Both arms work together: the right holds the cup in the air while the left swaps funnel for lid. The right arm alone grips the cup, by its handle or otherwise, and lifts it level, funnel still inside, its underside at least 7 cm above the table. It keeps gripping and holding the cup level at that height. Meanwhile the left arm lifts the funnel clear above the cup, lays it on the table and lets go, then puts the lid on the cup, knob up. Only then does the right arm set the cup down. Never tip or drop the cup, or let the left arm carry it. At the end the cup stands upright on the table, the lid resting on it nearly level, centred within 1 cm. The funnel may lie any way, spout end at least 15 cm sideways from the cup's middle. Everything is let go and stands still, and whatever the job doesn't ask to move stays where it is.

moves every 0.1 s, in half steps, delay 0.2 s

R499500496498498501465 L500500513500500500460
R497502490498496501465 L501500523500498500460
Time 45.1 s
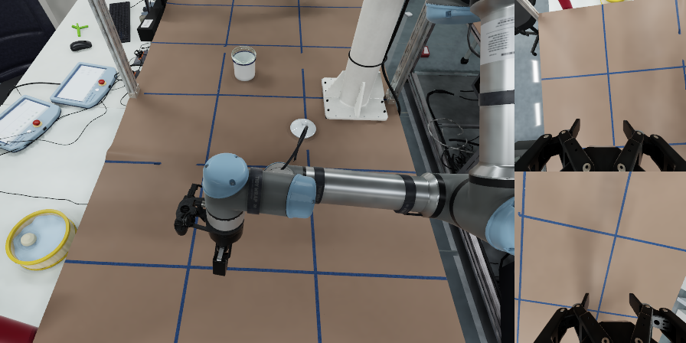C554 R498700728515599506485497599084 L475687327493600495516506599084

R494502474494490502465 L502498558500496500460
R491504461493484504490 L502496587500494500490
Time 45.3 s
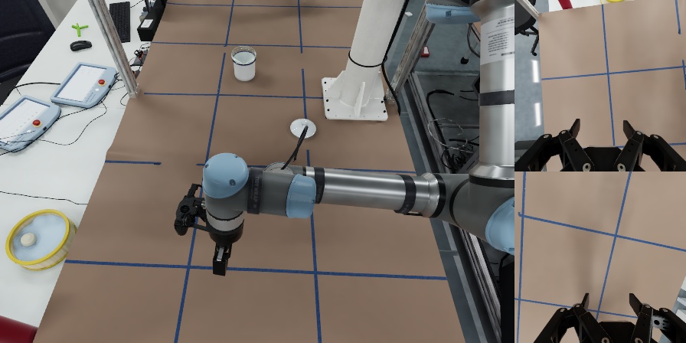C554 R498700728515599505485497599084 L475687327493600495516506599084

R485506439488476505475 L506496628502492499460
R481508422485470507490 L507494664502490499462
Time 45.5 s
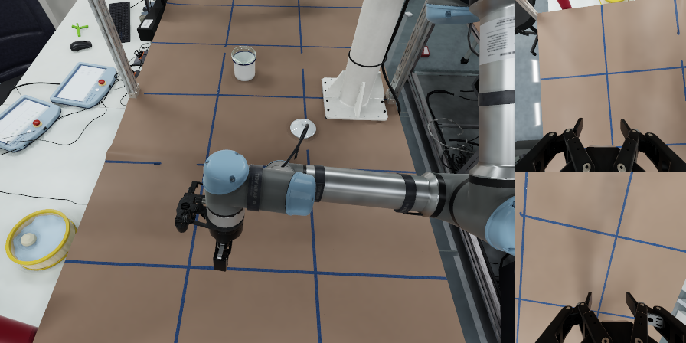C554 R497700727514599505483497599066 L475687330493600495515506599068

R476510400481460508500 L508494689502488499477
R473512384478454511500 L509494707502488499479
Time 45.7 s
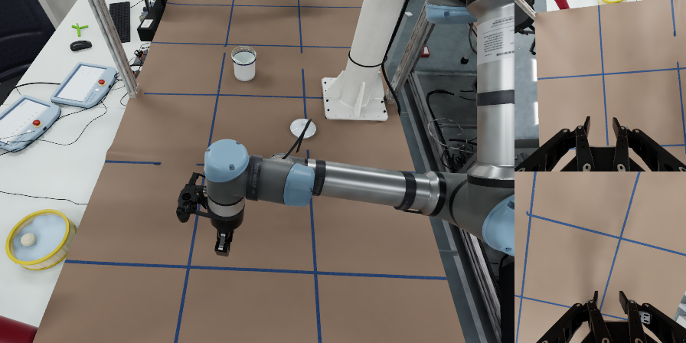C554 R497700724513599503479499598049 L475687336493600495513506599046

R470512371473448512500 L510494717502486499484
R468512362472446513500 L511492721503486497495
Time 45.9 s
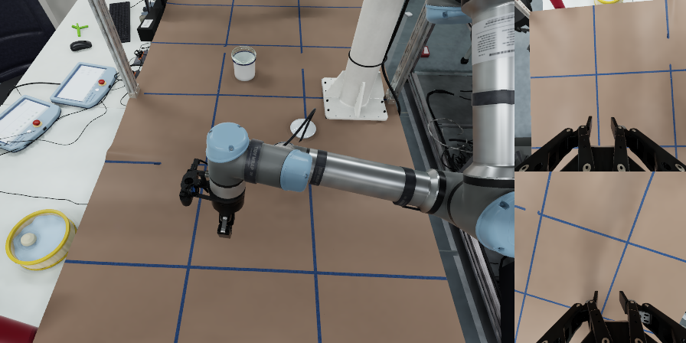C554 R496701720512599502474502597049 L476687344494600495512506599039

R466514356472444513500 L510492724503486497500
R465512352472442513500 L510492724503486497500
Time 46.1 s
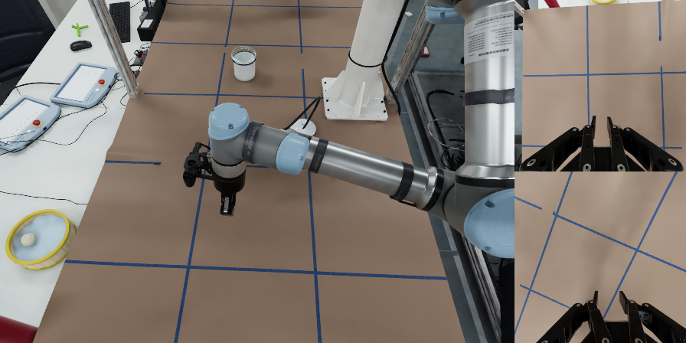C554 R493702711509600497462507592048 L476686360494600495508505600023

R463514351472442513500 L512492725502486499500
R466514351472440513500 L512492725502486499500
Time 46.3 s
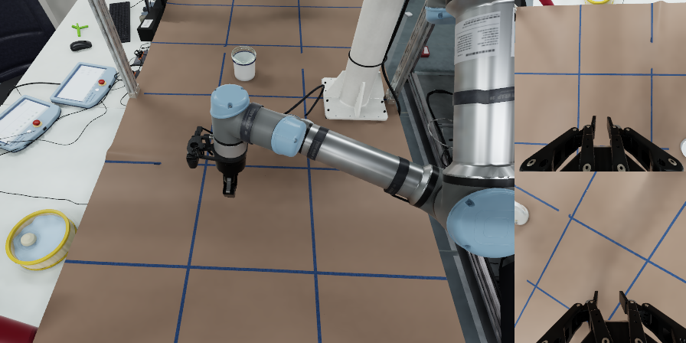C554 R492702705507599493454510588048 L477686370495600495506505600023

R466514351470440514500 L512492725502486499500
R466514351470440514500 L512492725502486499500
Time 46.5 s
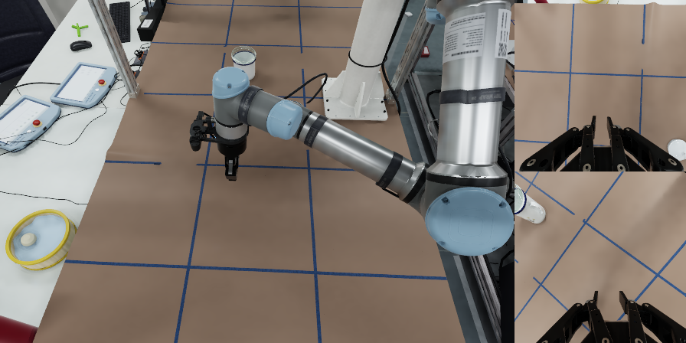C554 R489703694505599487441514579048 L477685387496600496502504600023

R466514351470440514500 L512492725502486499500
R466514351472442513500 L512492725502486499500
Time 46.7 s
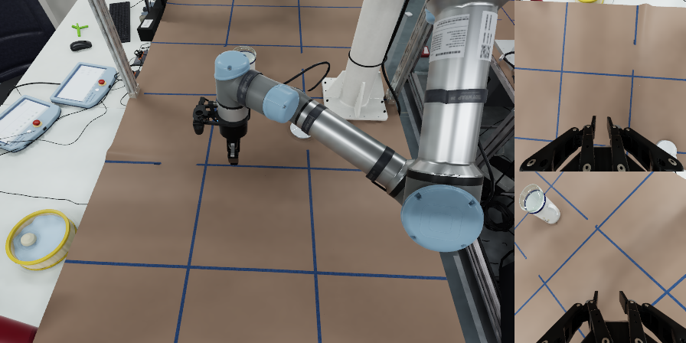C554 R487704685505598481431517570048 L478685400496600496500504600023

R466514351472442513500 L512492725504486499500
R467514352472442513500 L512492725504488499500
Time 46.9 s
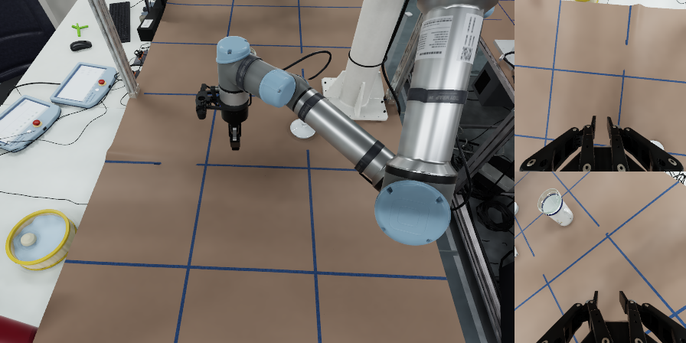C554 R485705676504597476422518560048 L478685414497600496497504600023

R467514352471442512500 L512492725504488499500
R467514352469440513500 L512492725502486499500
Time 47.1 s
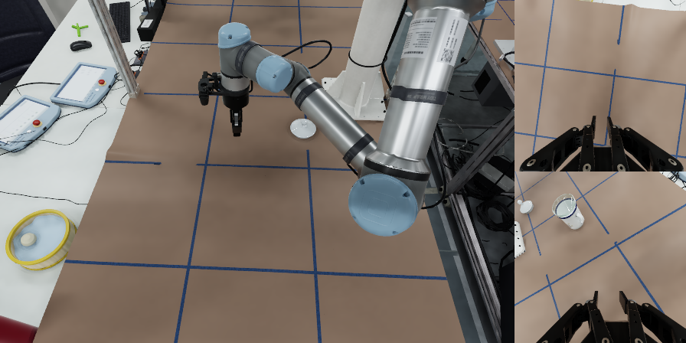C554 R483706667505596471415519549048 L479684427497600496494503600023

R467514352469440513500 L510492724502486499500
R467514352470440514500 L512492725502486499500
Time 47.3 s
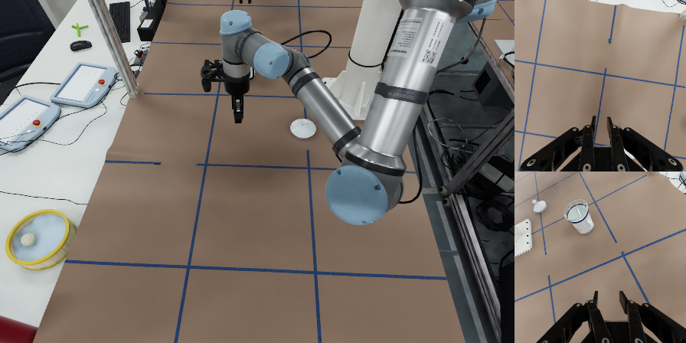C554 R481707661506594467411519540048 L479684437497600497492503600023

R467514352470442514500 L512492725502486499500
R467514352472442513500 L512492725503486497500
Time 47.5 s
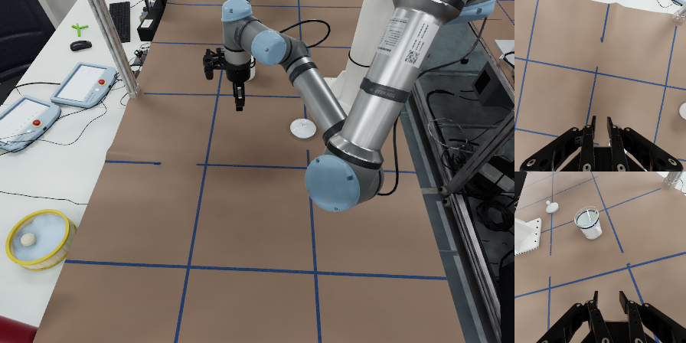C554 R478708650508592461405519524048 L480683454498600498488502599023

R467514352472442513500 L512492725503486497500
R467514352472442513500 L512492725503486497500
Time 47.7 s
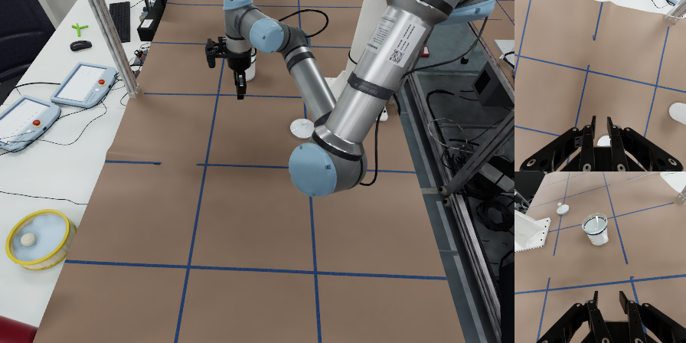C554 R477708643510590457403518515048 L480683464498600498486502599023

R469514354472442513500 L512492725502486499500
R469514354472442513500 L512492725502486499500
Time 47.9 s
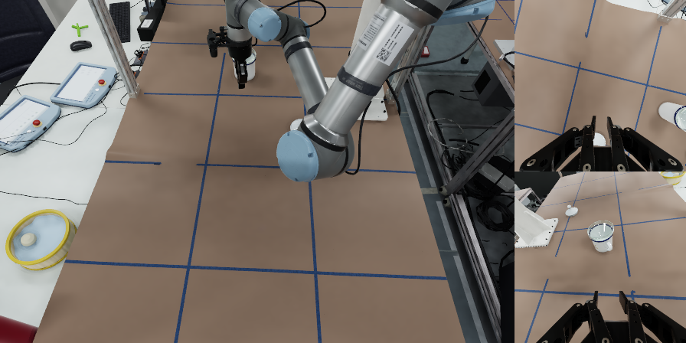C554 R474709632514587453401515499048 L481683481499600498483501598023

R472514364473446512500 L512492722502486499500
R474512376475450511500 L511490721502486499500
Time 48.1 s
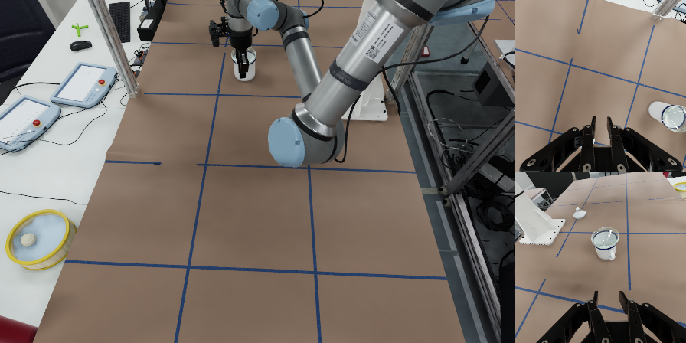C554 R472710624517585450402512486048 L481682494499600499480501598023

R478510393479458510500 L511492703502488499500
R481508409481464508500 L510492683502488499500
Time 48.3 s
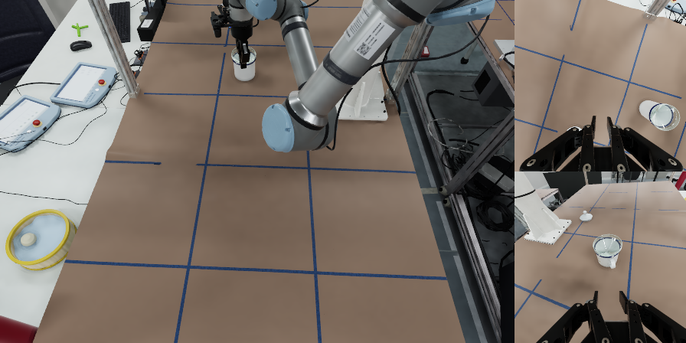C554 R470711615521582447404508474048 L482682508499600499477501597023

R486506431487472506500 L509492644502492499500
R490504448488480505500 L507494611502494499500
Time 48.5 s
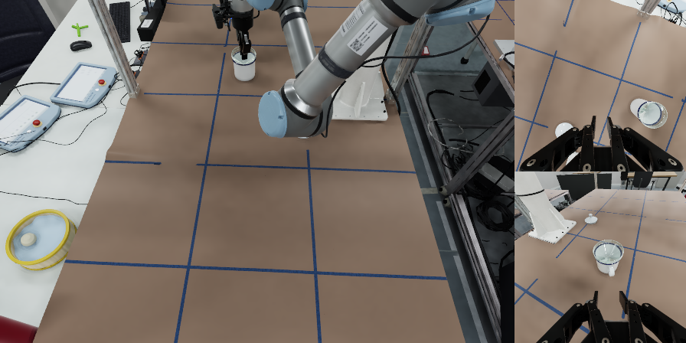C554 R469712610524581446406505467048 L482682517500600499475501597023

R494502465493486504500 L505494571
R498500478496492501500 L503496544
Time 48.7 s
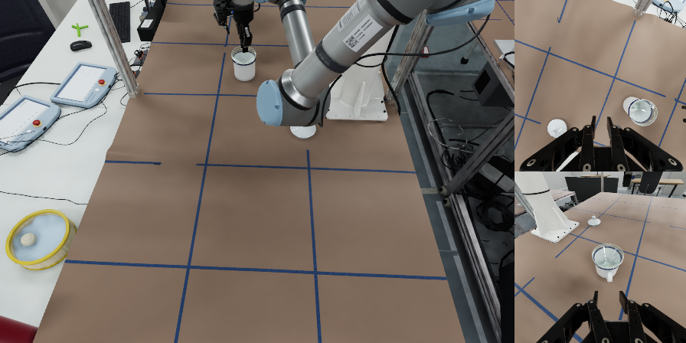C554 R468712605526579445408502460048 L483682528500600499472501596023

R498500488 L502498524
R499500493 L502498514
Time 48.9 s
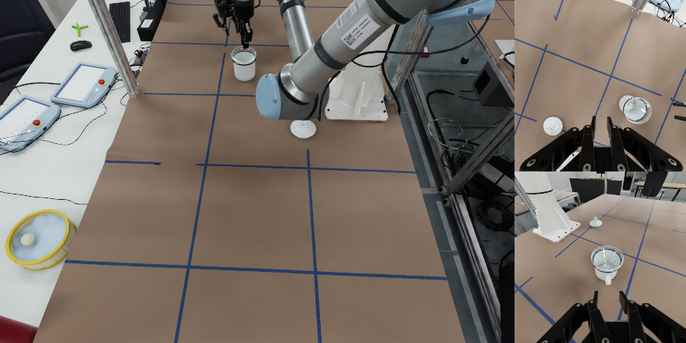C554 R468713602528578444410500456048 L483681534500600500471500596023

R500500497 L501498507
L501498504
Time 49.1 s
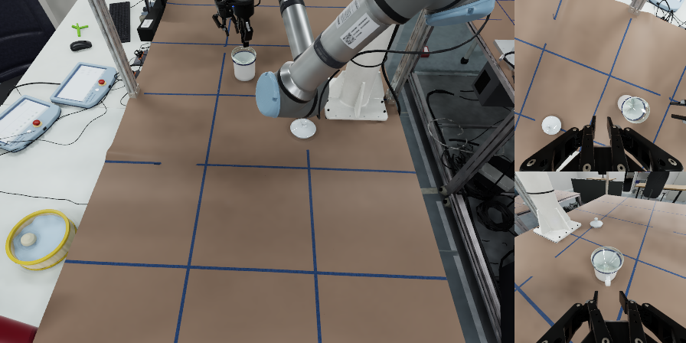C554 R467713601528578444411500455048 L483681536500600500471500596023

L501498504
hold
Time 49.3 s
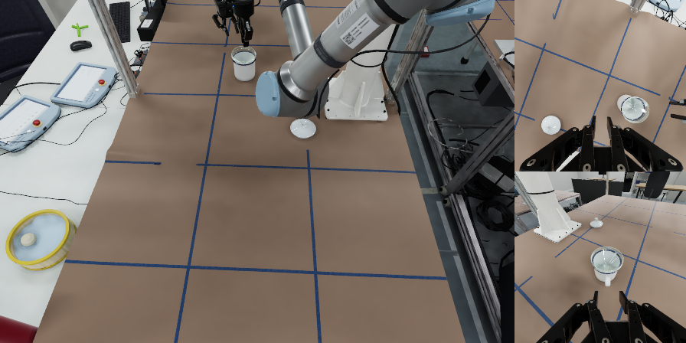C554 R467713601528578444411500455048 L483681536500600500471500596023

hold
hold
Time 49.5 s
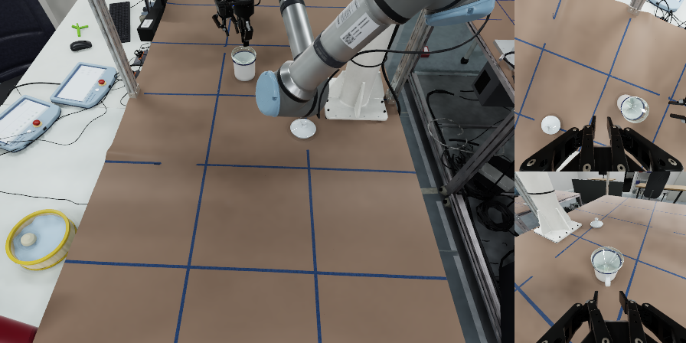C554 R467713601529578444411500455048 L483681537500600500471500596023

hold
hold
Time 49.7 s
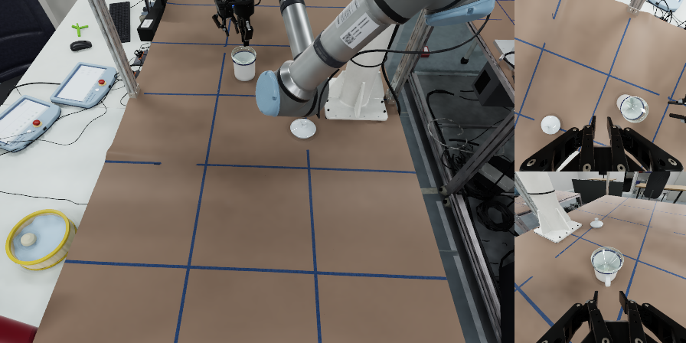C554 R467713601529578444411500455048 L483681537500600500471500596023

R502510490
R504520483
R511548460500498500500
R516572442501496502500
R523590428
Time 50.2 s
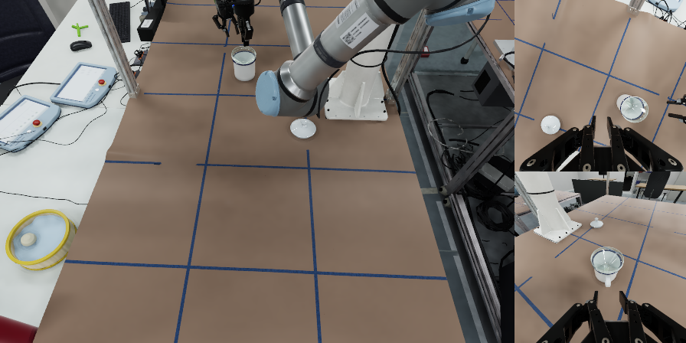C554 R468714600529578444411500455048 L483681537500600500471500596023

R530602420500494500500
R529592429
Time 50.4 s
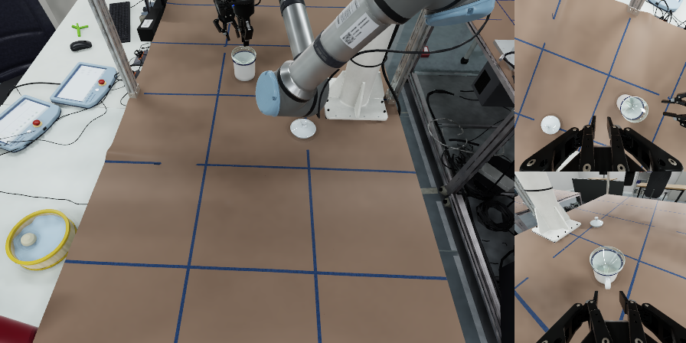C554 R469717597529578444411500454048 L483681537500600500471500596023

R527580438
R521562454
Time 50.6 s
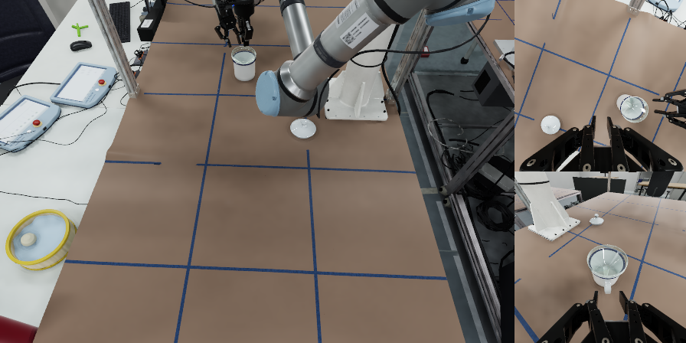C554 R470723592530578445412500453048 L483681537500600500471500596023

R517548465
R512530477
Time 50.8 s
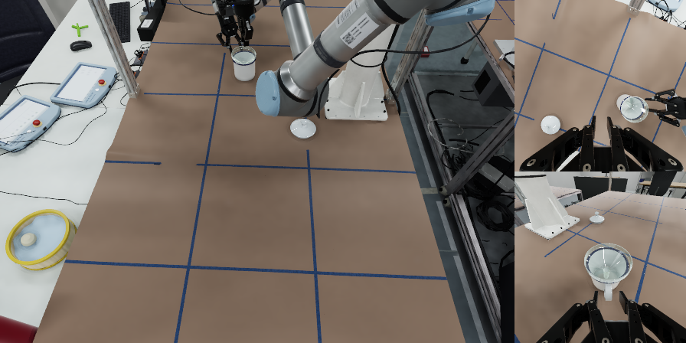C554 R472728588530578445412500452048 L483681537500600500471500596023

R507518486
R504510492
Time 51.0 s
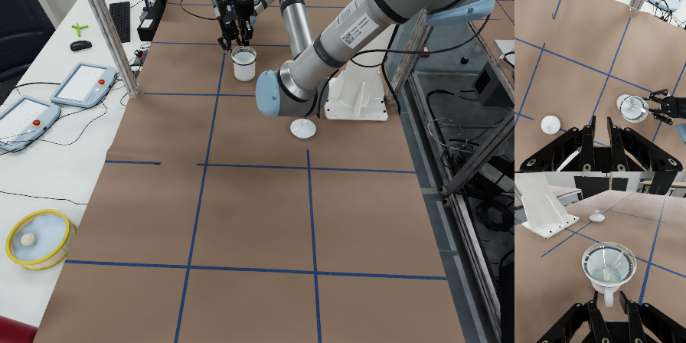C554 R473732586531578445412500452048 L483681537500600500471500596023

R502504496
hold
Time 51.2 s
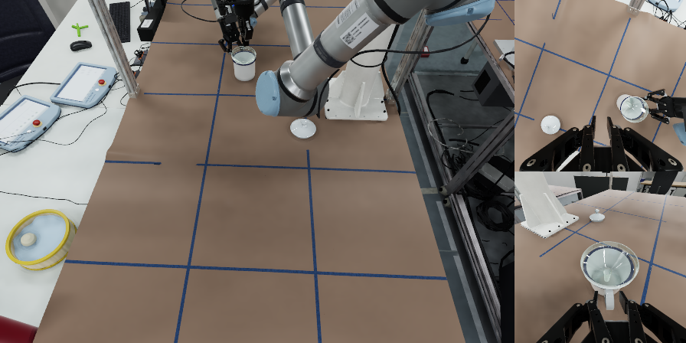C554 R474733585531578445412500452048 L483681537500600500471500596023

hold
hold
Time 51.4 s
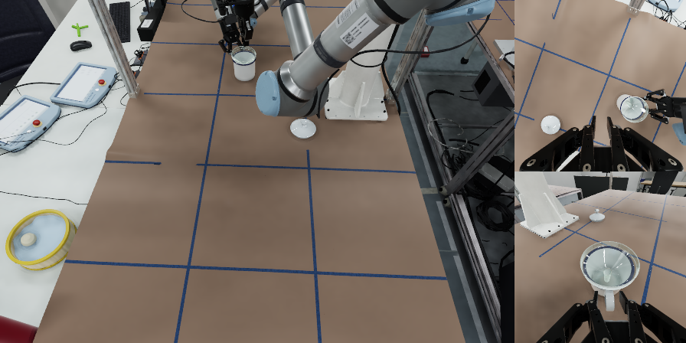C554 R474733585531578445412500452048 L483681537500600500471500596023

R500500500501500502460 L498500501
R500500500501500502460 L501502504
R502500499500500500460 L501502510
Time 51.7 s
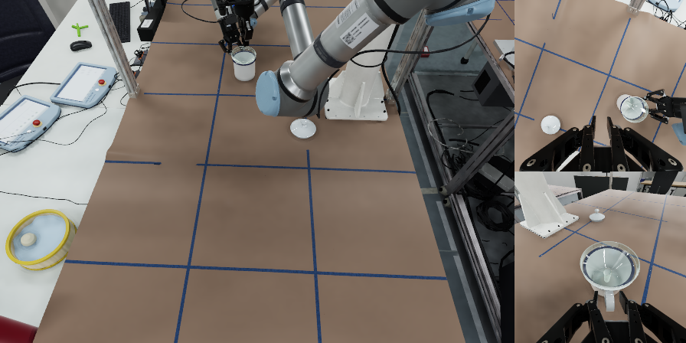C554 R474733585531578445412500452048 L483681537500600500471500596023

L501504517
R502502499500500500462 L502504527
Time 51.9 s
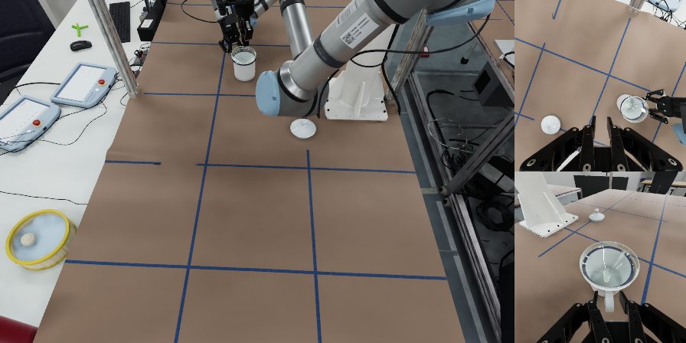C554 R474733584530578445412500452043 L483681537500600500471500596023

R503500497500500500477 L504504539
R503500497500500500485 L503504547
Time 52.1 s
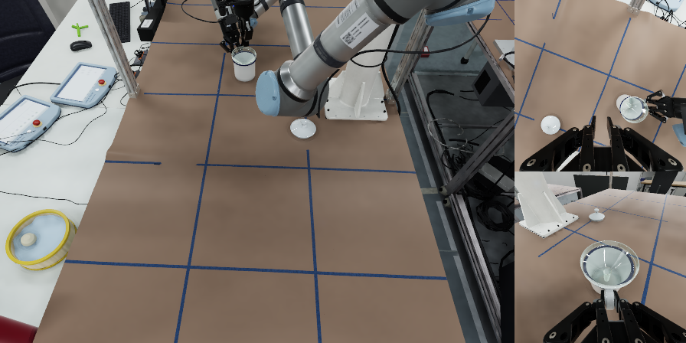C554 R474733584530578445412500452023 L483681537500600500471500596023

R503500497500500500484 L505506556
R503492497500500500484 L504508564
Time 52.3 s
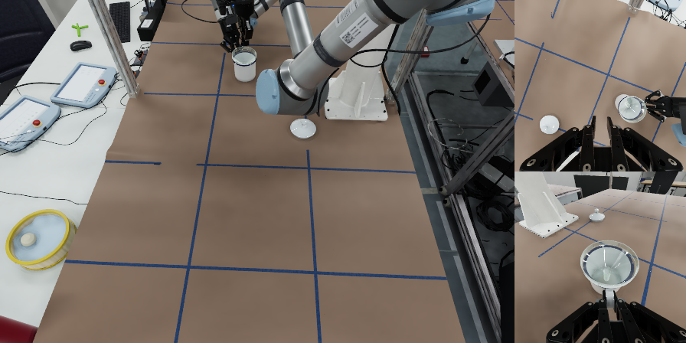C554 R474733584530578445412500452016 L483682539500600500471500596023

R502484499 L507508570
R500462500 L505510571
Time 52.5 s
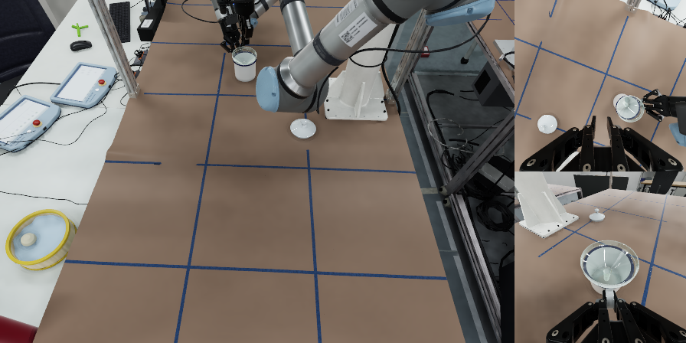C554 R474733584530578445412500452016 L484682541500600500471500596023

R499442498 L507508570
R496412501 L506508566
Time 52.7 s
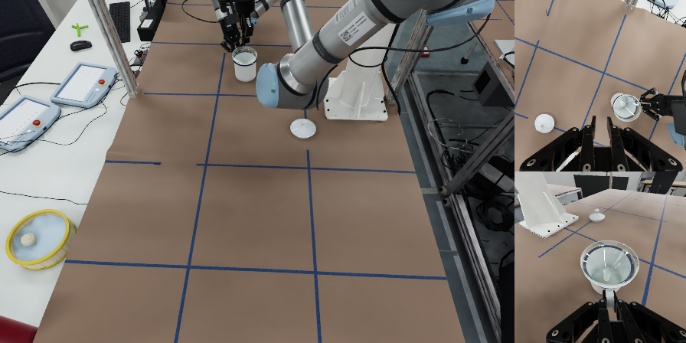C554 R474733584530578445412500452016 L484683546500600500471500596023

R496390501 L506506560
R497386503 L504506551
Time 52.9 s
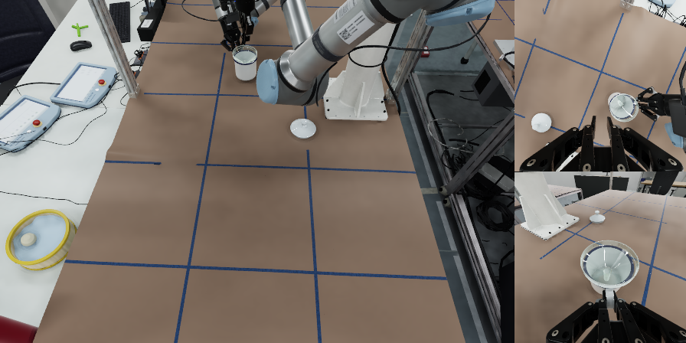C554 R475731584530578445412500452016 L484683549500600500471500596023

R497388503 L505504543
R497408503 L503504534
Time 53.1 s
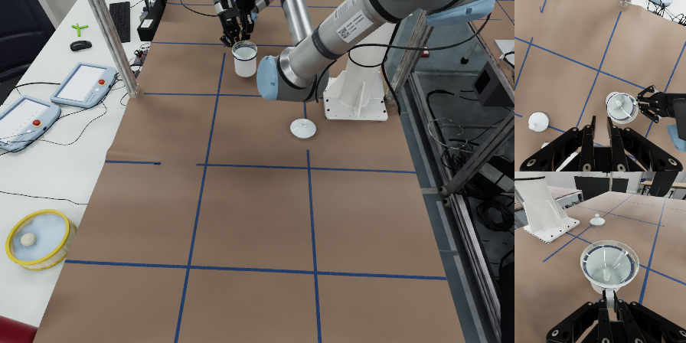C554 R475726583530578445412500452016 L484684553500600500471500596023

R497426503 L503502526
R497450503 L503500519
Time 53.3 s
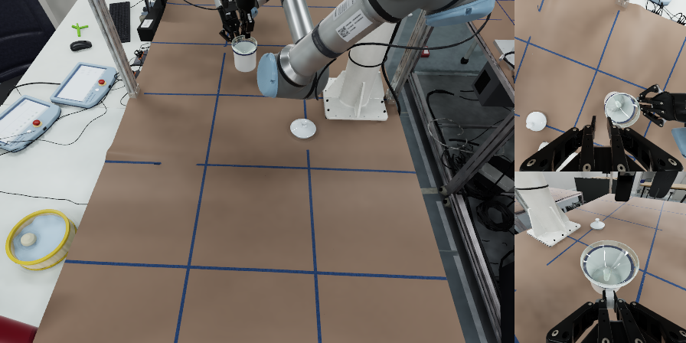C554 R475717583530578445412500452016 L485684556500600500471500596023

R497468503 L503500513
R497482503 L502498509
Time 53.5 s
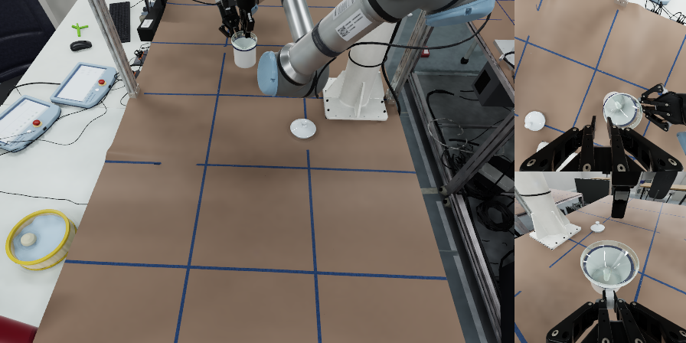C554 R475713583530578445412500452016 L485685557500600500471500596023

R497490503 L501498507
R497494503 L502498506
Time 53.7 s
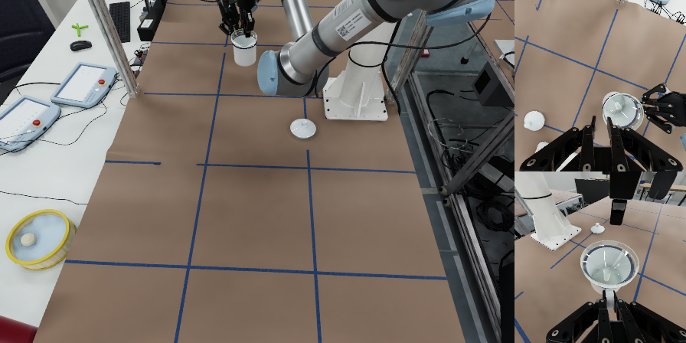C554 R475711583530578445412500452016 L485685558500600500471500596023

L501498504
hold
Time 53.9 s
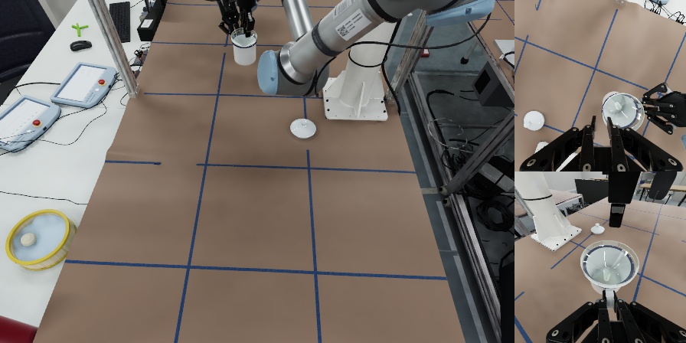C554 R474710584530578445412500452016 L485685558500600500471500596023

hold
hold
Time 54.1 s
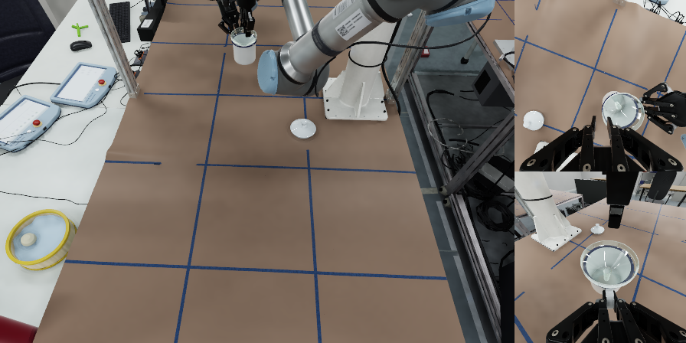C554 R474709584530578445412500452016 L485684559500600500471500596023

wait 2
L498514501501500502500
L500526503504500502500
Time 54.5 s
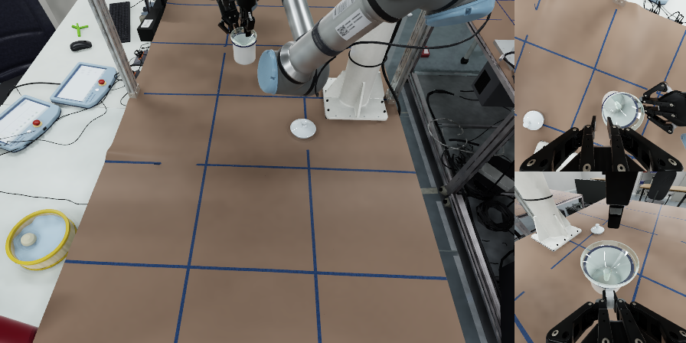C554 R474709584530578445412500452016 L485684559500600500471500596023

L498548507509500505500
L499570508512500508500
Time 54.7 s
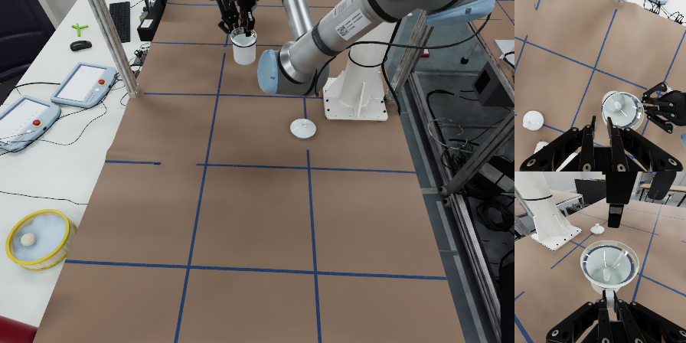C554 R474709584530578445412500452016 L485684559500600500471500596023

L498570507511500507500
L500566506507500505500
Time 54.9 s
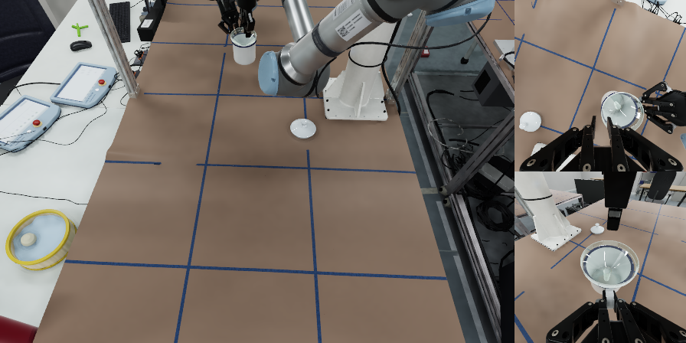C554 R474710584530578445412500452016 L485687560499600502471498596023

L500556503
L498546501
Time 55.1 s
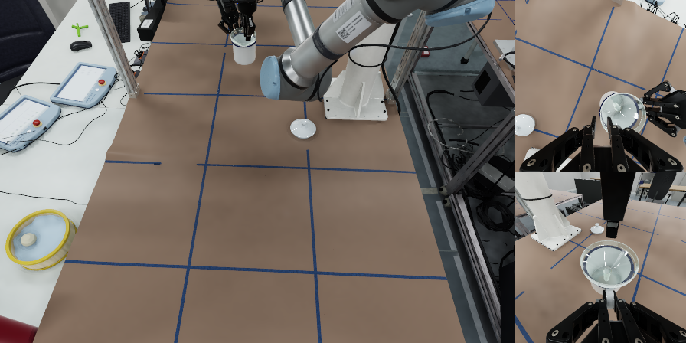C554 R474710584530578445412500452016 L485691560497600505471495596023

L500534500
L499522498
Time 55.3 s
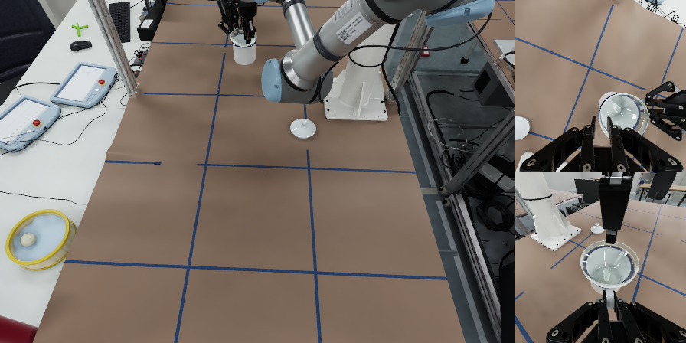C554 R474710584530578445412500452016 L485694561497600506471494596023

L500514497
L499510496
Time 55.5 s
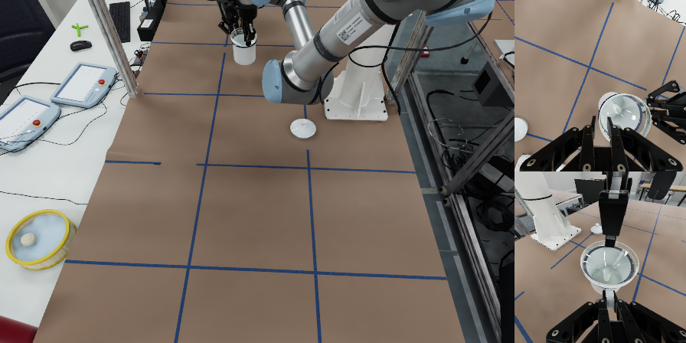C554 R474710584530578445412500452016 L485696561497600506471494596023

L499508496
L499506496
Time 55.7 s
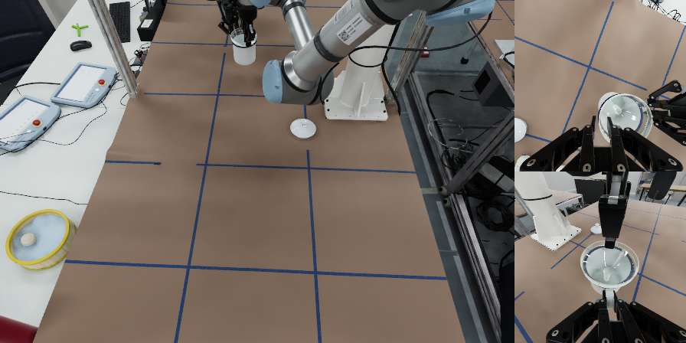C554 R474710584530578445412500452016 L485697561497600506471494596023

L500504497
hold
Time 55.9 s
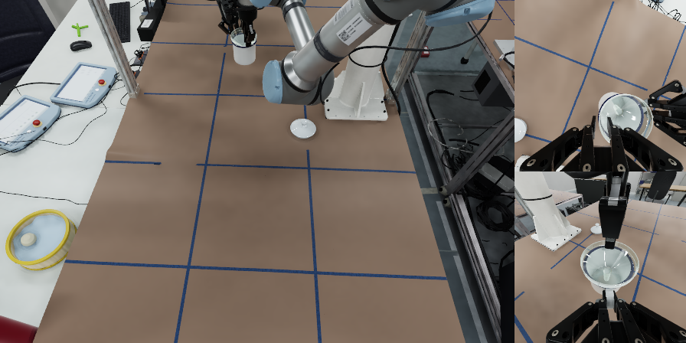C554 R474710584530578445412500452016 L485697561497600506471494596023

hold
hold
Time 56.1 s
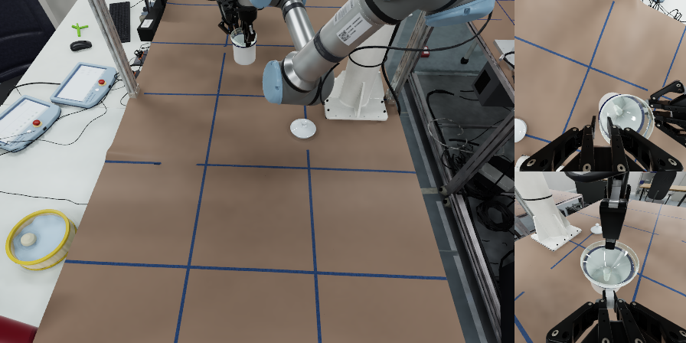C554 R474710584530578445412500452016 L485697561497600506471494596023

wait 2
L500502500500500500477
L500504500500500500477
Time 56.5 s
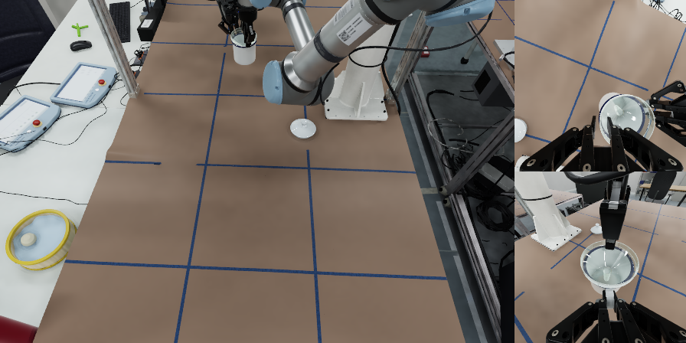C554 R474710584530578445412500452016 L485698561497600505471494596023

L500504500500500500477
hold
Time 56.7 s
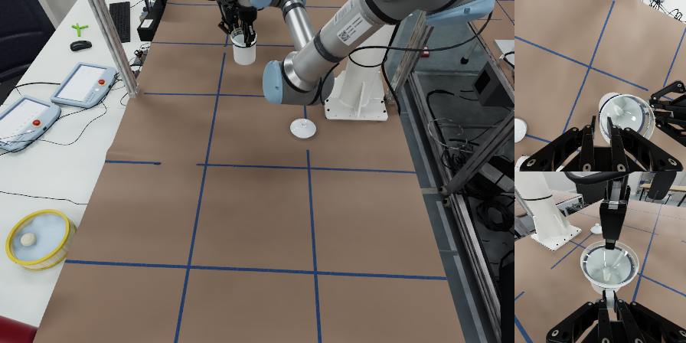C554 R474710584530578445412500452016 L485698561497600505471494596023

L498502501501500502485
L498502501501500502491
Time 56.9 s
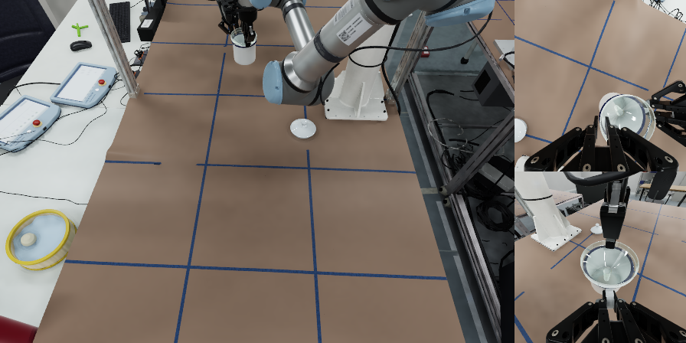C554 R474710584530578445412500452016 L485698561497600505471494596012

L500490500501500502491
L500478500500500500491
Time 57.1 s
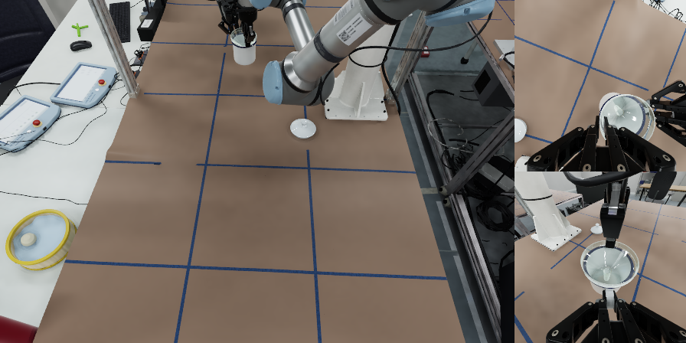C554 R474710584530578445412500452016 L485698561497600505471494596009

L500452500
L500428497
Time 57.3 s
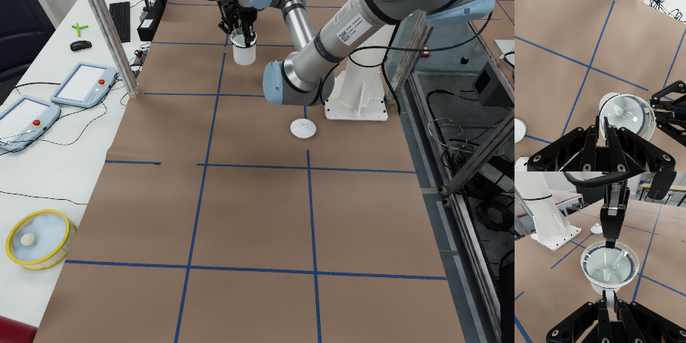C554 R474710584530578445412500452016 L485698561496600506471494596009

L500396494499500498491
L504372489495500497494
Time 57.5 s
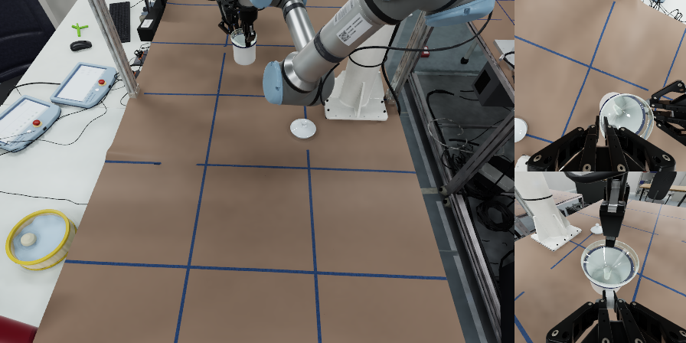C554 R474710584530578445412500452016 L485697560497600505471494596007

L507368484493500495495
L510370478491500495495
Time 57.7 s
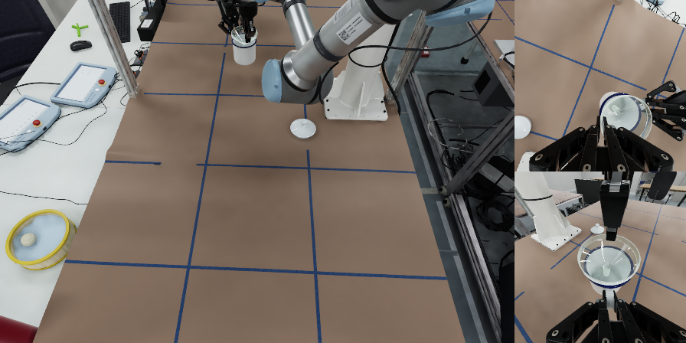C554 R474710584530578445412500452016 L485691560497600505471495596005

L510394481493500495495
L509416482495500497495
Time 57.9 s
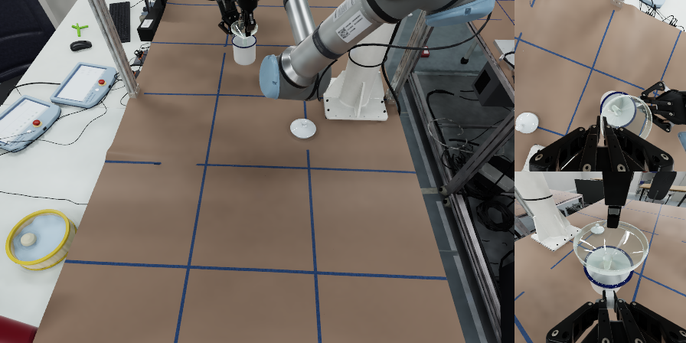C554 R474710584530578445412500452016 L486684559498600503471496596005

L505442488
L502462493
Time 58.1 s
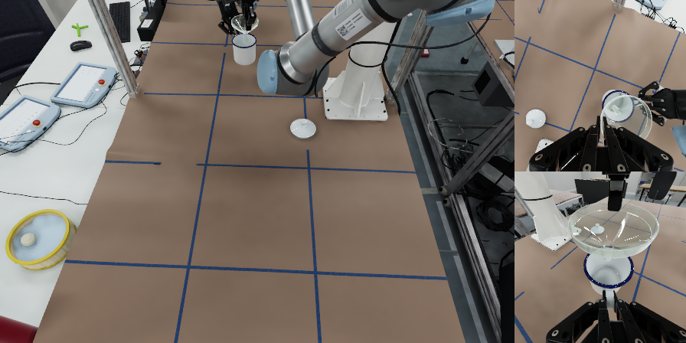C554 R474710584530578445412500452016 L486679558499600502471498596005

L500476497
L500484500
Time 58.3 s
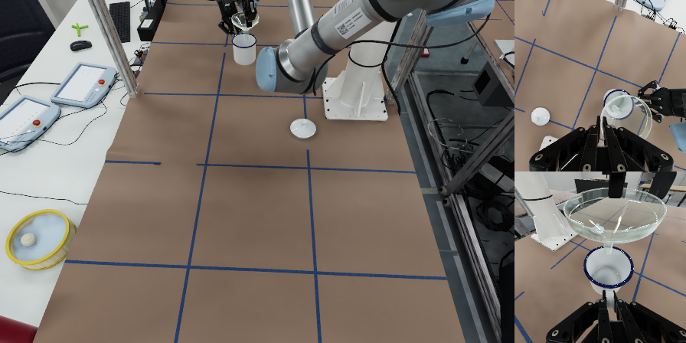C554 R474710584530578445412500452016 L487674557500600500471500596005

L498488501
L498492501
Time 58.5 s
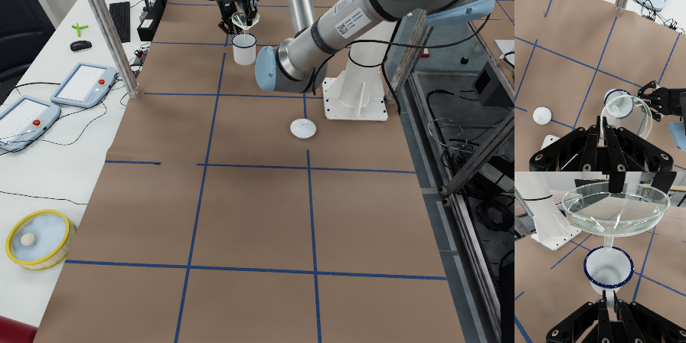C554 R474710584530578445412500452016 L487673556500600500471500596005

L498494501
hold
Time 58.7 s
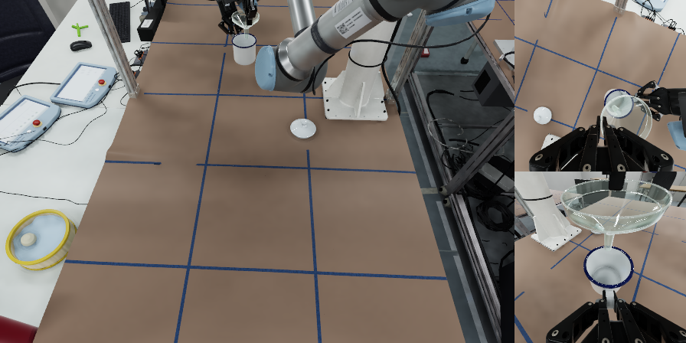C554 R474710584530578445412500452016 L487672556500600500471500596005

hold
hold
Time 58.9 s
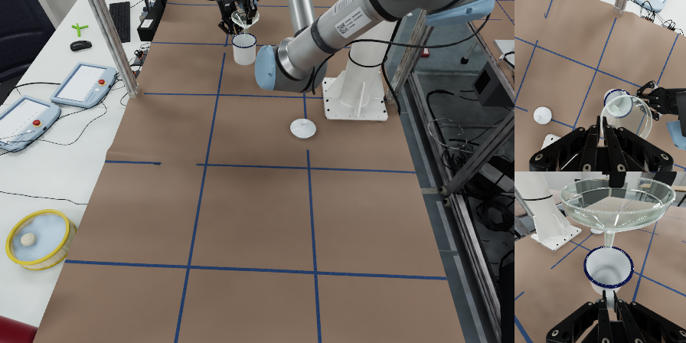C554 R474710584530578445412500452016 L487671556500600500471500596005

hold
hold
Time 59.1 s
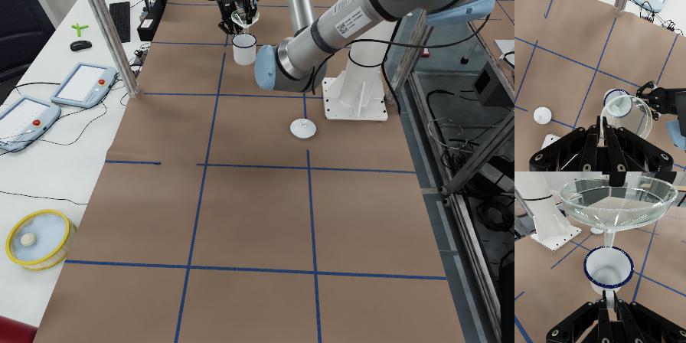C554 R474710584530578445412500452016 L487671557500600500471500596005

L498502488
L498502476
L495504441500502506495
L492506407498504510495
L490516370495508525495
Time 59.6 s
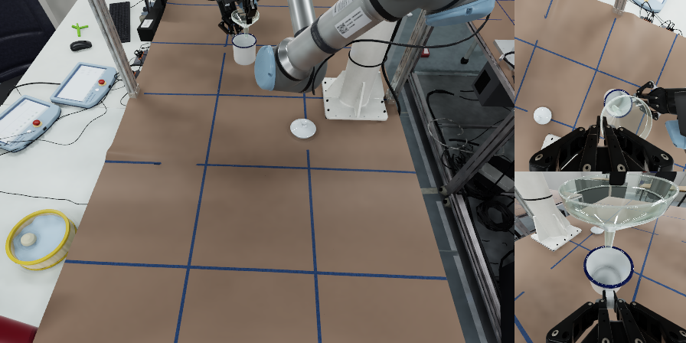C554 R474710584530578445412500452016 L487671556500600501471499596005

L487524341495514538495
L484546328494518552495
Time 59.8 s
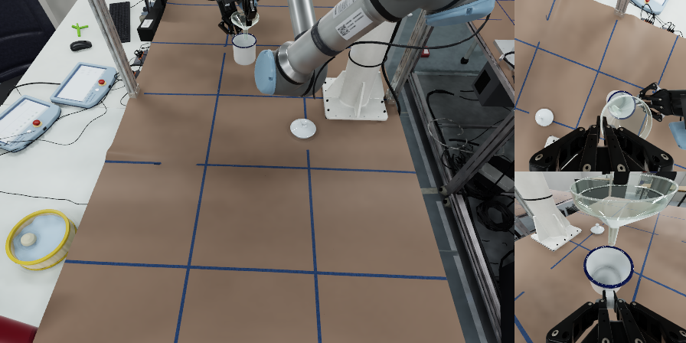C554 R474710584530578445412500452016 L487671551498600501472499596005

L487564326495524562495
L486590334495528572495
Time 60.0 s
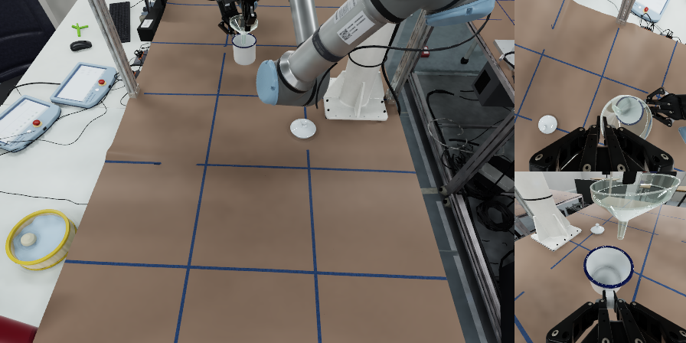C554 R474710584530578445412500452016 L485672545493600500473498596005

L487610344493530579495
L488634358493532585495
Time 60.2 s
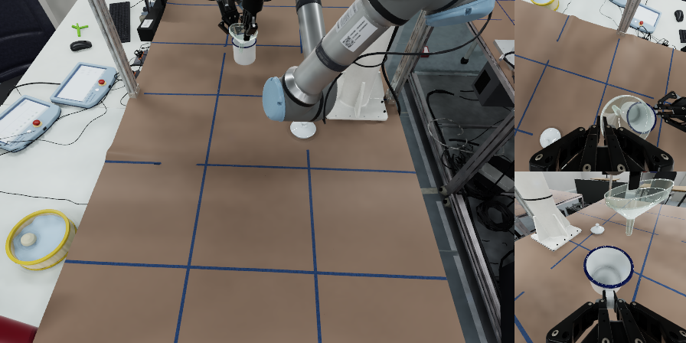C554 R474710584530578445412500452016 L484676532478598499479496598005

L490652370494532589496
L492666379494532589495
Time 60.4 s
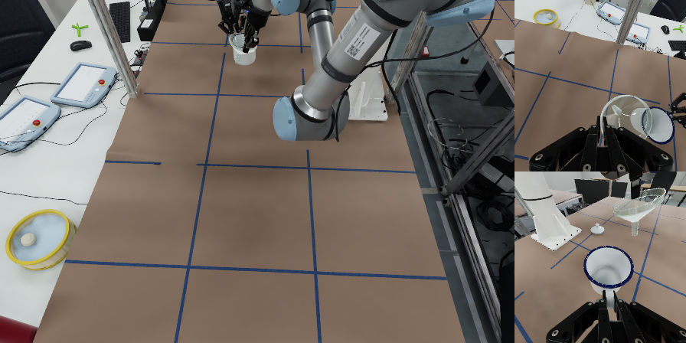C554 R474710584530578445412500452016 L483683522463593500486495599005

L493674383494532589496
L498680395494530580496
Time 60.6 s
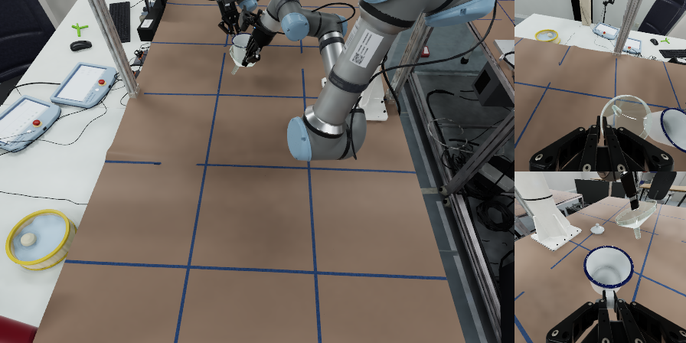C554 R474710584530578445412500452016 L482690516450587501492494600005

L500684403494526573495
L502666425495520556496
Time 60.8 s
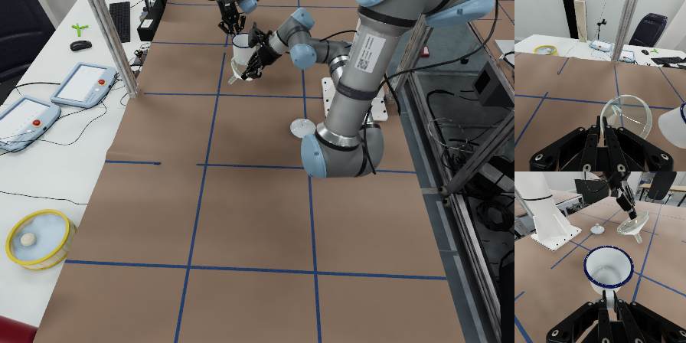C554 R474710584530578445412500452016 L481702508432573505502495600005

L505650444495514541496
L505620462498508525495
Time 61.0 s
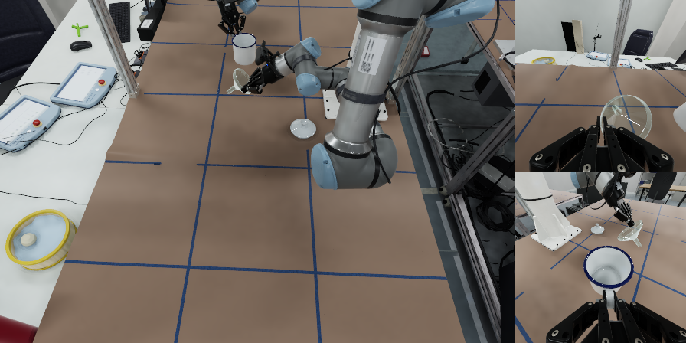C554 R474710584530578445412500452016 L480713503421561509509497600005

L506596476499506514496
L504570486498502507495
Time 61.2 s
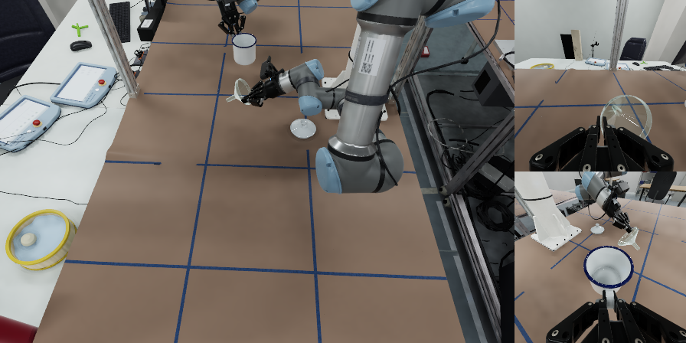C554 R474710584530578445412500452016 L480723499416553511512499599005

L504554492
L503534497
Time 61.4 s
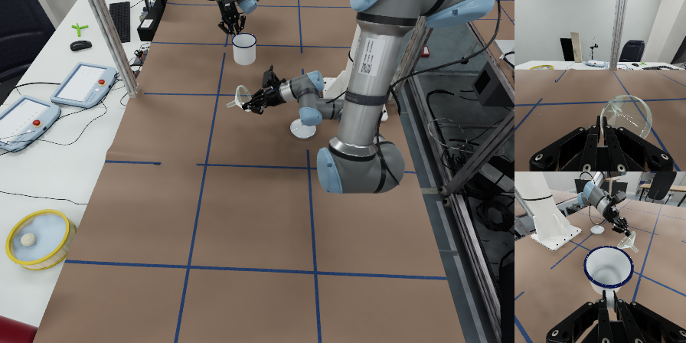C554 R474710584530578445412500452016 L480728498415551512513499599005

L503522497
L503514500
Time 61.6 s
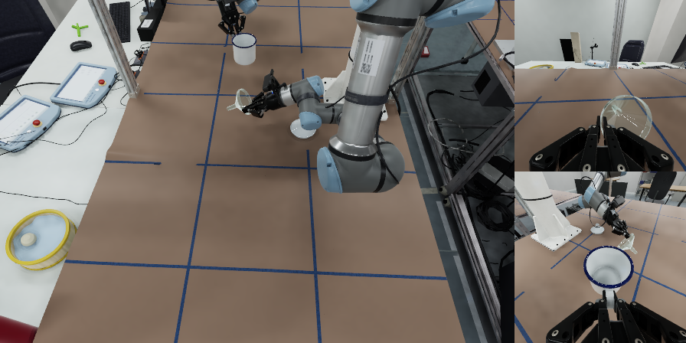C554 R474710584530578445412500452016 L480732497414550512514500599005

L503508500
L503506500
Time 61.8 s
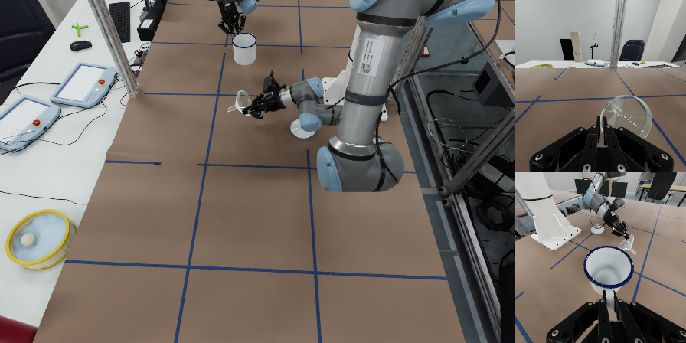C554 R474710584530578445412500452016 L480733497414550512514500599005

L503504500
L503502500
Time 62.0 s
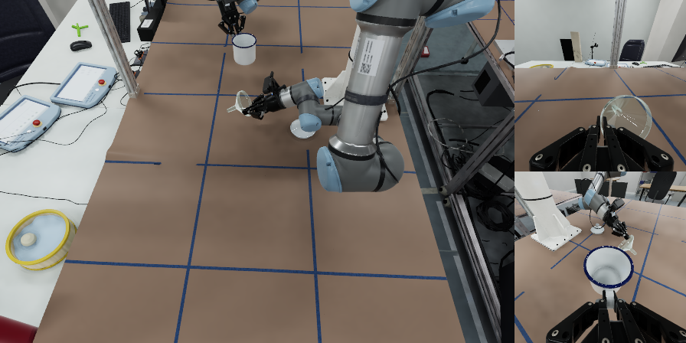C554 R474710584530578445412500452016 L480734497414550512513500599005

hold
hold
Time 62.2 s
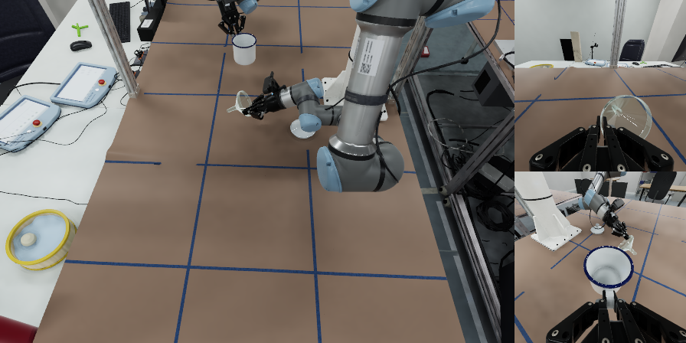C554 R474710584530578445412500452016 L480734497414550512513500599005

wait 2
L502500499500500500540
L502500499500500500540
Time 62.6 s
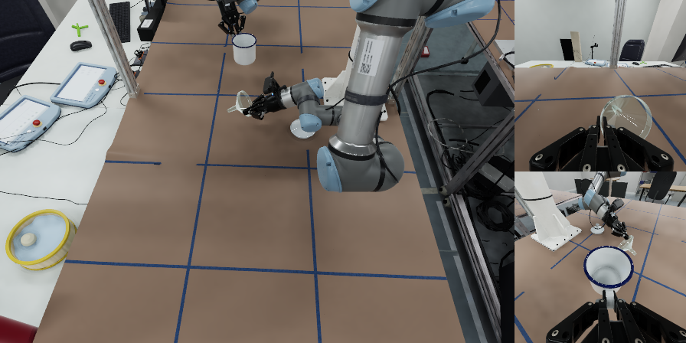C554 R474710584530578445412500452016 L481734497414550512513500599005

L502500499500500500540
L500500497500500500540
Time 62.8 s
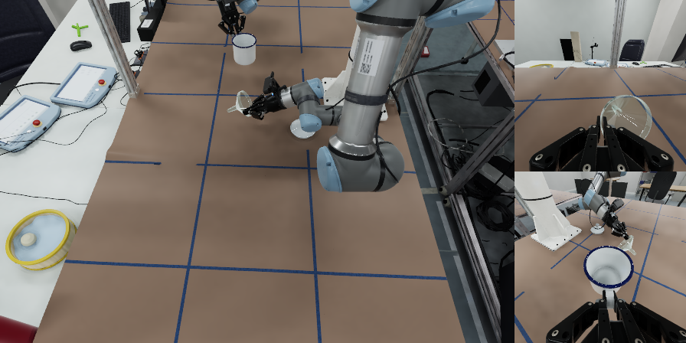C554 R474710584530578445412500452016 L481734497414550512514500599005

L507494496500500500540
L516490497500500500526
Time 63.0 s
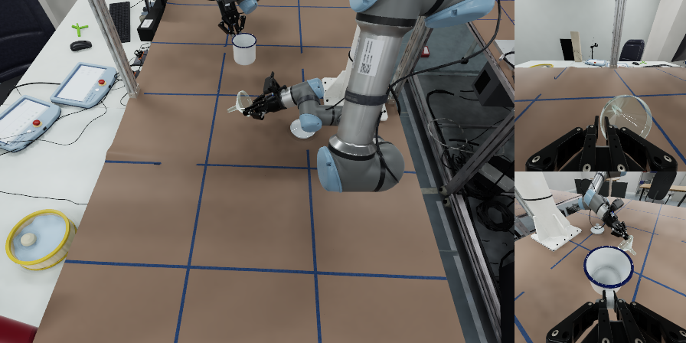C554 R474710584530578445412500452016 L481734497414550512514500599019

L537478495500502497512
L556468492499504496508
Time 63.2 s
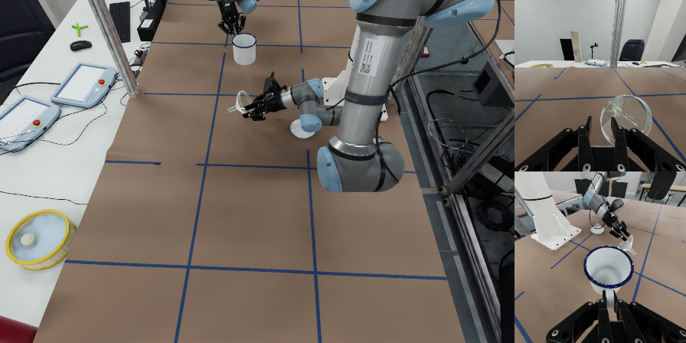C554 R474710584530578445412500452016 L481734497414550512514500599042

L592456485496510483500
L621448479491514471500
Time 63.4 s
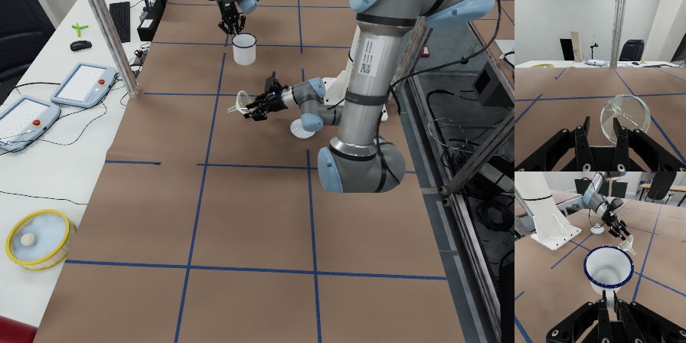C554 R474710584530578445412500452016 L483733497414550512514500599050

L650452468485522455500
L674456458481528443500
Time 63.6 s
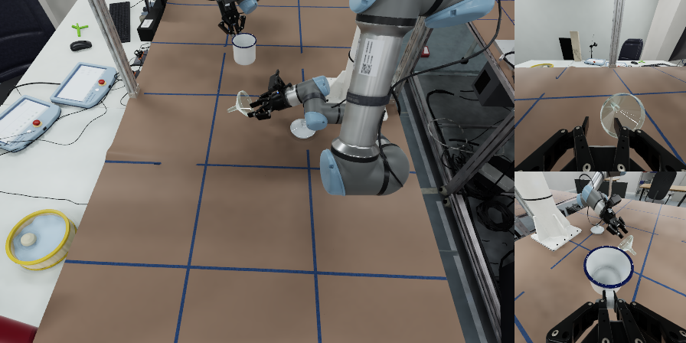C554 R474710584530578445412500452016 L488731496416552513515500599052

L689466448479534434500
L700472442476538428500
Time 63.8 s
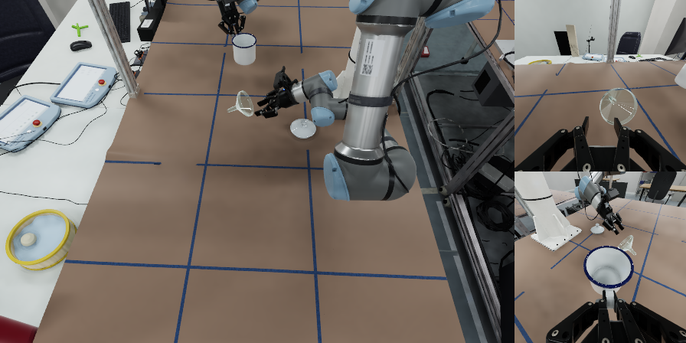C554 R474710584530578445412500452016 L496728494421559515519501598052

L701478438476538428500
L703482437476536428500
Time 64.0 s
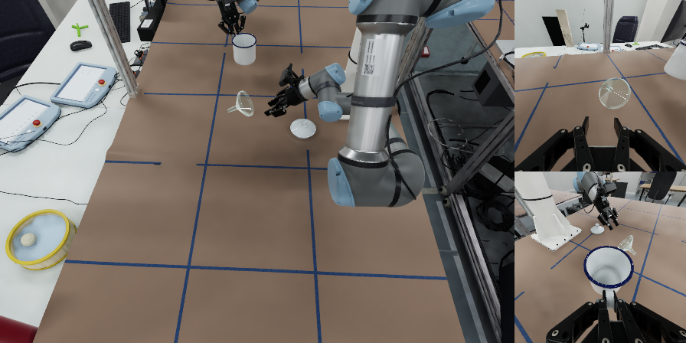C554 R474710584530578445412500452016 L507726492430570517526503597052

L684484442480530439500
L665486448483526449500
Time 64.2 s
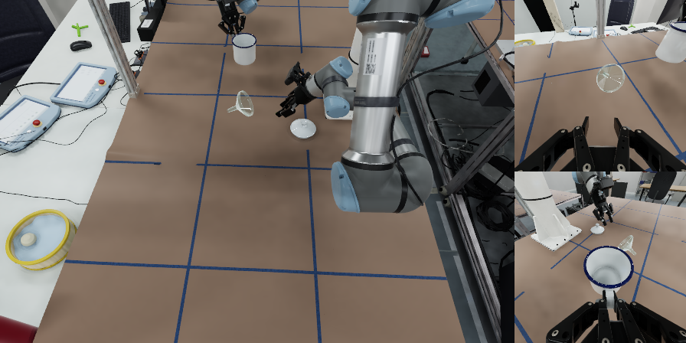C554 R474710584530578445412500452016 L519724488443580518534503594052

L627488459488518463500
L596490469492512475500
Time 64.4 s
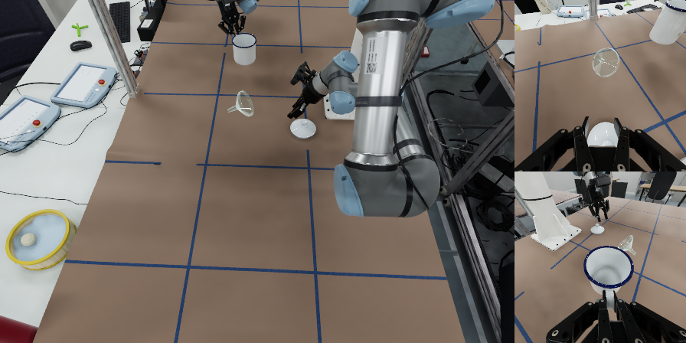C554 R474710584530578445412500452016 L531723484456588518541502591052

L561494480496508485500
L535496489498504491500
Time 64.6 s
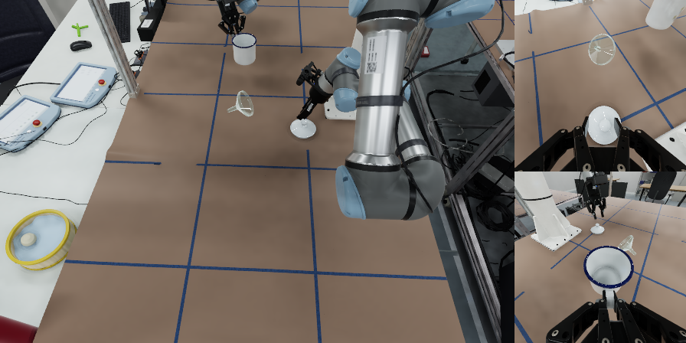C554 R474710584530578445412500452016 L539723482465592517545501589052

L519498495
L509500498
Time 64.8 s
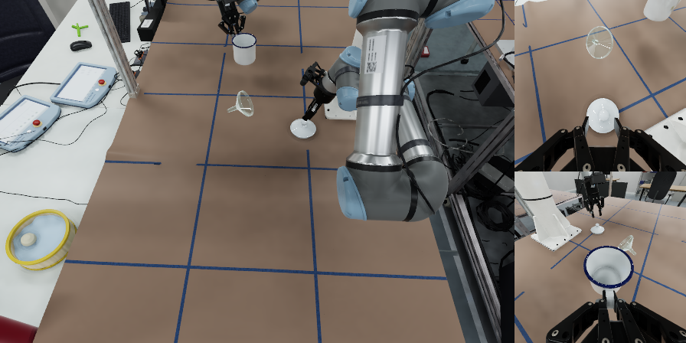C554 R474710584530578445412500452016 L544722480469593516546500589052

L504500499
hold
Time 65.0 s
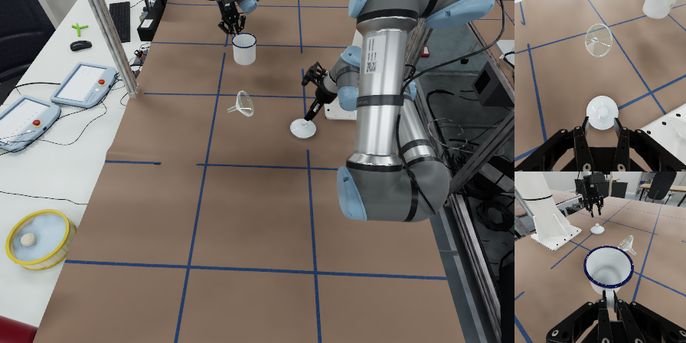C554 R474710584530578445412500452016 L545722480470594516547500588052

hold
hold
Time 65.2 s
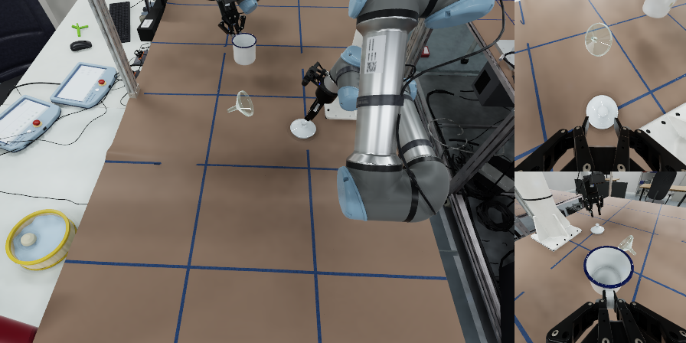C554 R474710584530578445412500452016 L545722480470594516547500588052

hold
L497512503
L494524508
L487552516
L481574524
L477582525
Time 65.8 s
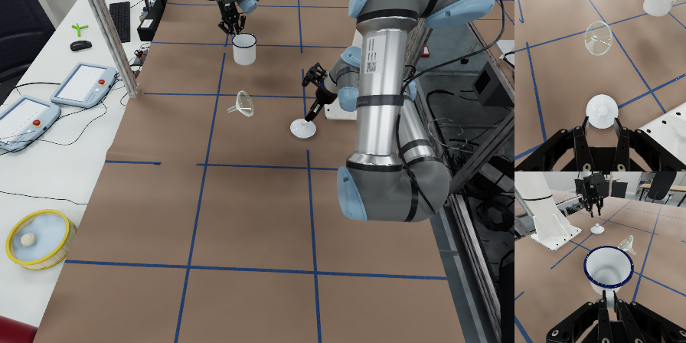C554 R474710584530578445412500452016 L546723480470594516547500588052

L475582523
L479568518
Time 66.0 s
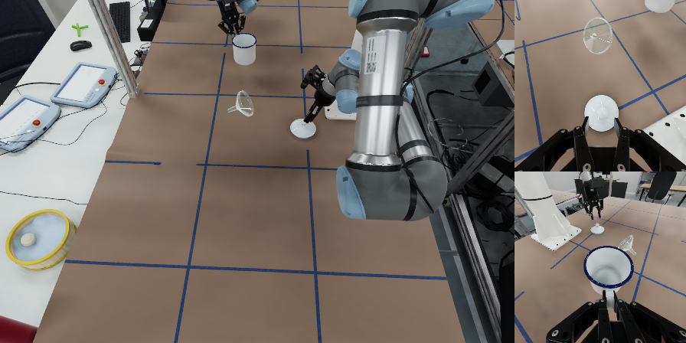C554 R474710584530578445412500452016 L545727481470594516547500588052

L480556514
L486536509
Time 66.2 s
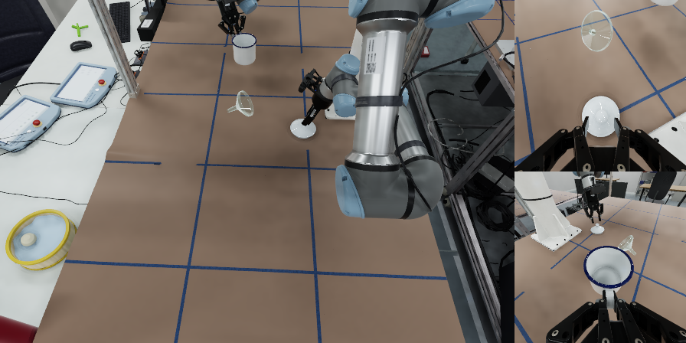C554 R474710584530578445412500452016 L544731482470594516547500588052

L490522506
L493512504
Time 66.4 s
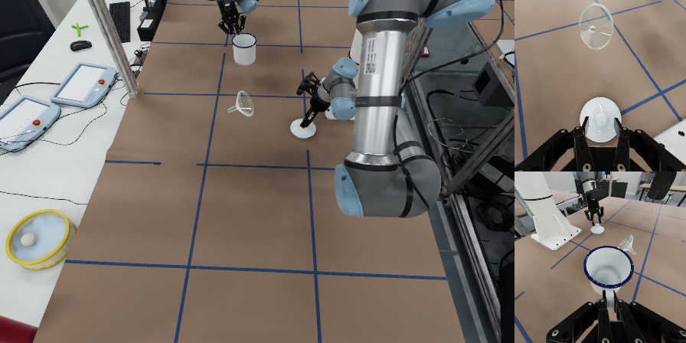C554 R474710584530578445412500452016 L542736483470594516547500588052

L494506502
L496502501
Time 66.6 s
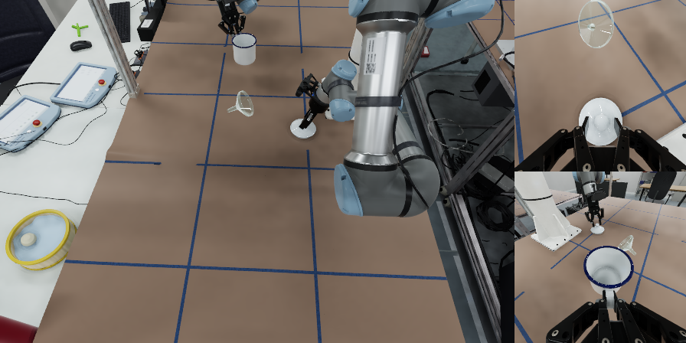C554 R474710584530578445412500452016 L542738484470594516547500588052

hold
hold
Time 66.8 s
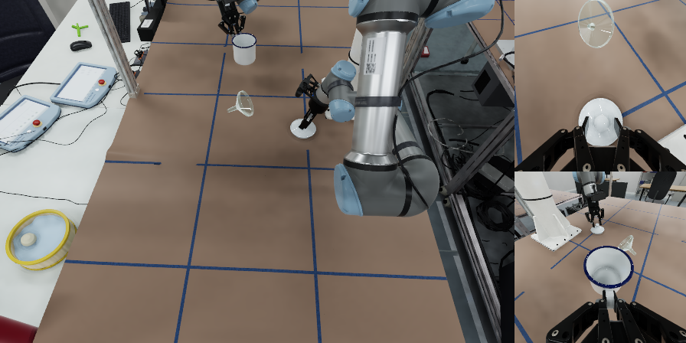C554 R474710584530578445412500452016 L542738484470594516547500588052

hold
hold
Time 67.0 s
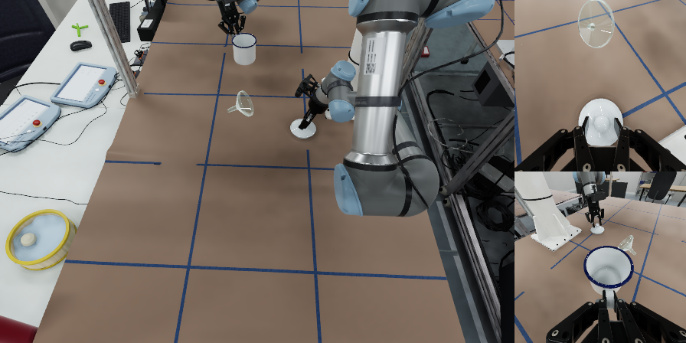C554 R474710584530578445412500452016 L541738484470594516547500588052

hold
L501500502500500500460
L501500502500500500460
L501500502500500500460
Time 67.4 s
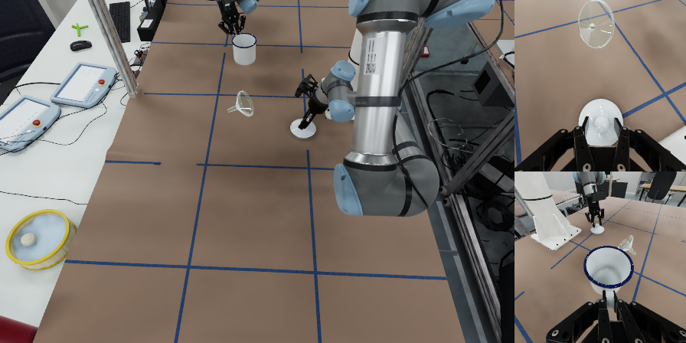C554 R474710584530578445412500452016 L541738484470594516547500588052

L500498500
L502500499498500501460
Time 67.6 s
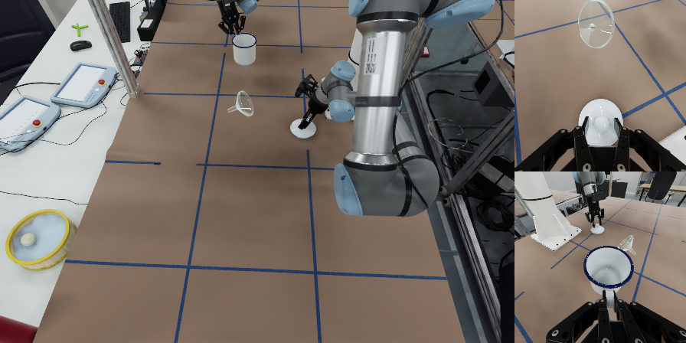C554 R474710584530578445412500452016 L541738484470594516547500588048

L502500499498500501470
L502488499500500500470
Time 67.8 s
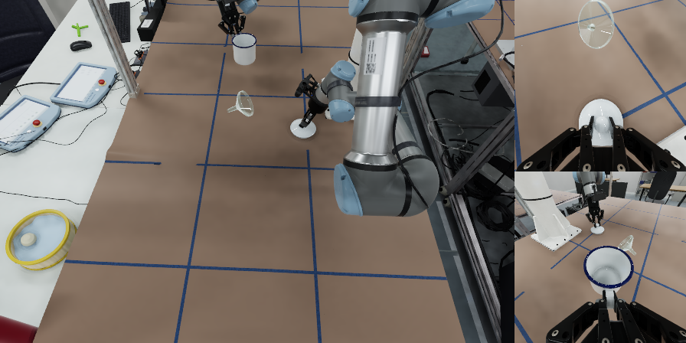C554 R474710584530578445412500452016 L541738484470594516547500588030

L501476502500500500470
L497442505
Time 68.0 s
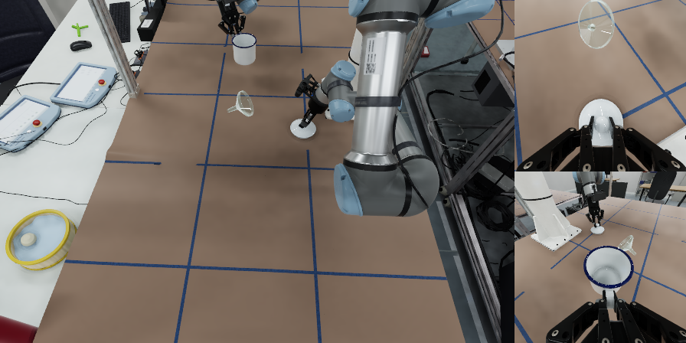C554 R474710584530578445412500452016 L541738484470594516547500588030

L494414508500504500490
L476390533500506500490
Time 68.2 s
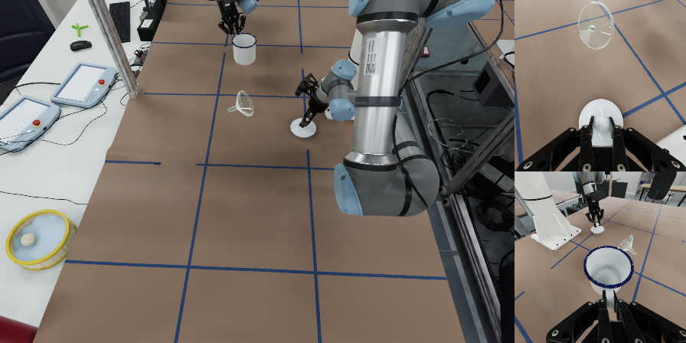C554 R474710584530578445412500452016 L541737484470594516547500588030

L458374556500508500490
L434374592500512500490
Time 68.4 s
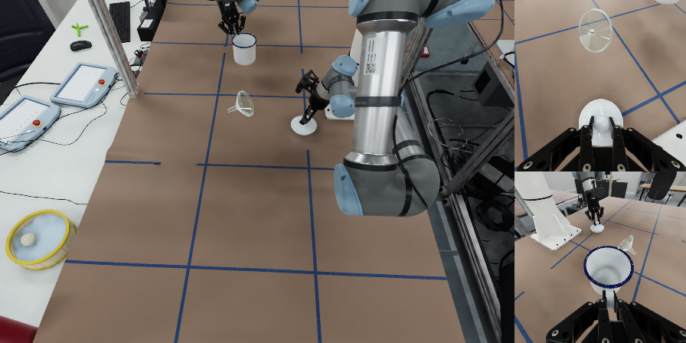C554 R474710584530578445412500452016 L541734484470594516547500588030

L414376619500514500490
L401380640500518500490
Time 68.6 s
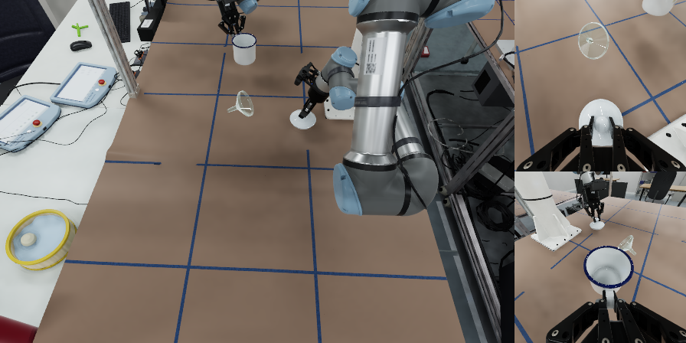C554 R474710584530578445412500452016 L539725488470594517549500587030

L392384651500520500490
L388386656500522500490
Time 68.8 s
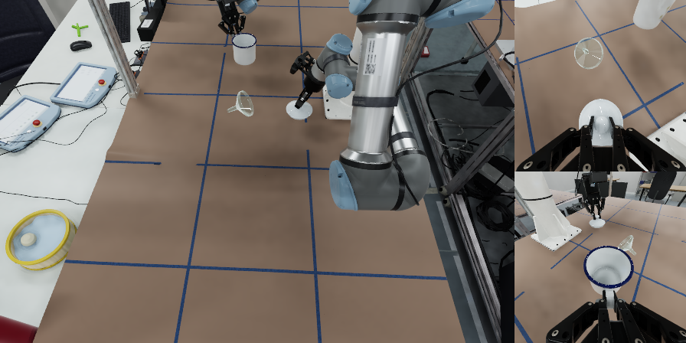C554 R474710584530578445412500452016 L535718494471594517551500586030

L385388659500522500490
L385388662500522500490
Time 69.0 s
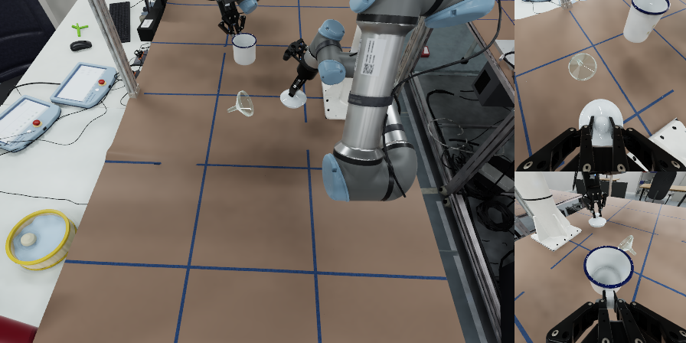C554 R474710584530578445412500452016 L530712501471594518554500584030

L385388662500522500490
L384388663500522500490
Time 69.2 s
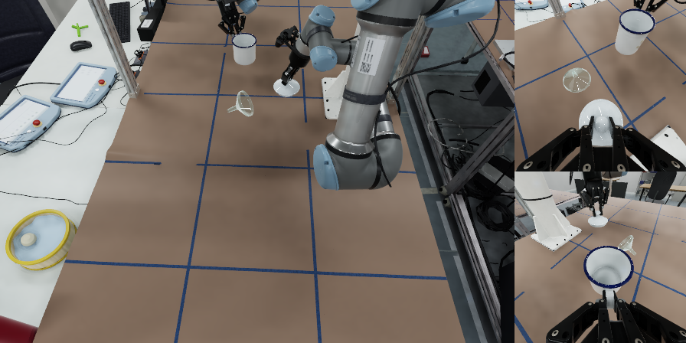C554 R474710584530578445412500452016 L522704513472594520558500581030

L384390663500522500490
L380404668500522500490
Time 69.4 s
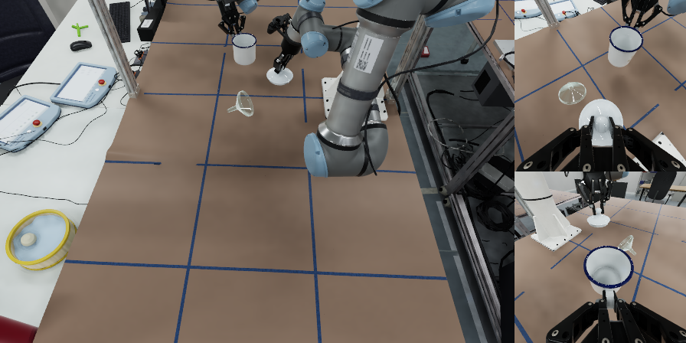C554 R474710584530578445412500452016 L515698523473594521562500578030

L379418673500522500490
L374442676500520500490
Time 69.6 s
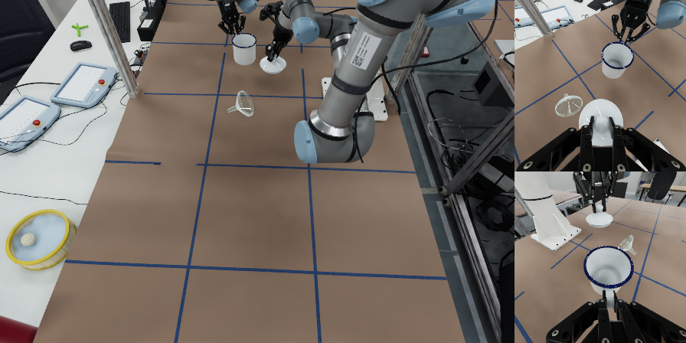C554 R474710584530578445412500452016 L508691533474594522566500575030

L372462678500518500490
L382482664501514502490
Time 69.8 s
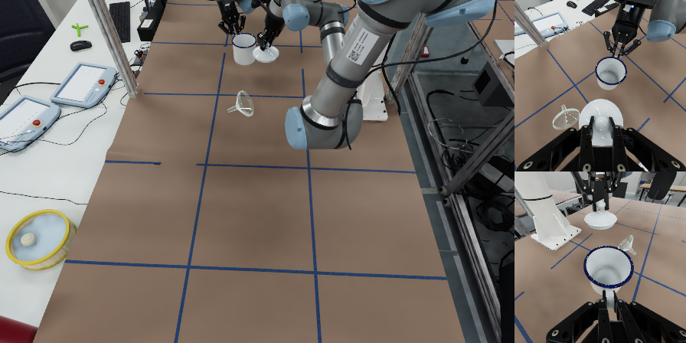C554 R474710584530578445412500452016 L501687543475594523569500572030

L392496651501512502490
L416504618501508502490
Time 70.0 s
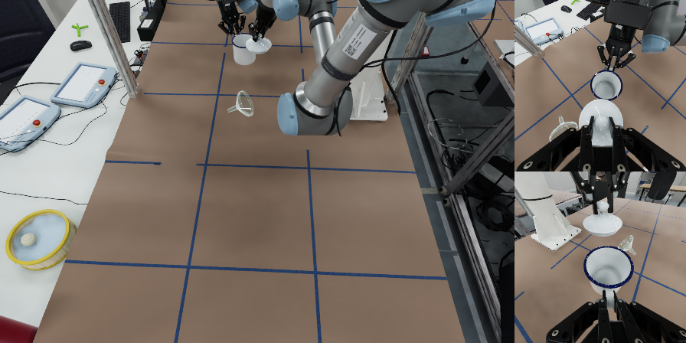C554 R474710584530578445412500452016 L496685551476594524571500570030

L434510589
L457508557
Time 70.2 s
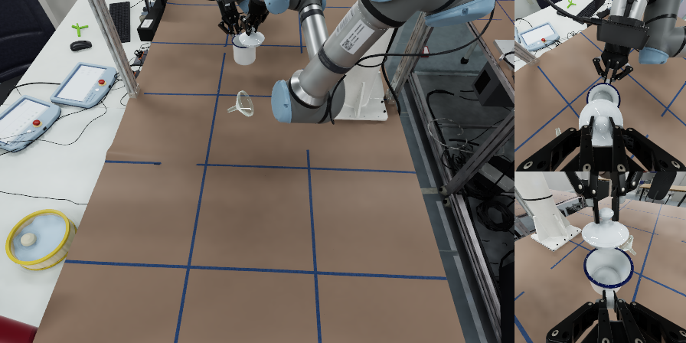C554 R474710584530578445412500452016 L487684563477594525573500568030

L473506533
L484502518
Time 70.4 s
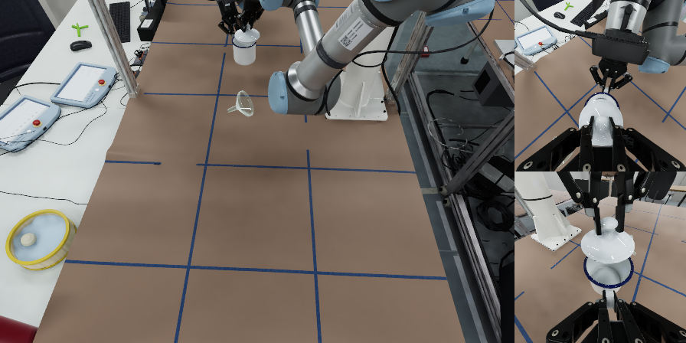C554 R474710584530578445412500452016 L483685569477594525574500567030

L491500508
L495498504
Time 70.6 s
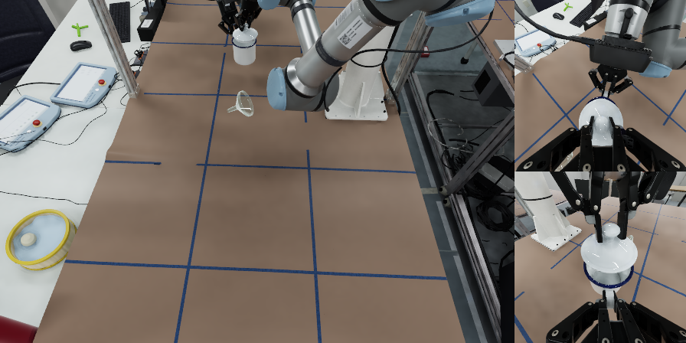C554 R474710584530578445412500452016 L482685571477594525575500567030

hold
hold
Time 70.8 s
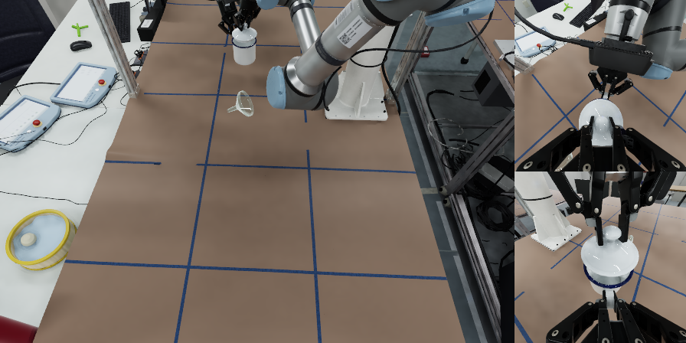C554 R474710584530578445412500452016 L481686572477594525575500567030

hold
hold
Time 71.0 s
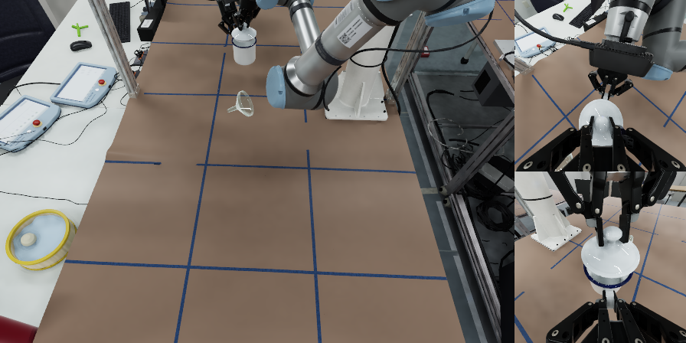C554 R474710584530578445412500452016 L480685573477594526575500566030

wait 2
L500504497
L500504497
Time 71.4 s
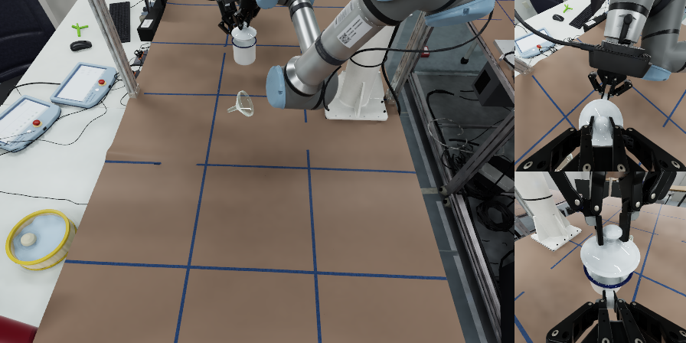C554 R474710584530578445412500452016 L481685573477594526575500566030

L499504498
hold
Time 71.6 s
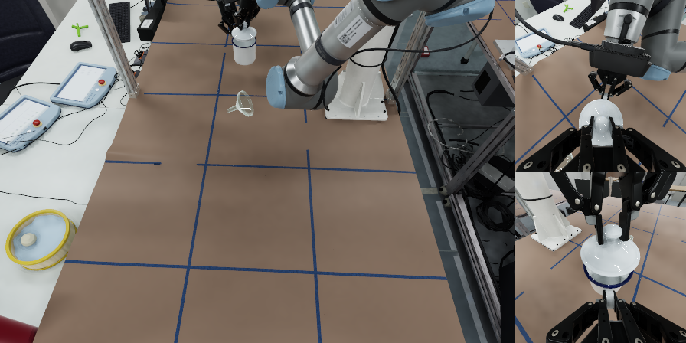C554 R474710584530578445412500452016 L481685572477594526575500566030

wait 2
L500510503
L497516505
L498524507
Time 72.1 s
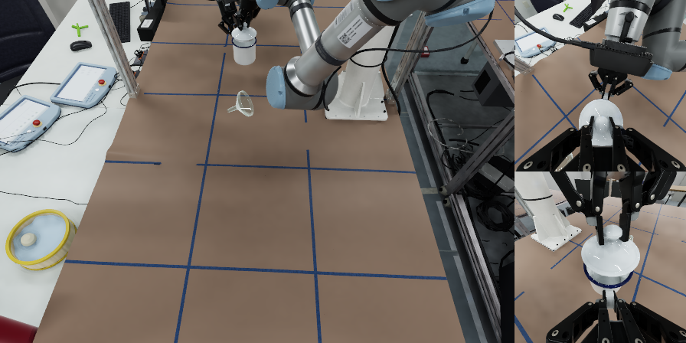C554 R474710584530578445412500452016 L481685572477594525575500567030

L499530508
L501530507
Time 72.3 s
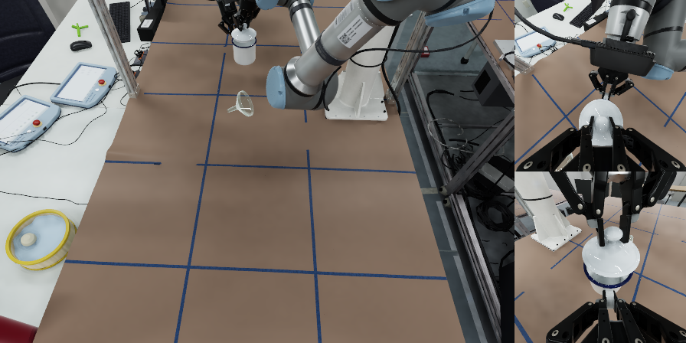C554 R474710584530578445412500452016 L480686572477594525575500567030

L502530506
L501526504
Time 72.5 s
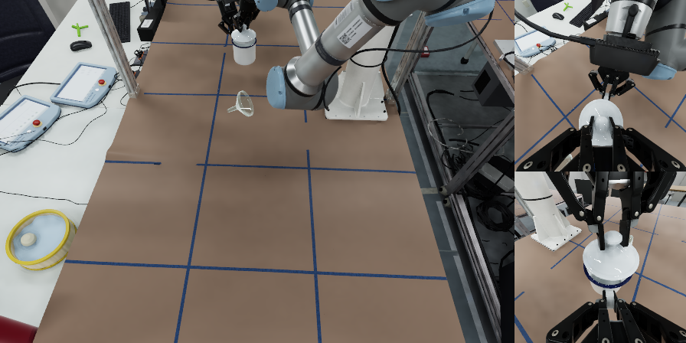C554 R474710584530578445412500452016 L480688573477594525575500567030

L503524503
L503518503
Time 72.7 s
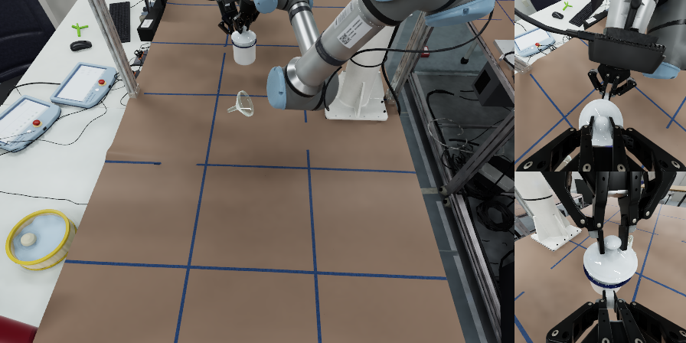C554 R474710584530578445412500452016 L480690573477594525575500567030

L503512503
L501506502
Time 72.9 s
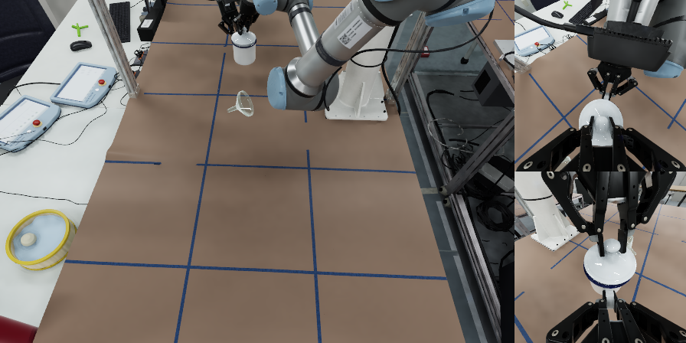C554 R474710584530578445412500452016 L480691573477594525575500567030

hold
hold
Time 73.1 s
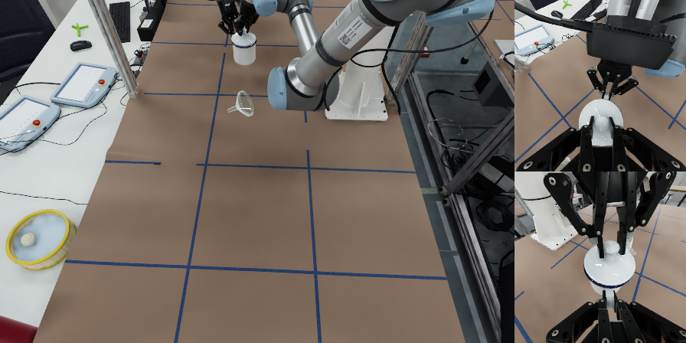C554 R474710584530578445412500452016 L480692573477594525575500567030

hold
hold
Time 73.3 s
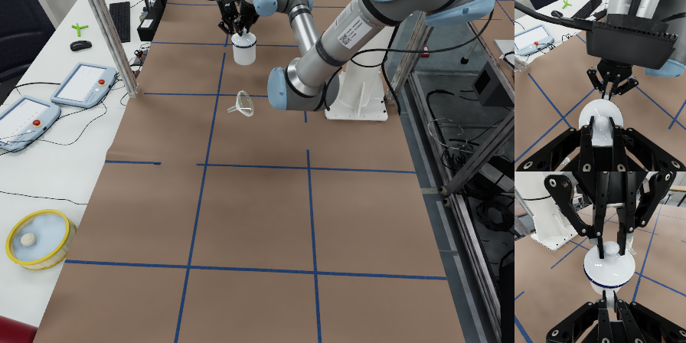C554 R474710584530578445412500452016 L480692573477594525575500567030

L503500500500500500522
L501500502500500500522
L501498502500500500522
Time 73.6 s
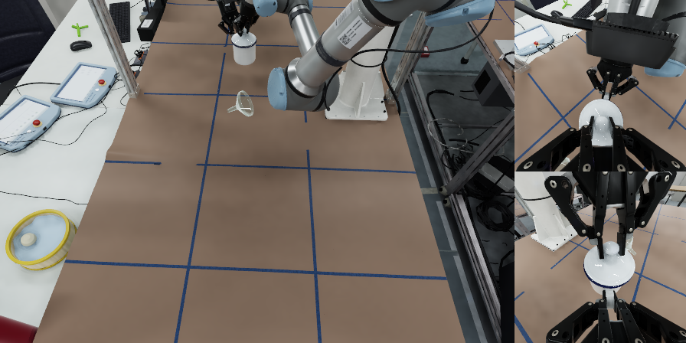C554 R474710584530578445412500452016 L480692573477594526575500567030

L500498500500500500522
L503488497500500500521
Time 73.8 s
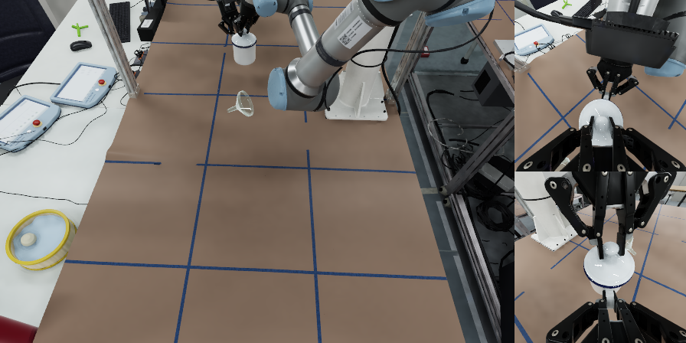C554 R474710584530578445412500452016 L480692573477594525575500567031

L506478495500500500507
L512456487
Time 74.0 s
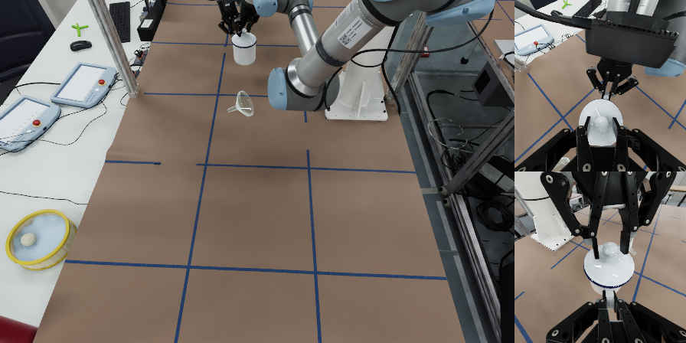C554 R474710584530578445412500452016 L480692573477594525575500567049

L517438480
L533412459
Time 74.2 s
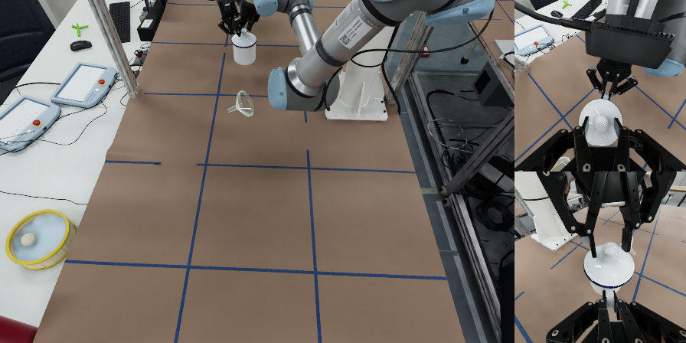C554 R474710584530578445412500452016 L481691573477594526575500567052

L548390439
L561388423
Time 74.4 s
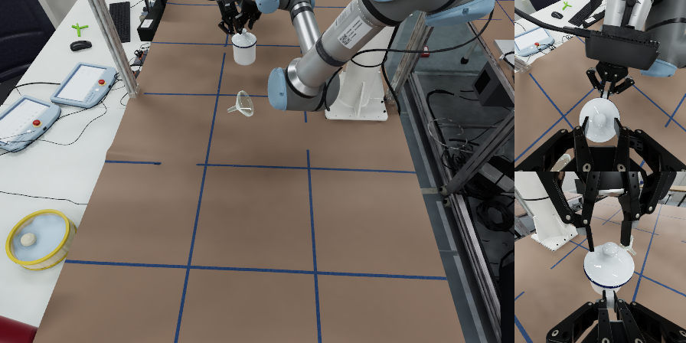C554 R474710584530578445412500452016 L482688572477594526575500566052

L570392412
L562416422
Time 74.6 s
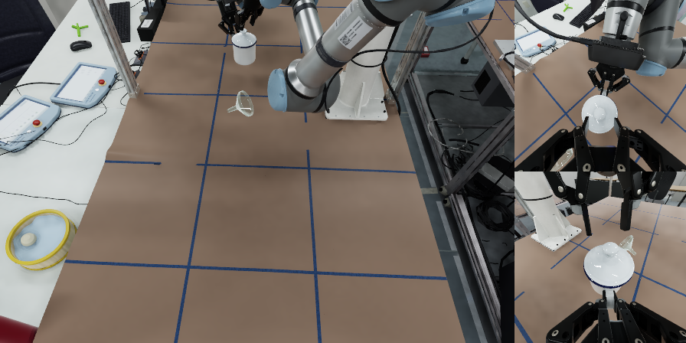C554 R474710584530578445412500452016 L485682569477594526575500566052

L552436435
L536460456
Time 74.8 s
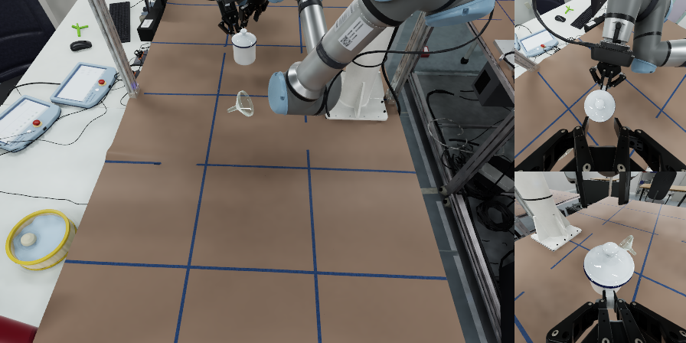C554 R474710584530578445412500452016 L488677566477594526575500566052

L524478472
L513488484
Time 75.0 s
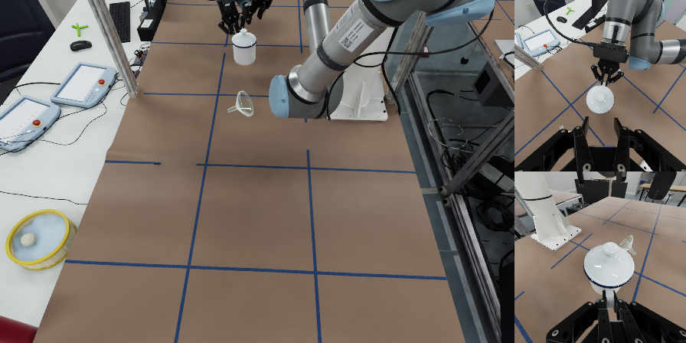C554 R474710584530578445412500452016 L492671560477594526575500566052

L506496492
L502498496
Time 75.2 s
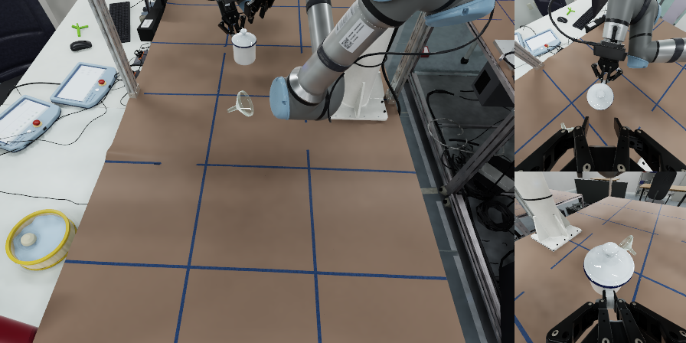C554 R474710584530578445412500452016 L494669558477594526575500566052

hold
hold
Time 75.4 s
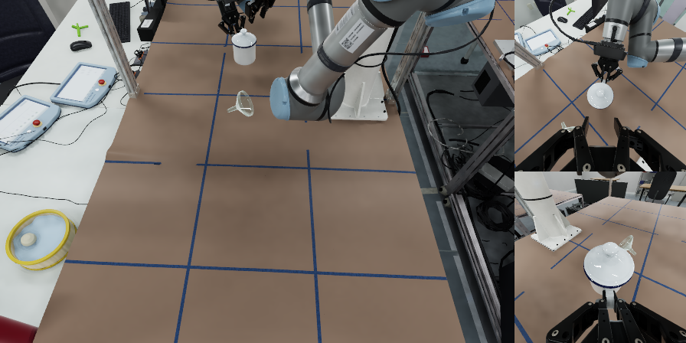C554 R474710584530578445412500452016 L494669558477594526575500566052

hold
R500508500
R500518500
R500542500
R502562499
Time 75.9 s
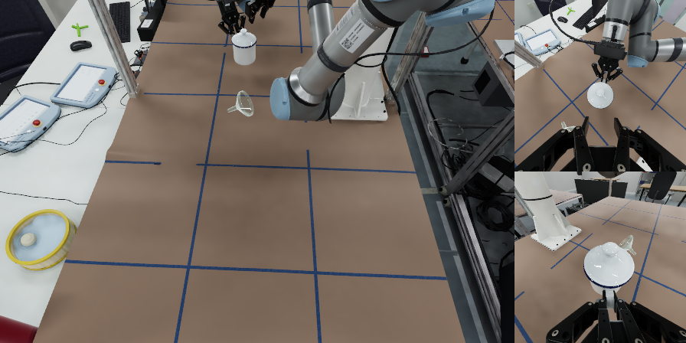C554 R474710584530578445412500452016 L494669557477594525575500567052

R502586496
R502604496
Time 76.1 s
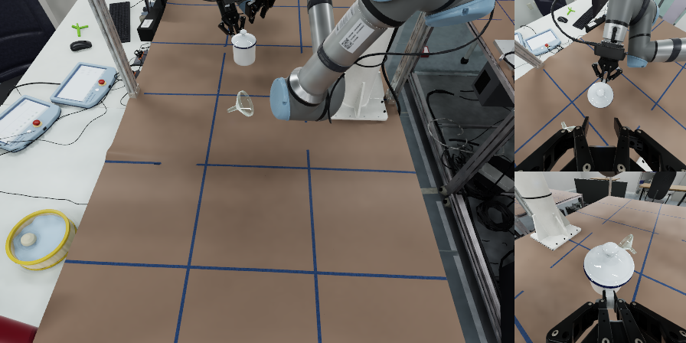C554 R474712584530578445412500452016 L494669557477594525575500567052

R502602496
R502596496
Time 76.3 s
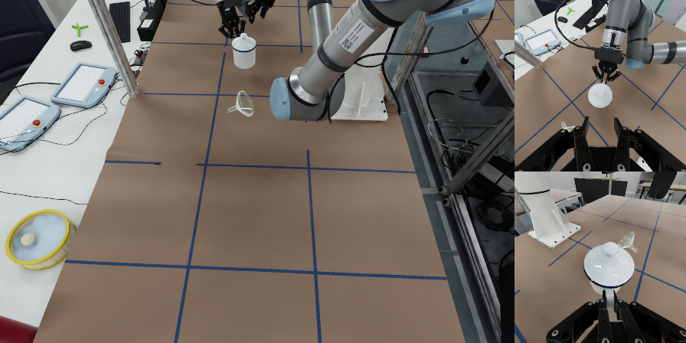C554 R474716584530578445412500452016 L494669557477594526575500567052

R502578496
R502562496
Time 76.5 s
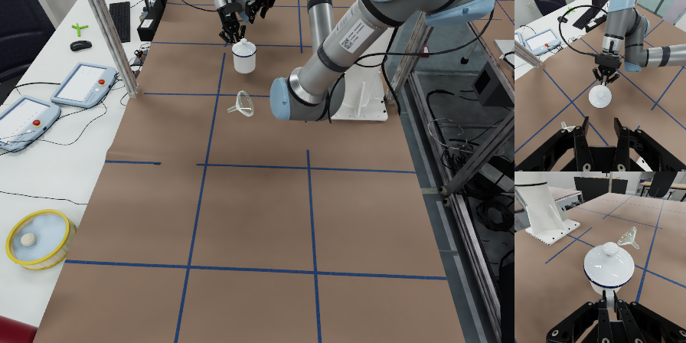C554 R474723584530578445412500452016 L494669557477594525575500567052

R503546497
R503534497
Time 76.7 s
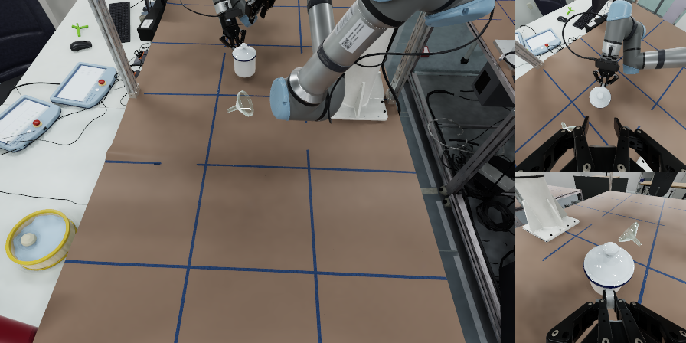C554 R474728584530578445412500452016 L494669557477594525575500567052

R503522497
R502514496
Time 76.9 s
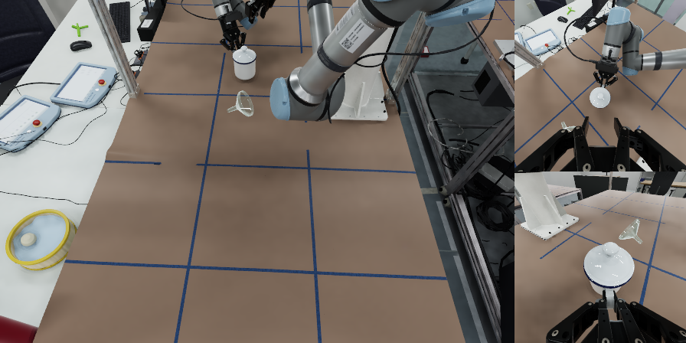C554 R474731584530578445412500452016 L494669557477594525575500567052

R502508496
R502504496
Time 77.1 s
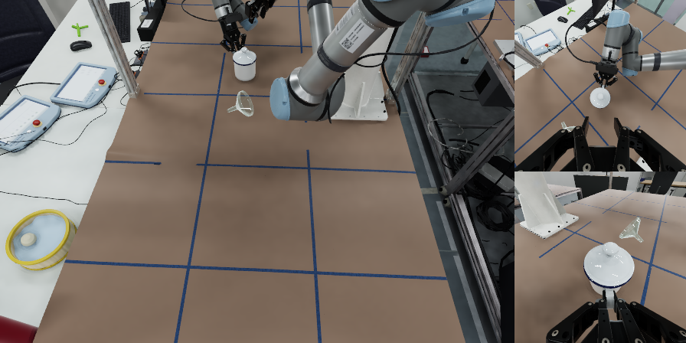C554 R474732584530578445412500452016 L494669557477594525575500567052

R502504496
R502502496
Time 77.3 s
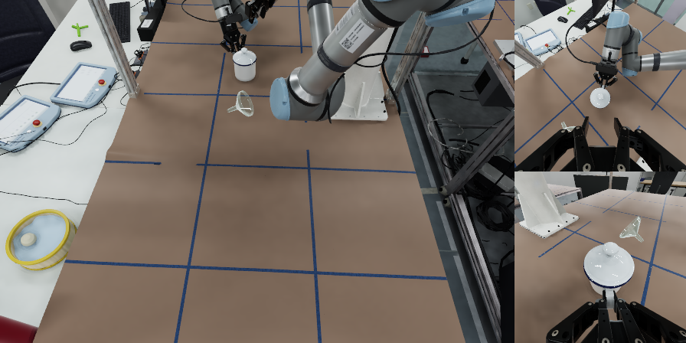C554 R474733584530578445412500452016 L494669557477594525575500567052

R502502496
hold
hold
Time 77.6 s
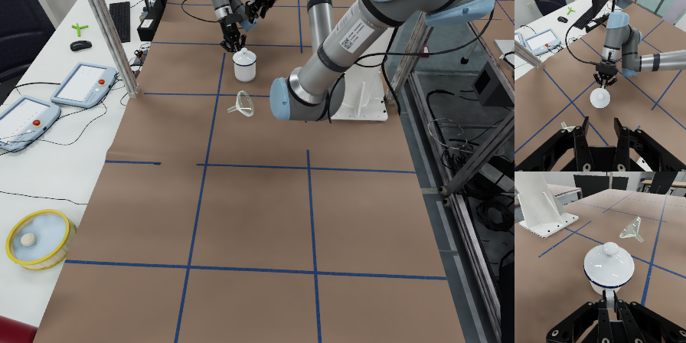C554 R474733584530578445412500452016 L494669557477594525575500567052

hold
hold
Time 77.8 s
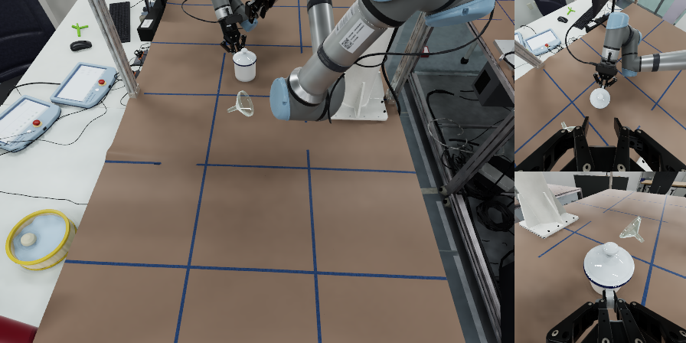C554 R474733584530578445412500452016 L494669557477594525575500567052

hold
R500500503500500500533
R500500503500500500533
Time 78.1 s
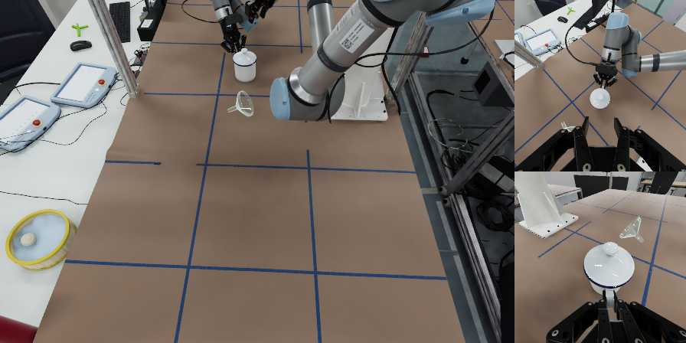C554 R474733584530578445412500452016 L494669557477594525575500567052

R500500503500500500533
R500500503500500500533
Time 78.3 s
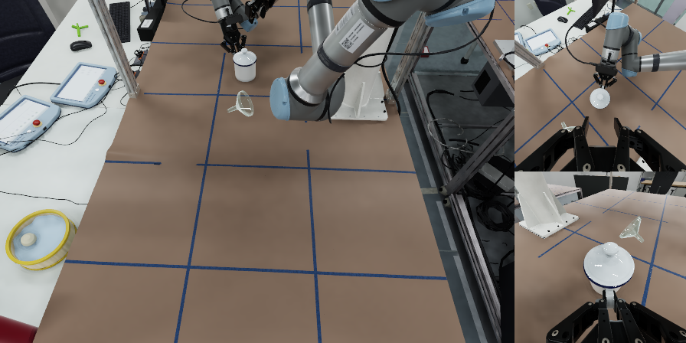C554 R474733584530578445412500452016 L494669557477594525575500567052

R500500503500500500527
R500500503500500500513
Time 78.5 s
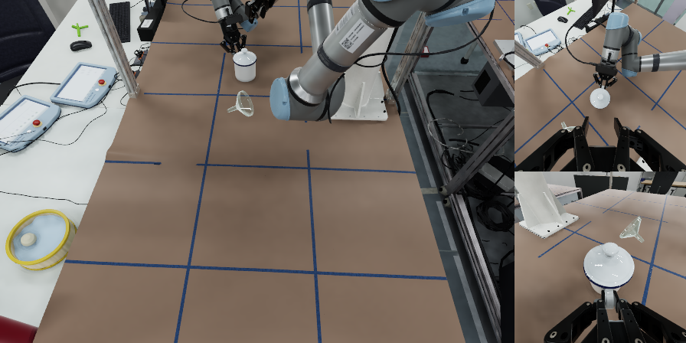C554 R474733584530578445412500452028 L494669557477594525575500567052

R496492508
R493486511
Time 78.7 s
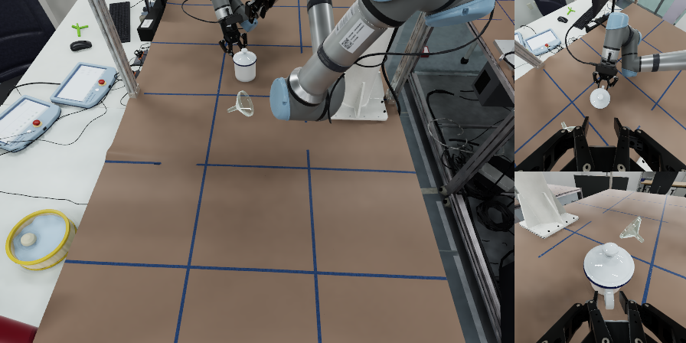C554 R474733584530578445412500452049 L494669557477594525575500567052

R488472520
R483460527
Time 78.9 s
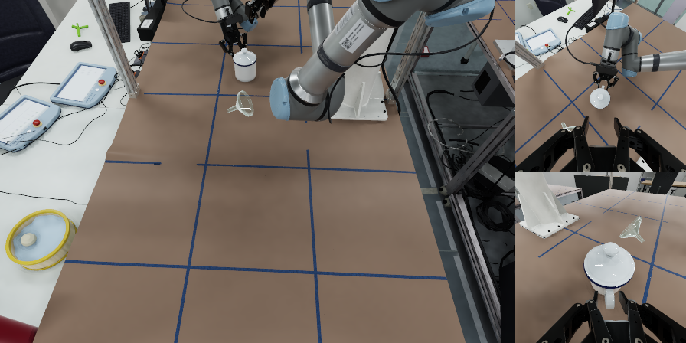C554 R474733584530578445412500452049 L494669557477594525575500567052

R475438542
R468420555
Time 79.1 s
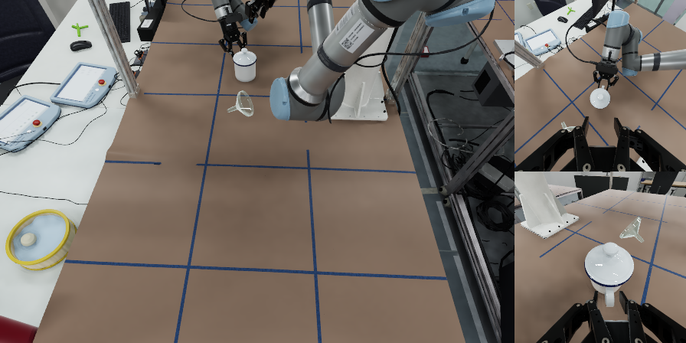C554 R474732585530578445412500452049 L494669557477594525575500567052

R463410562
R462404566
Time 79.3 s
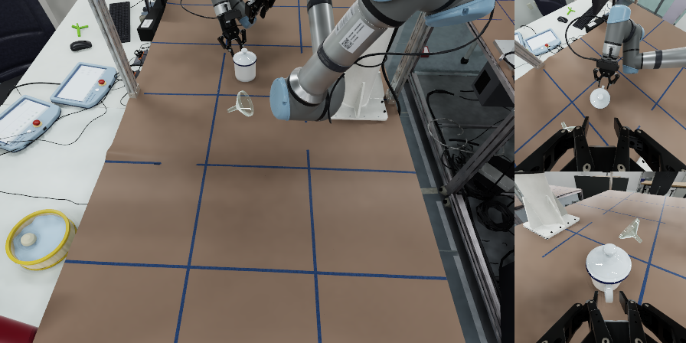C554 R473729587530578445412500452049 L494669557477594525575500567052

R467418557
R473432546
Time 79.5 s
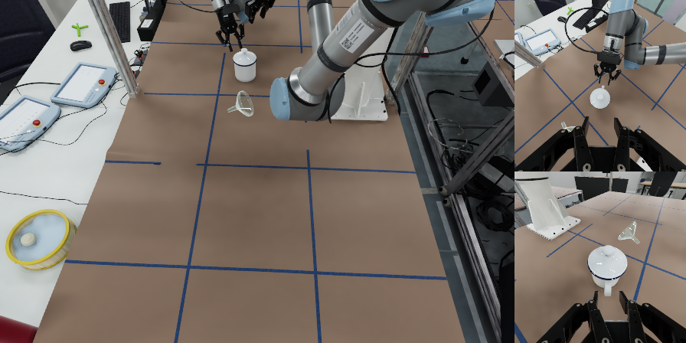C554 R471724591530578445412500452049 L494669557477594525575500567052

R482454531
R490470519
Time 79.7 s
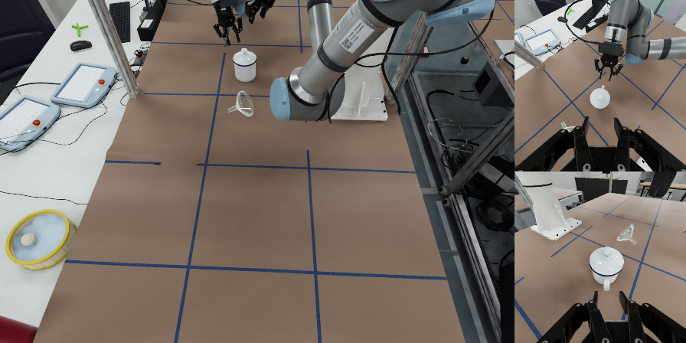C554 R468718595530578445412500452049 L494669557477594525575500567052

R493484511
R497490505
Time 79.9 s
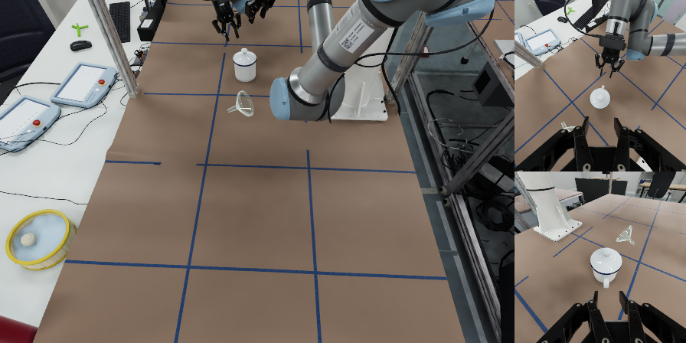C554 R467715597530578445412500452049 L494669557477594525575500567052

R497494503
R498496501
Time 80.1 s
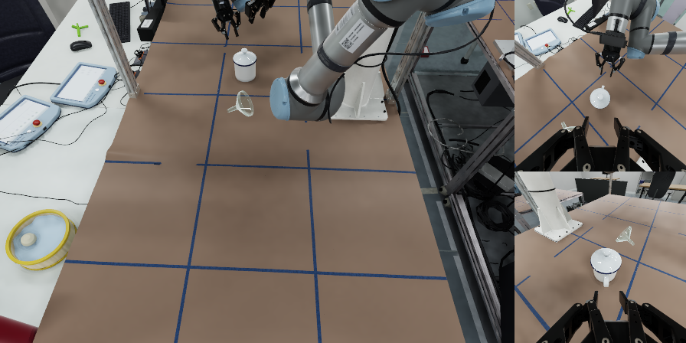C554 R467714597530578445412500452049 L494669557477594525575500567052

hold
hold
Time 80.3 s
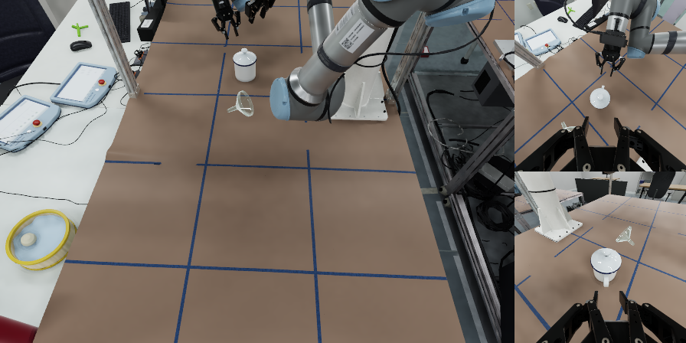C554 R467714598530578445412500452049 L494669557477594525575500567052

hold
hold
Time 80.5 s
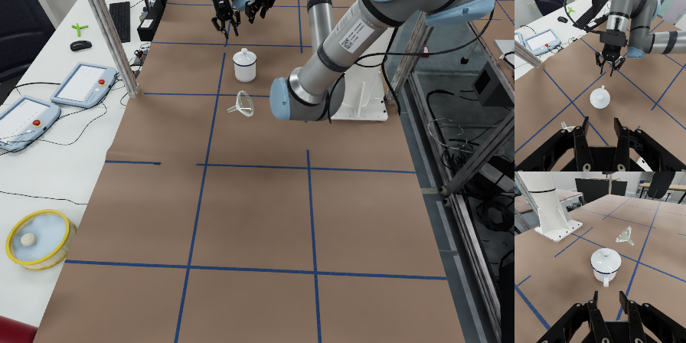C554 R467714598530578445412500452049 L494669557477594525575500567052

hold
hold
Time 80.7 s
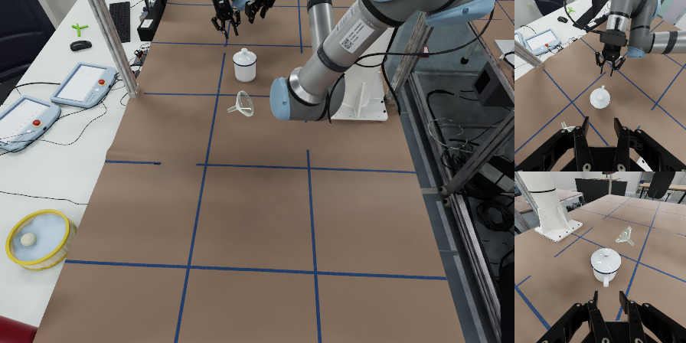C554 R467714598530578445412500452049 L494669557477594525575500567052

hold
hold
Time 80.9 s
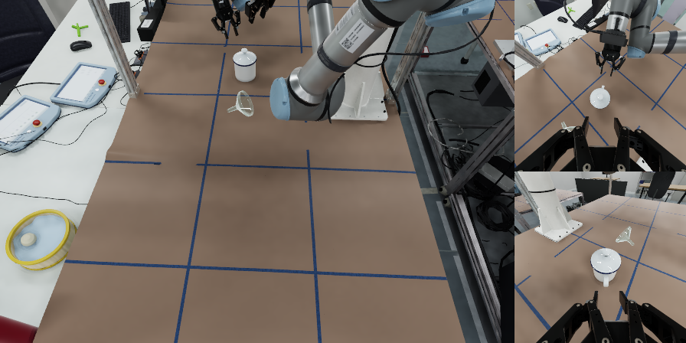C554 R467714598530578445412500452049 L494669557477594525575500567052

hold
hold
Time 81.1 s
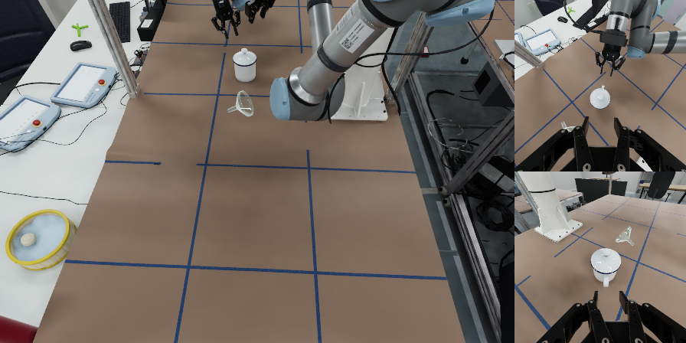C554 R467714598530578445412500452049 L494669557477594525575500567052

hold
hold
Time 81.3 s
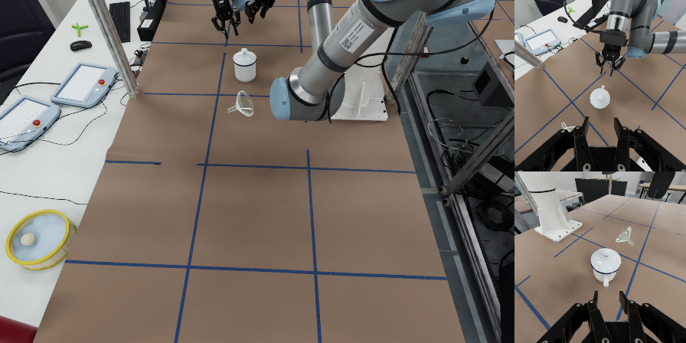C554 R467714598530578445412500452049 L494669557477594525575500567052

hold
hold
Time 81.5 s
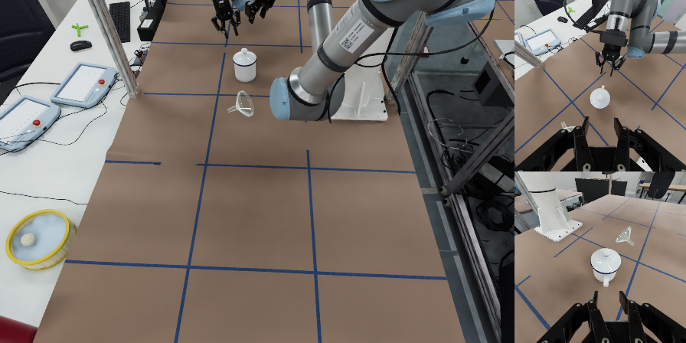C554 R467714598530578445412500452049 L494669557477594525575500567052

done
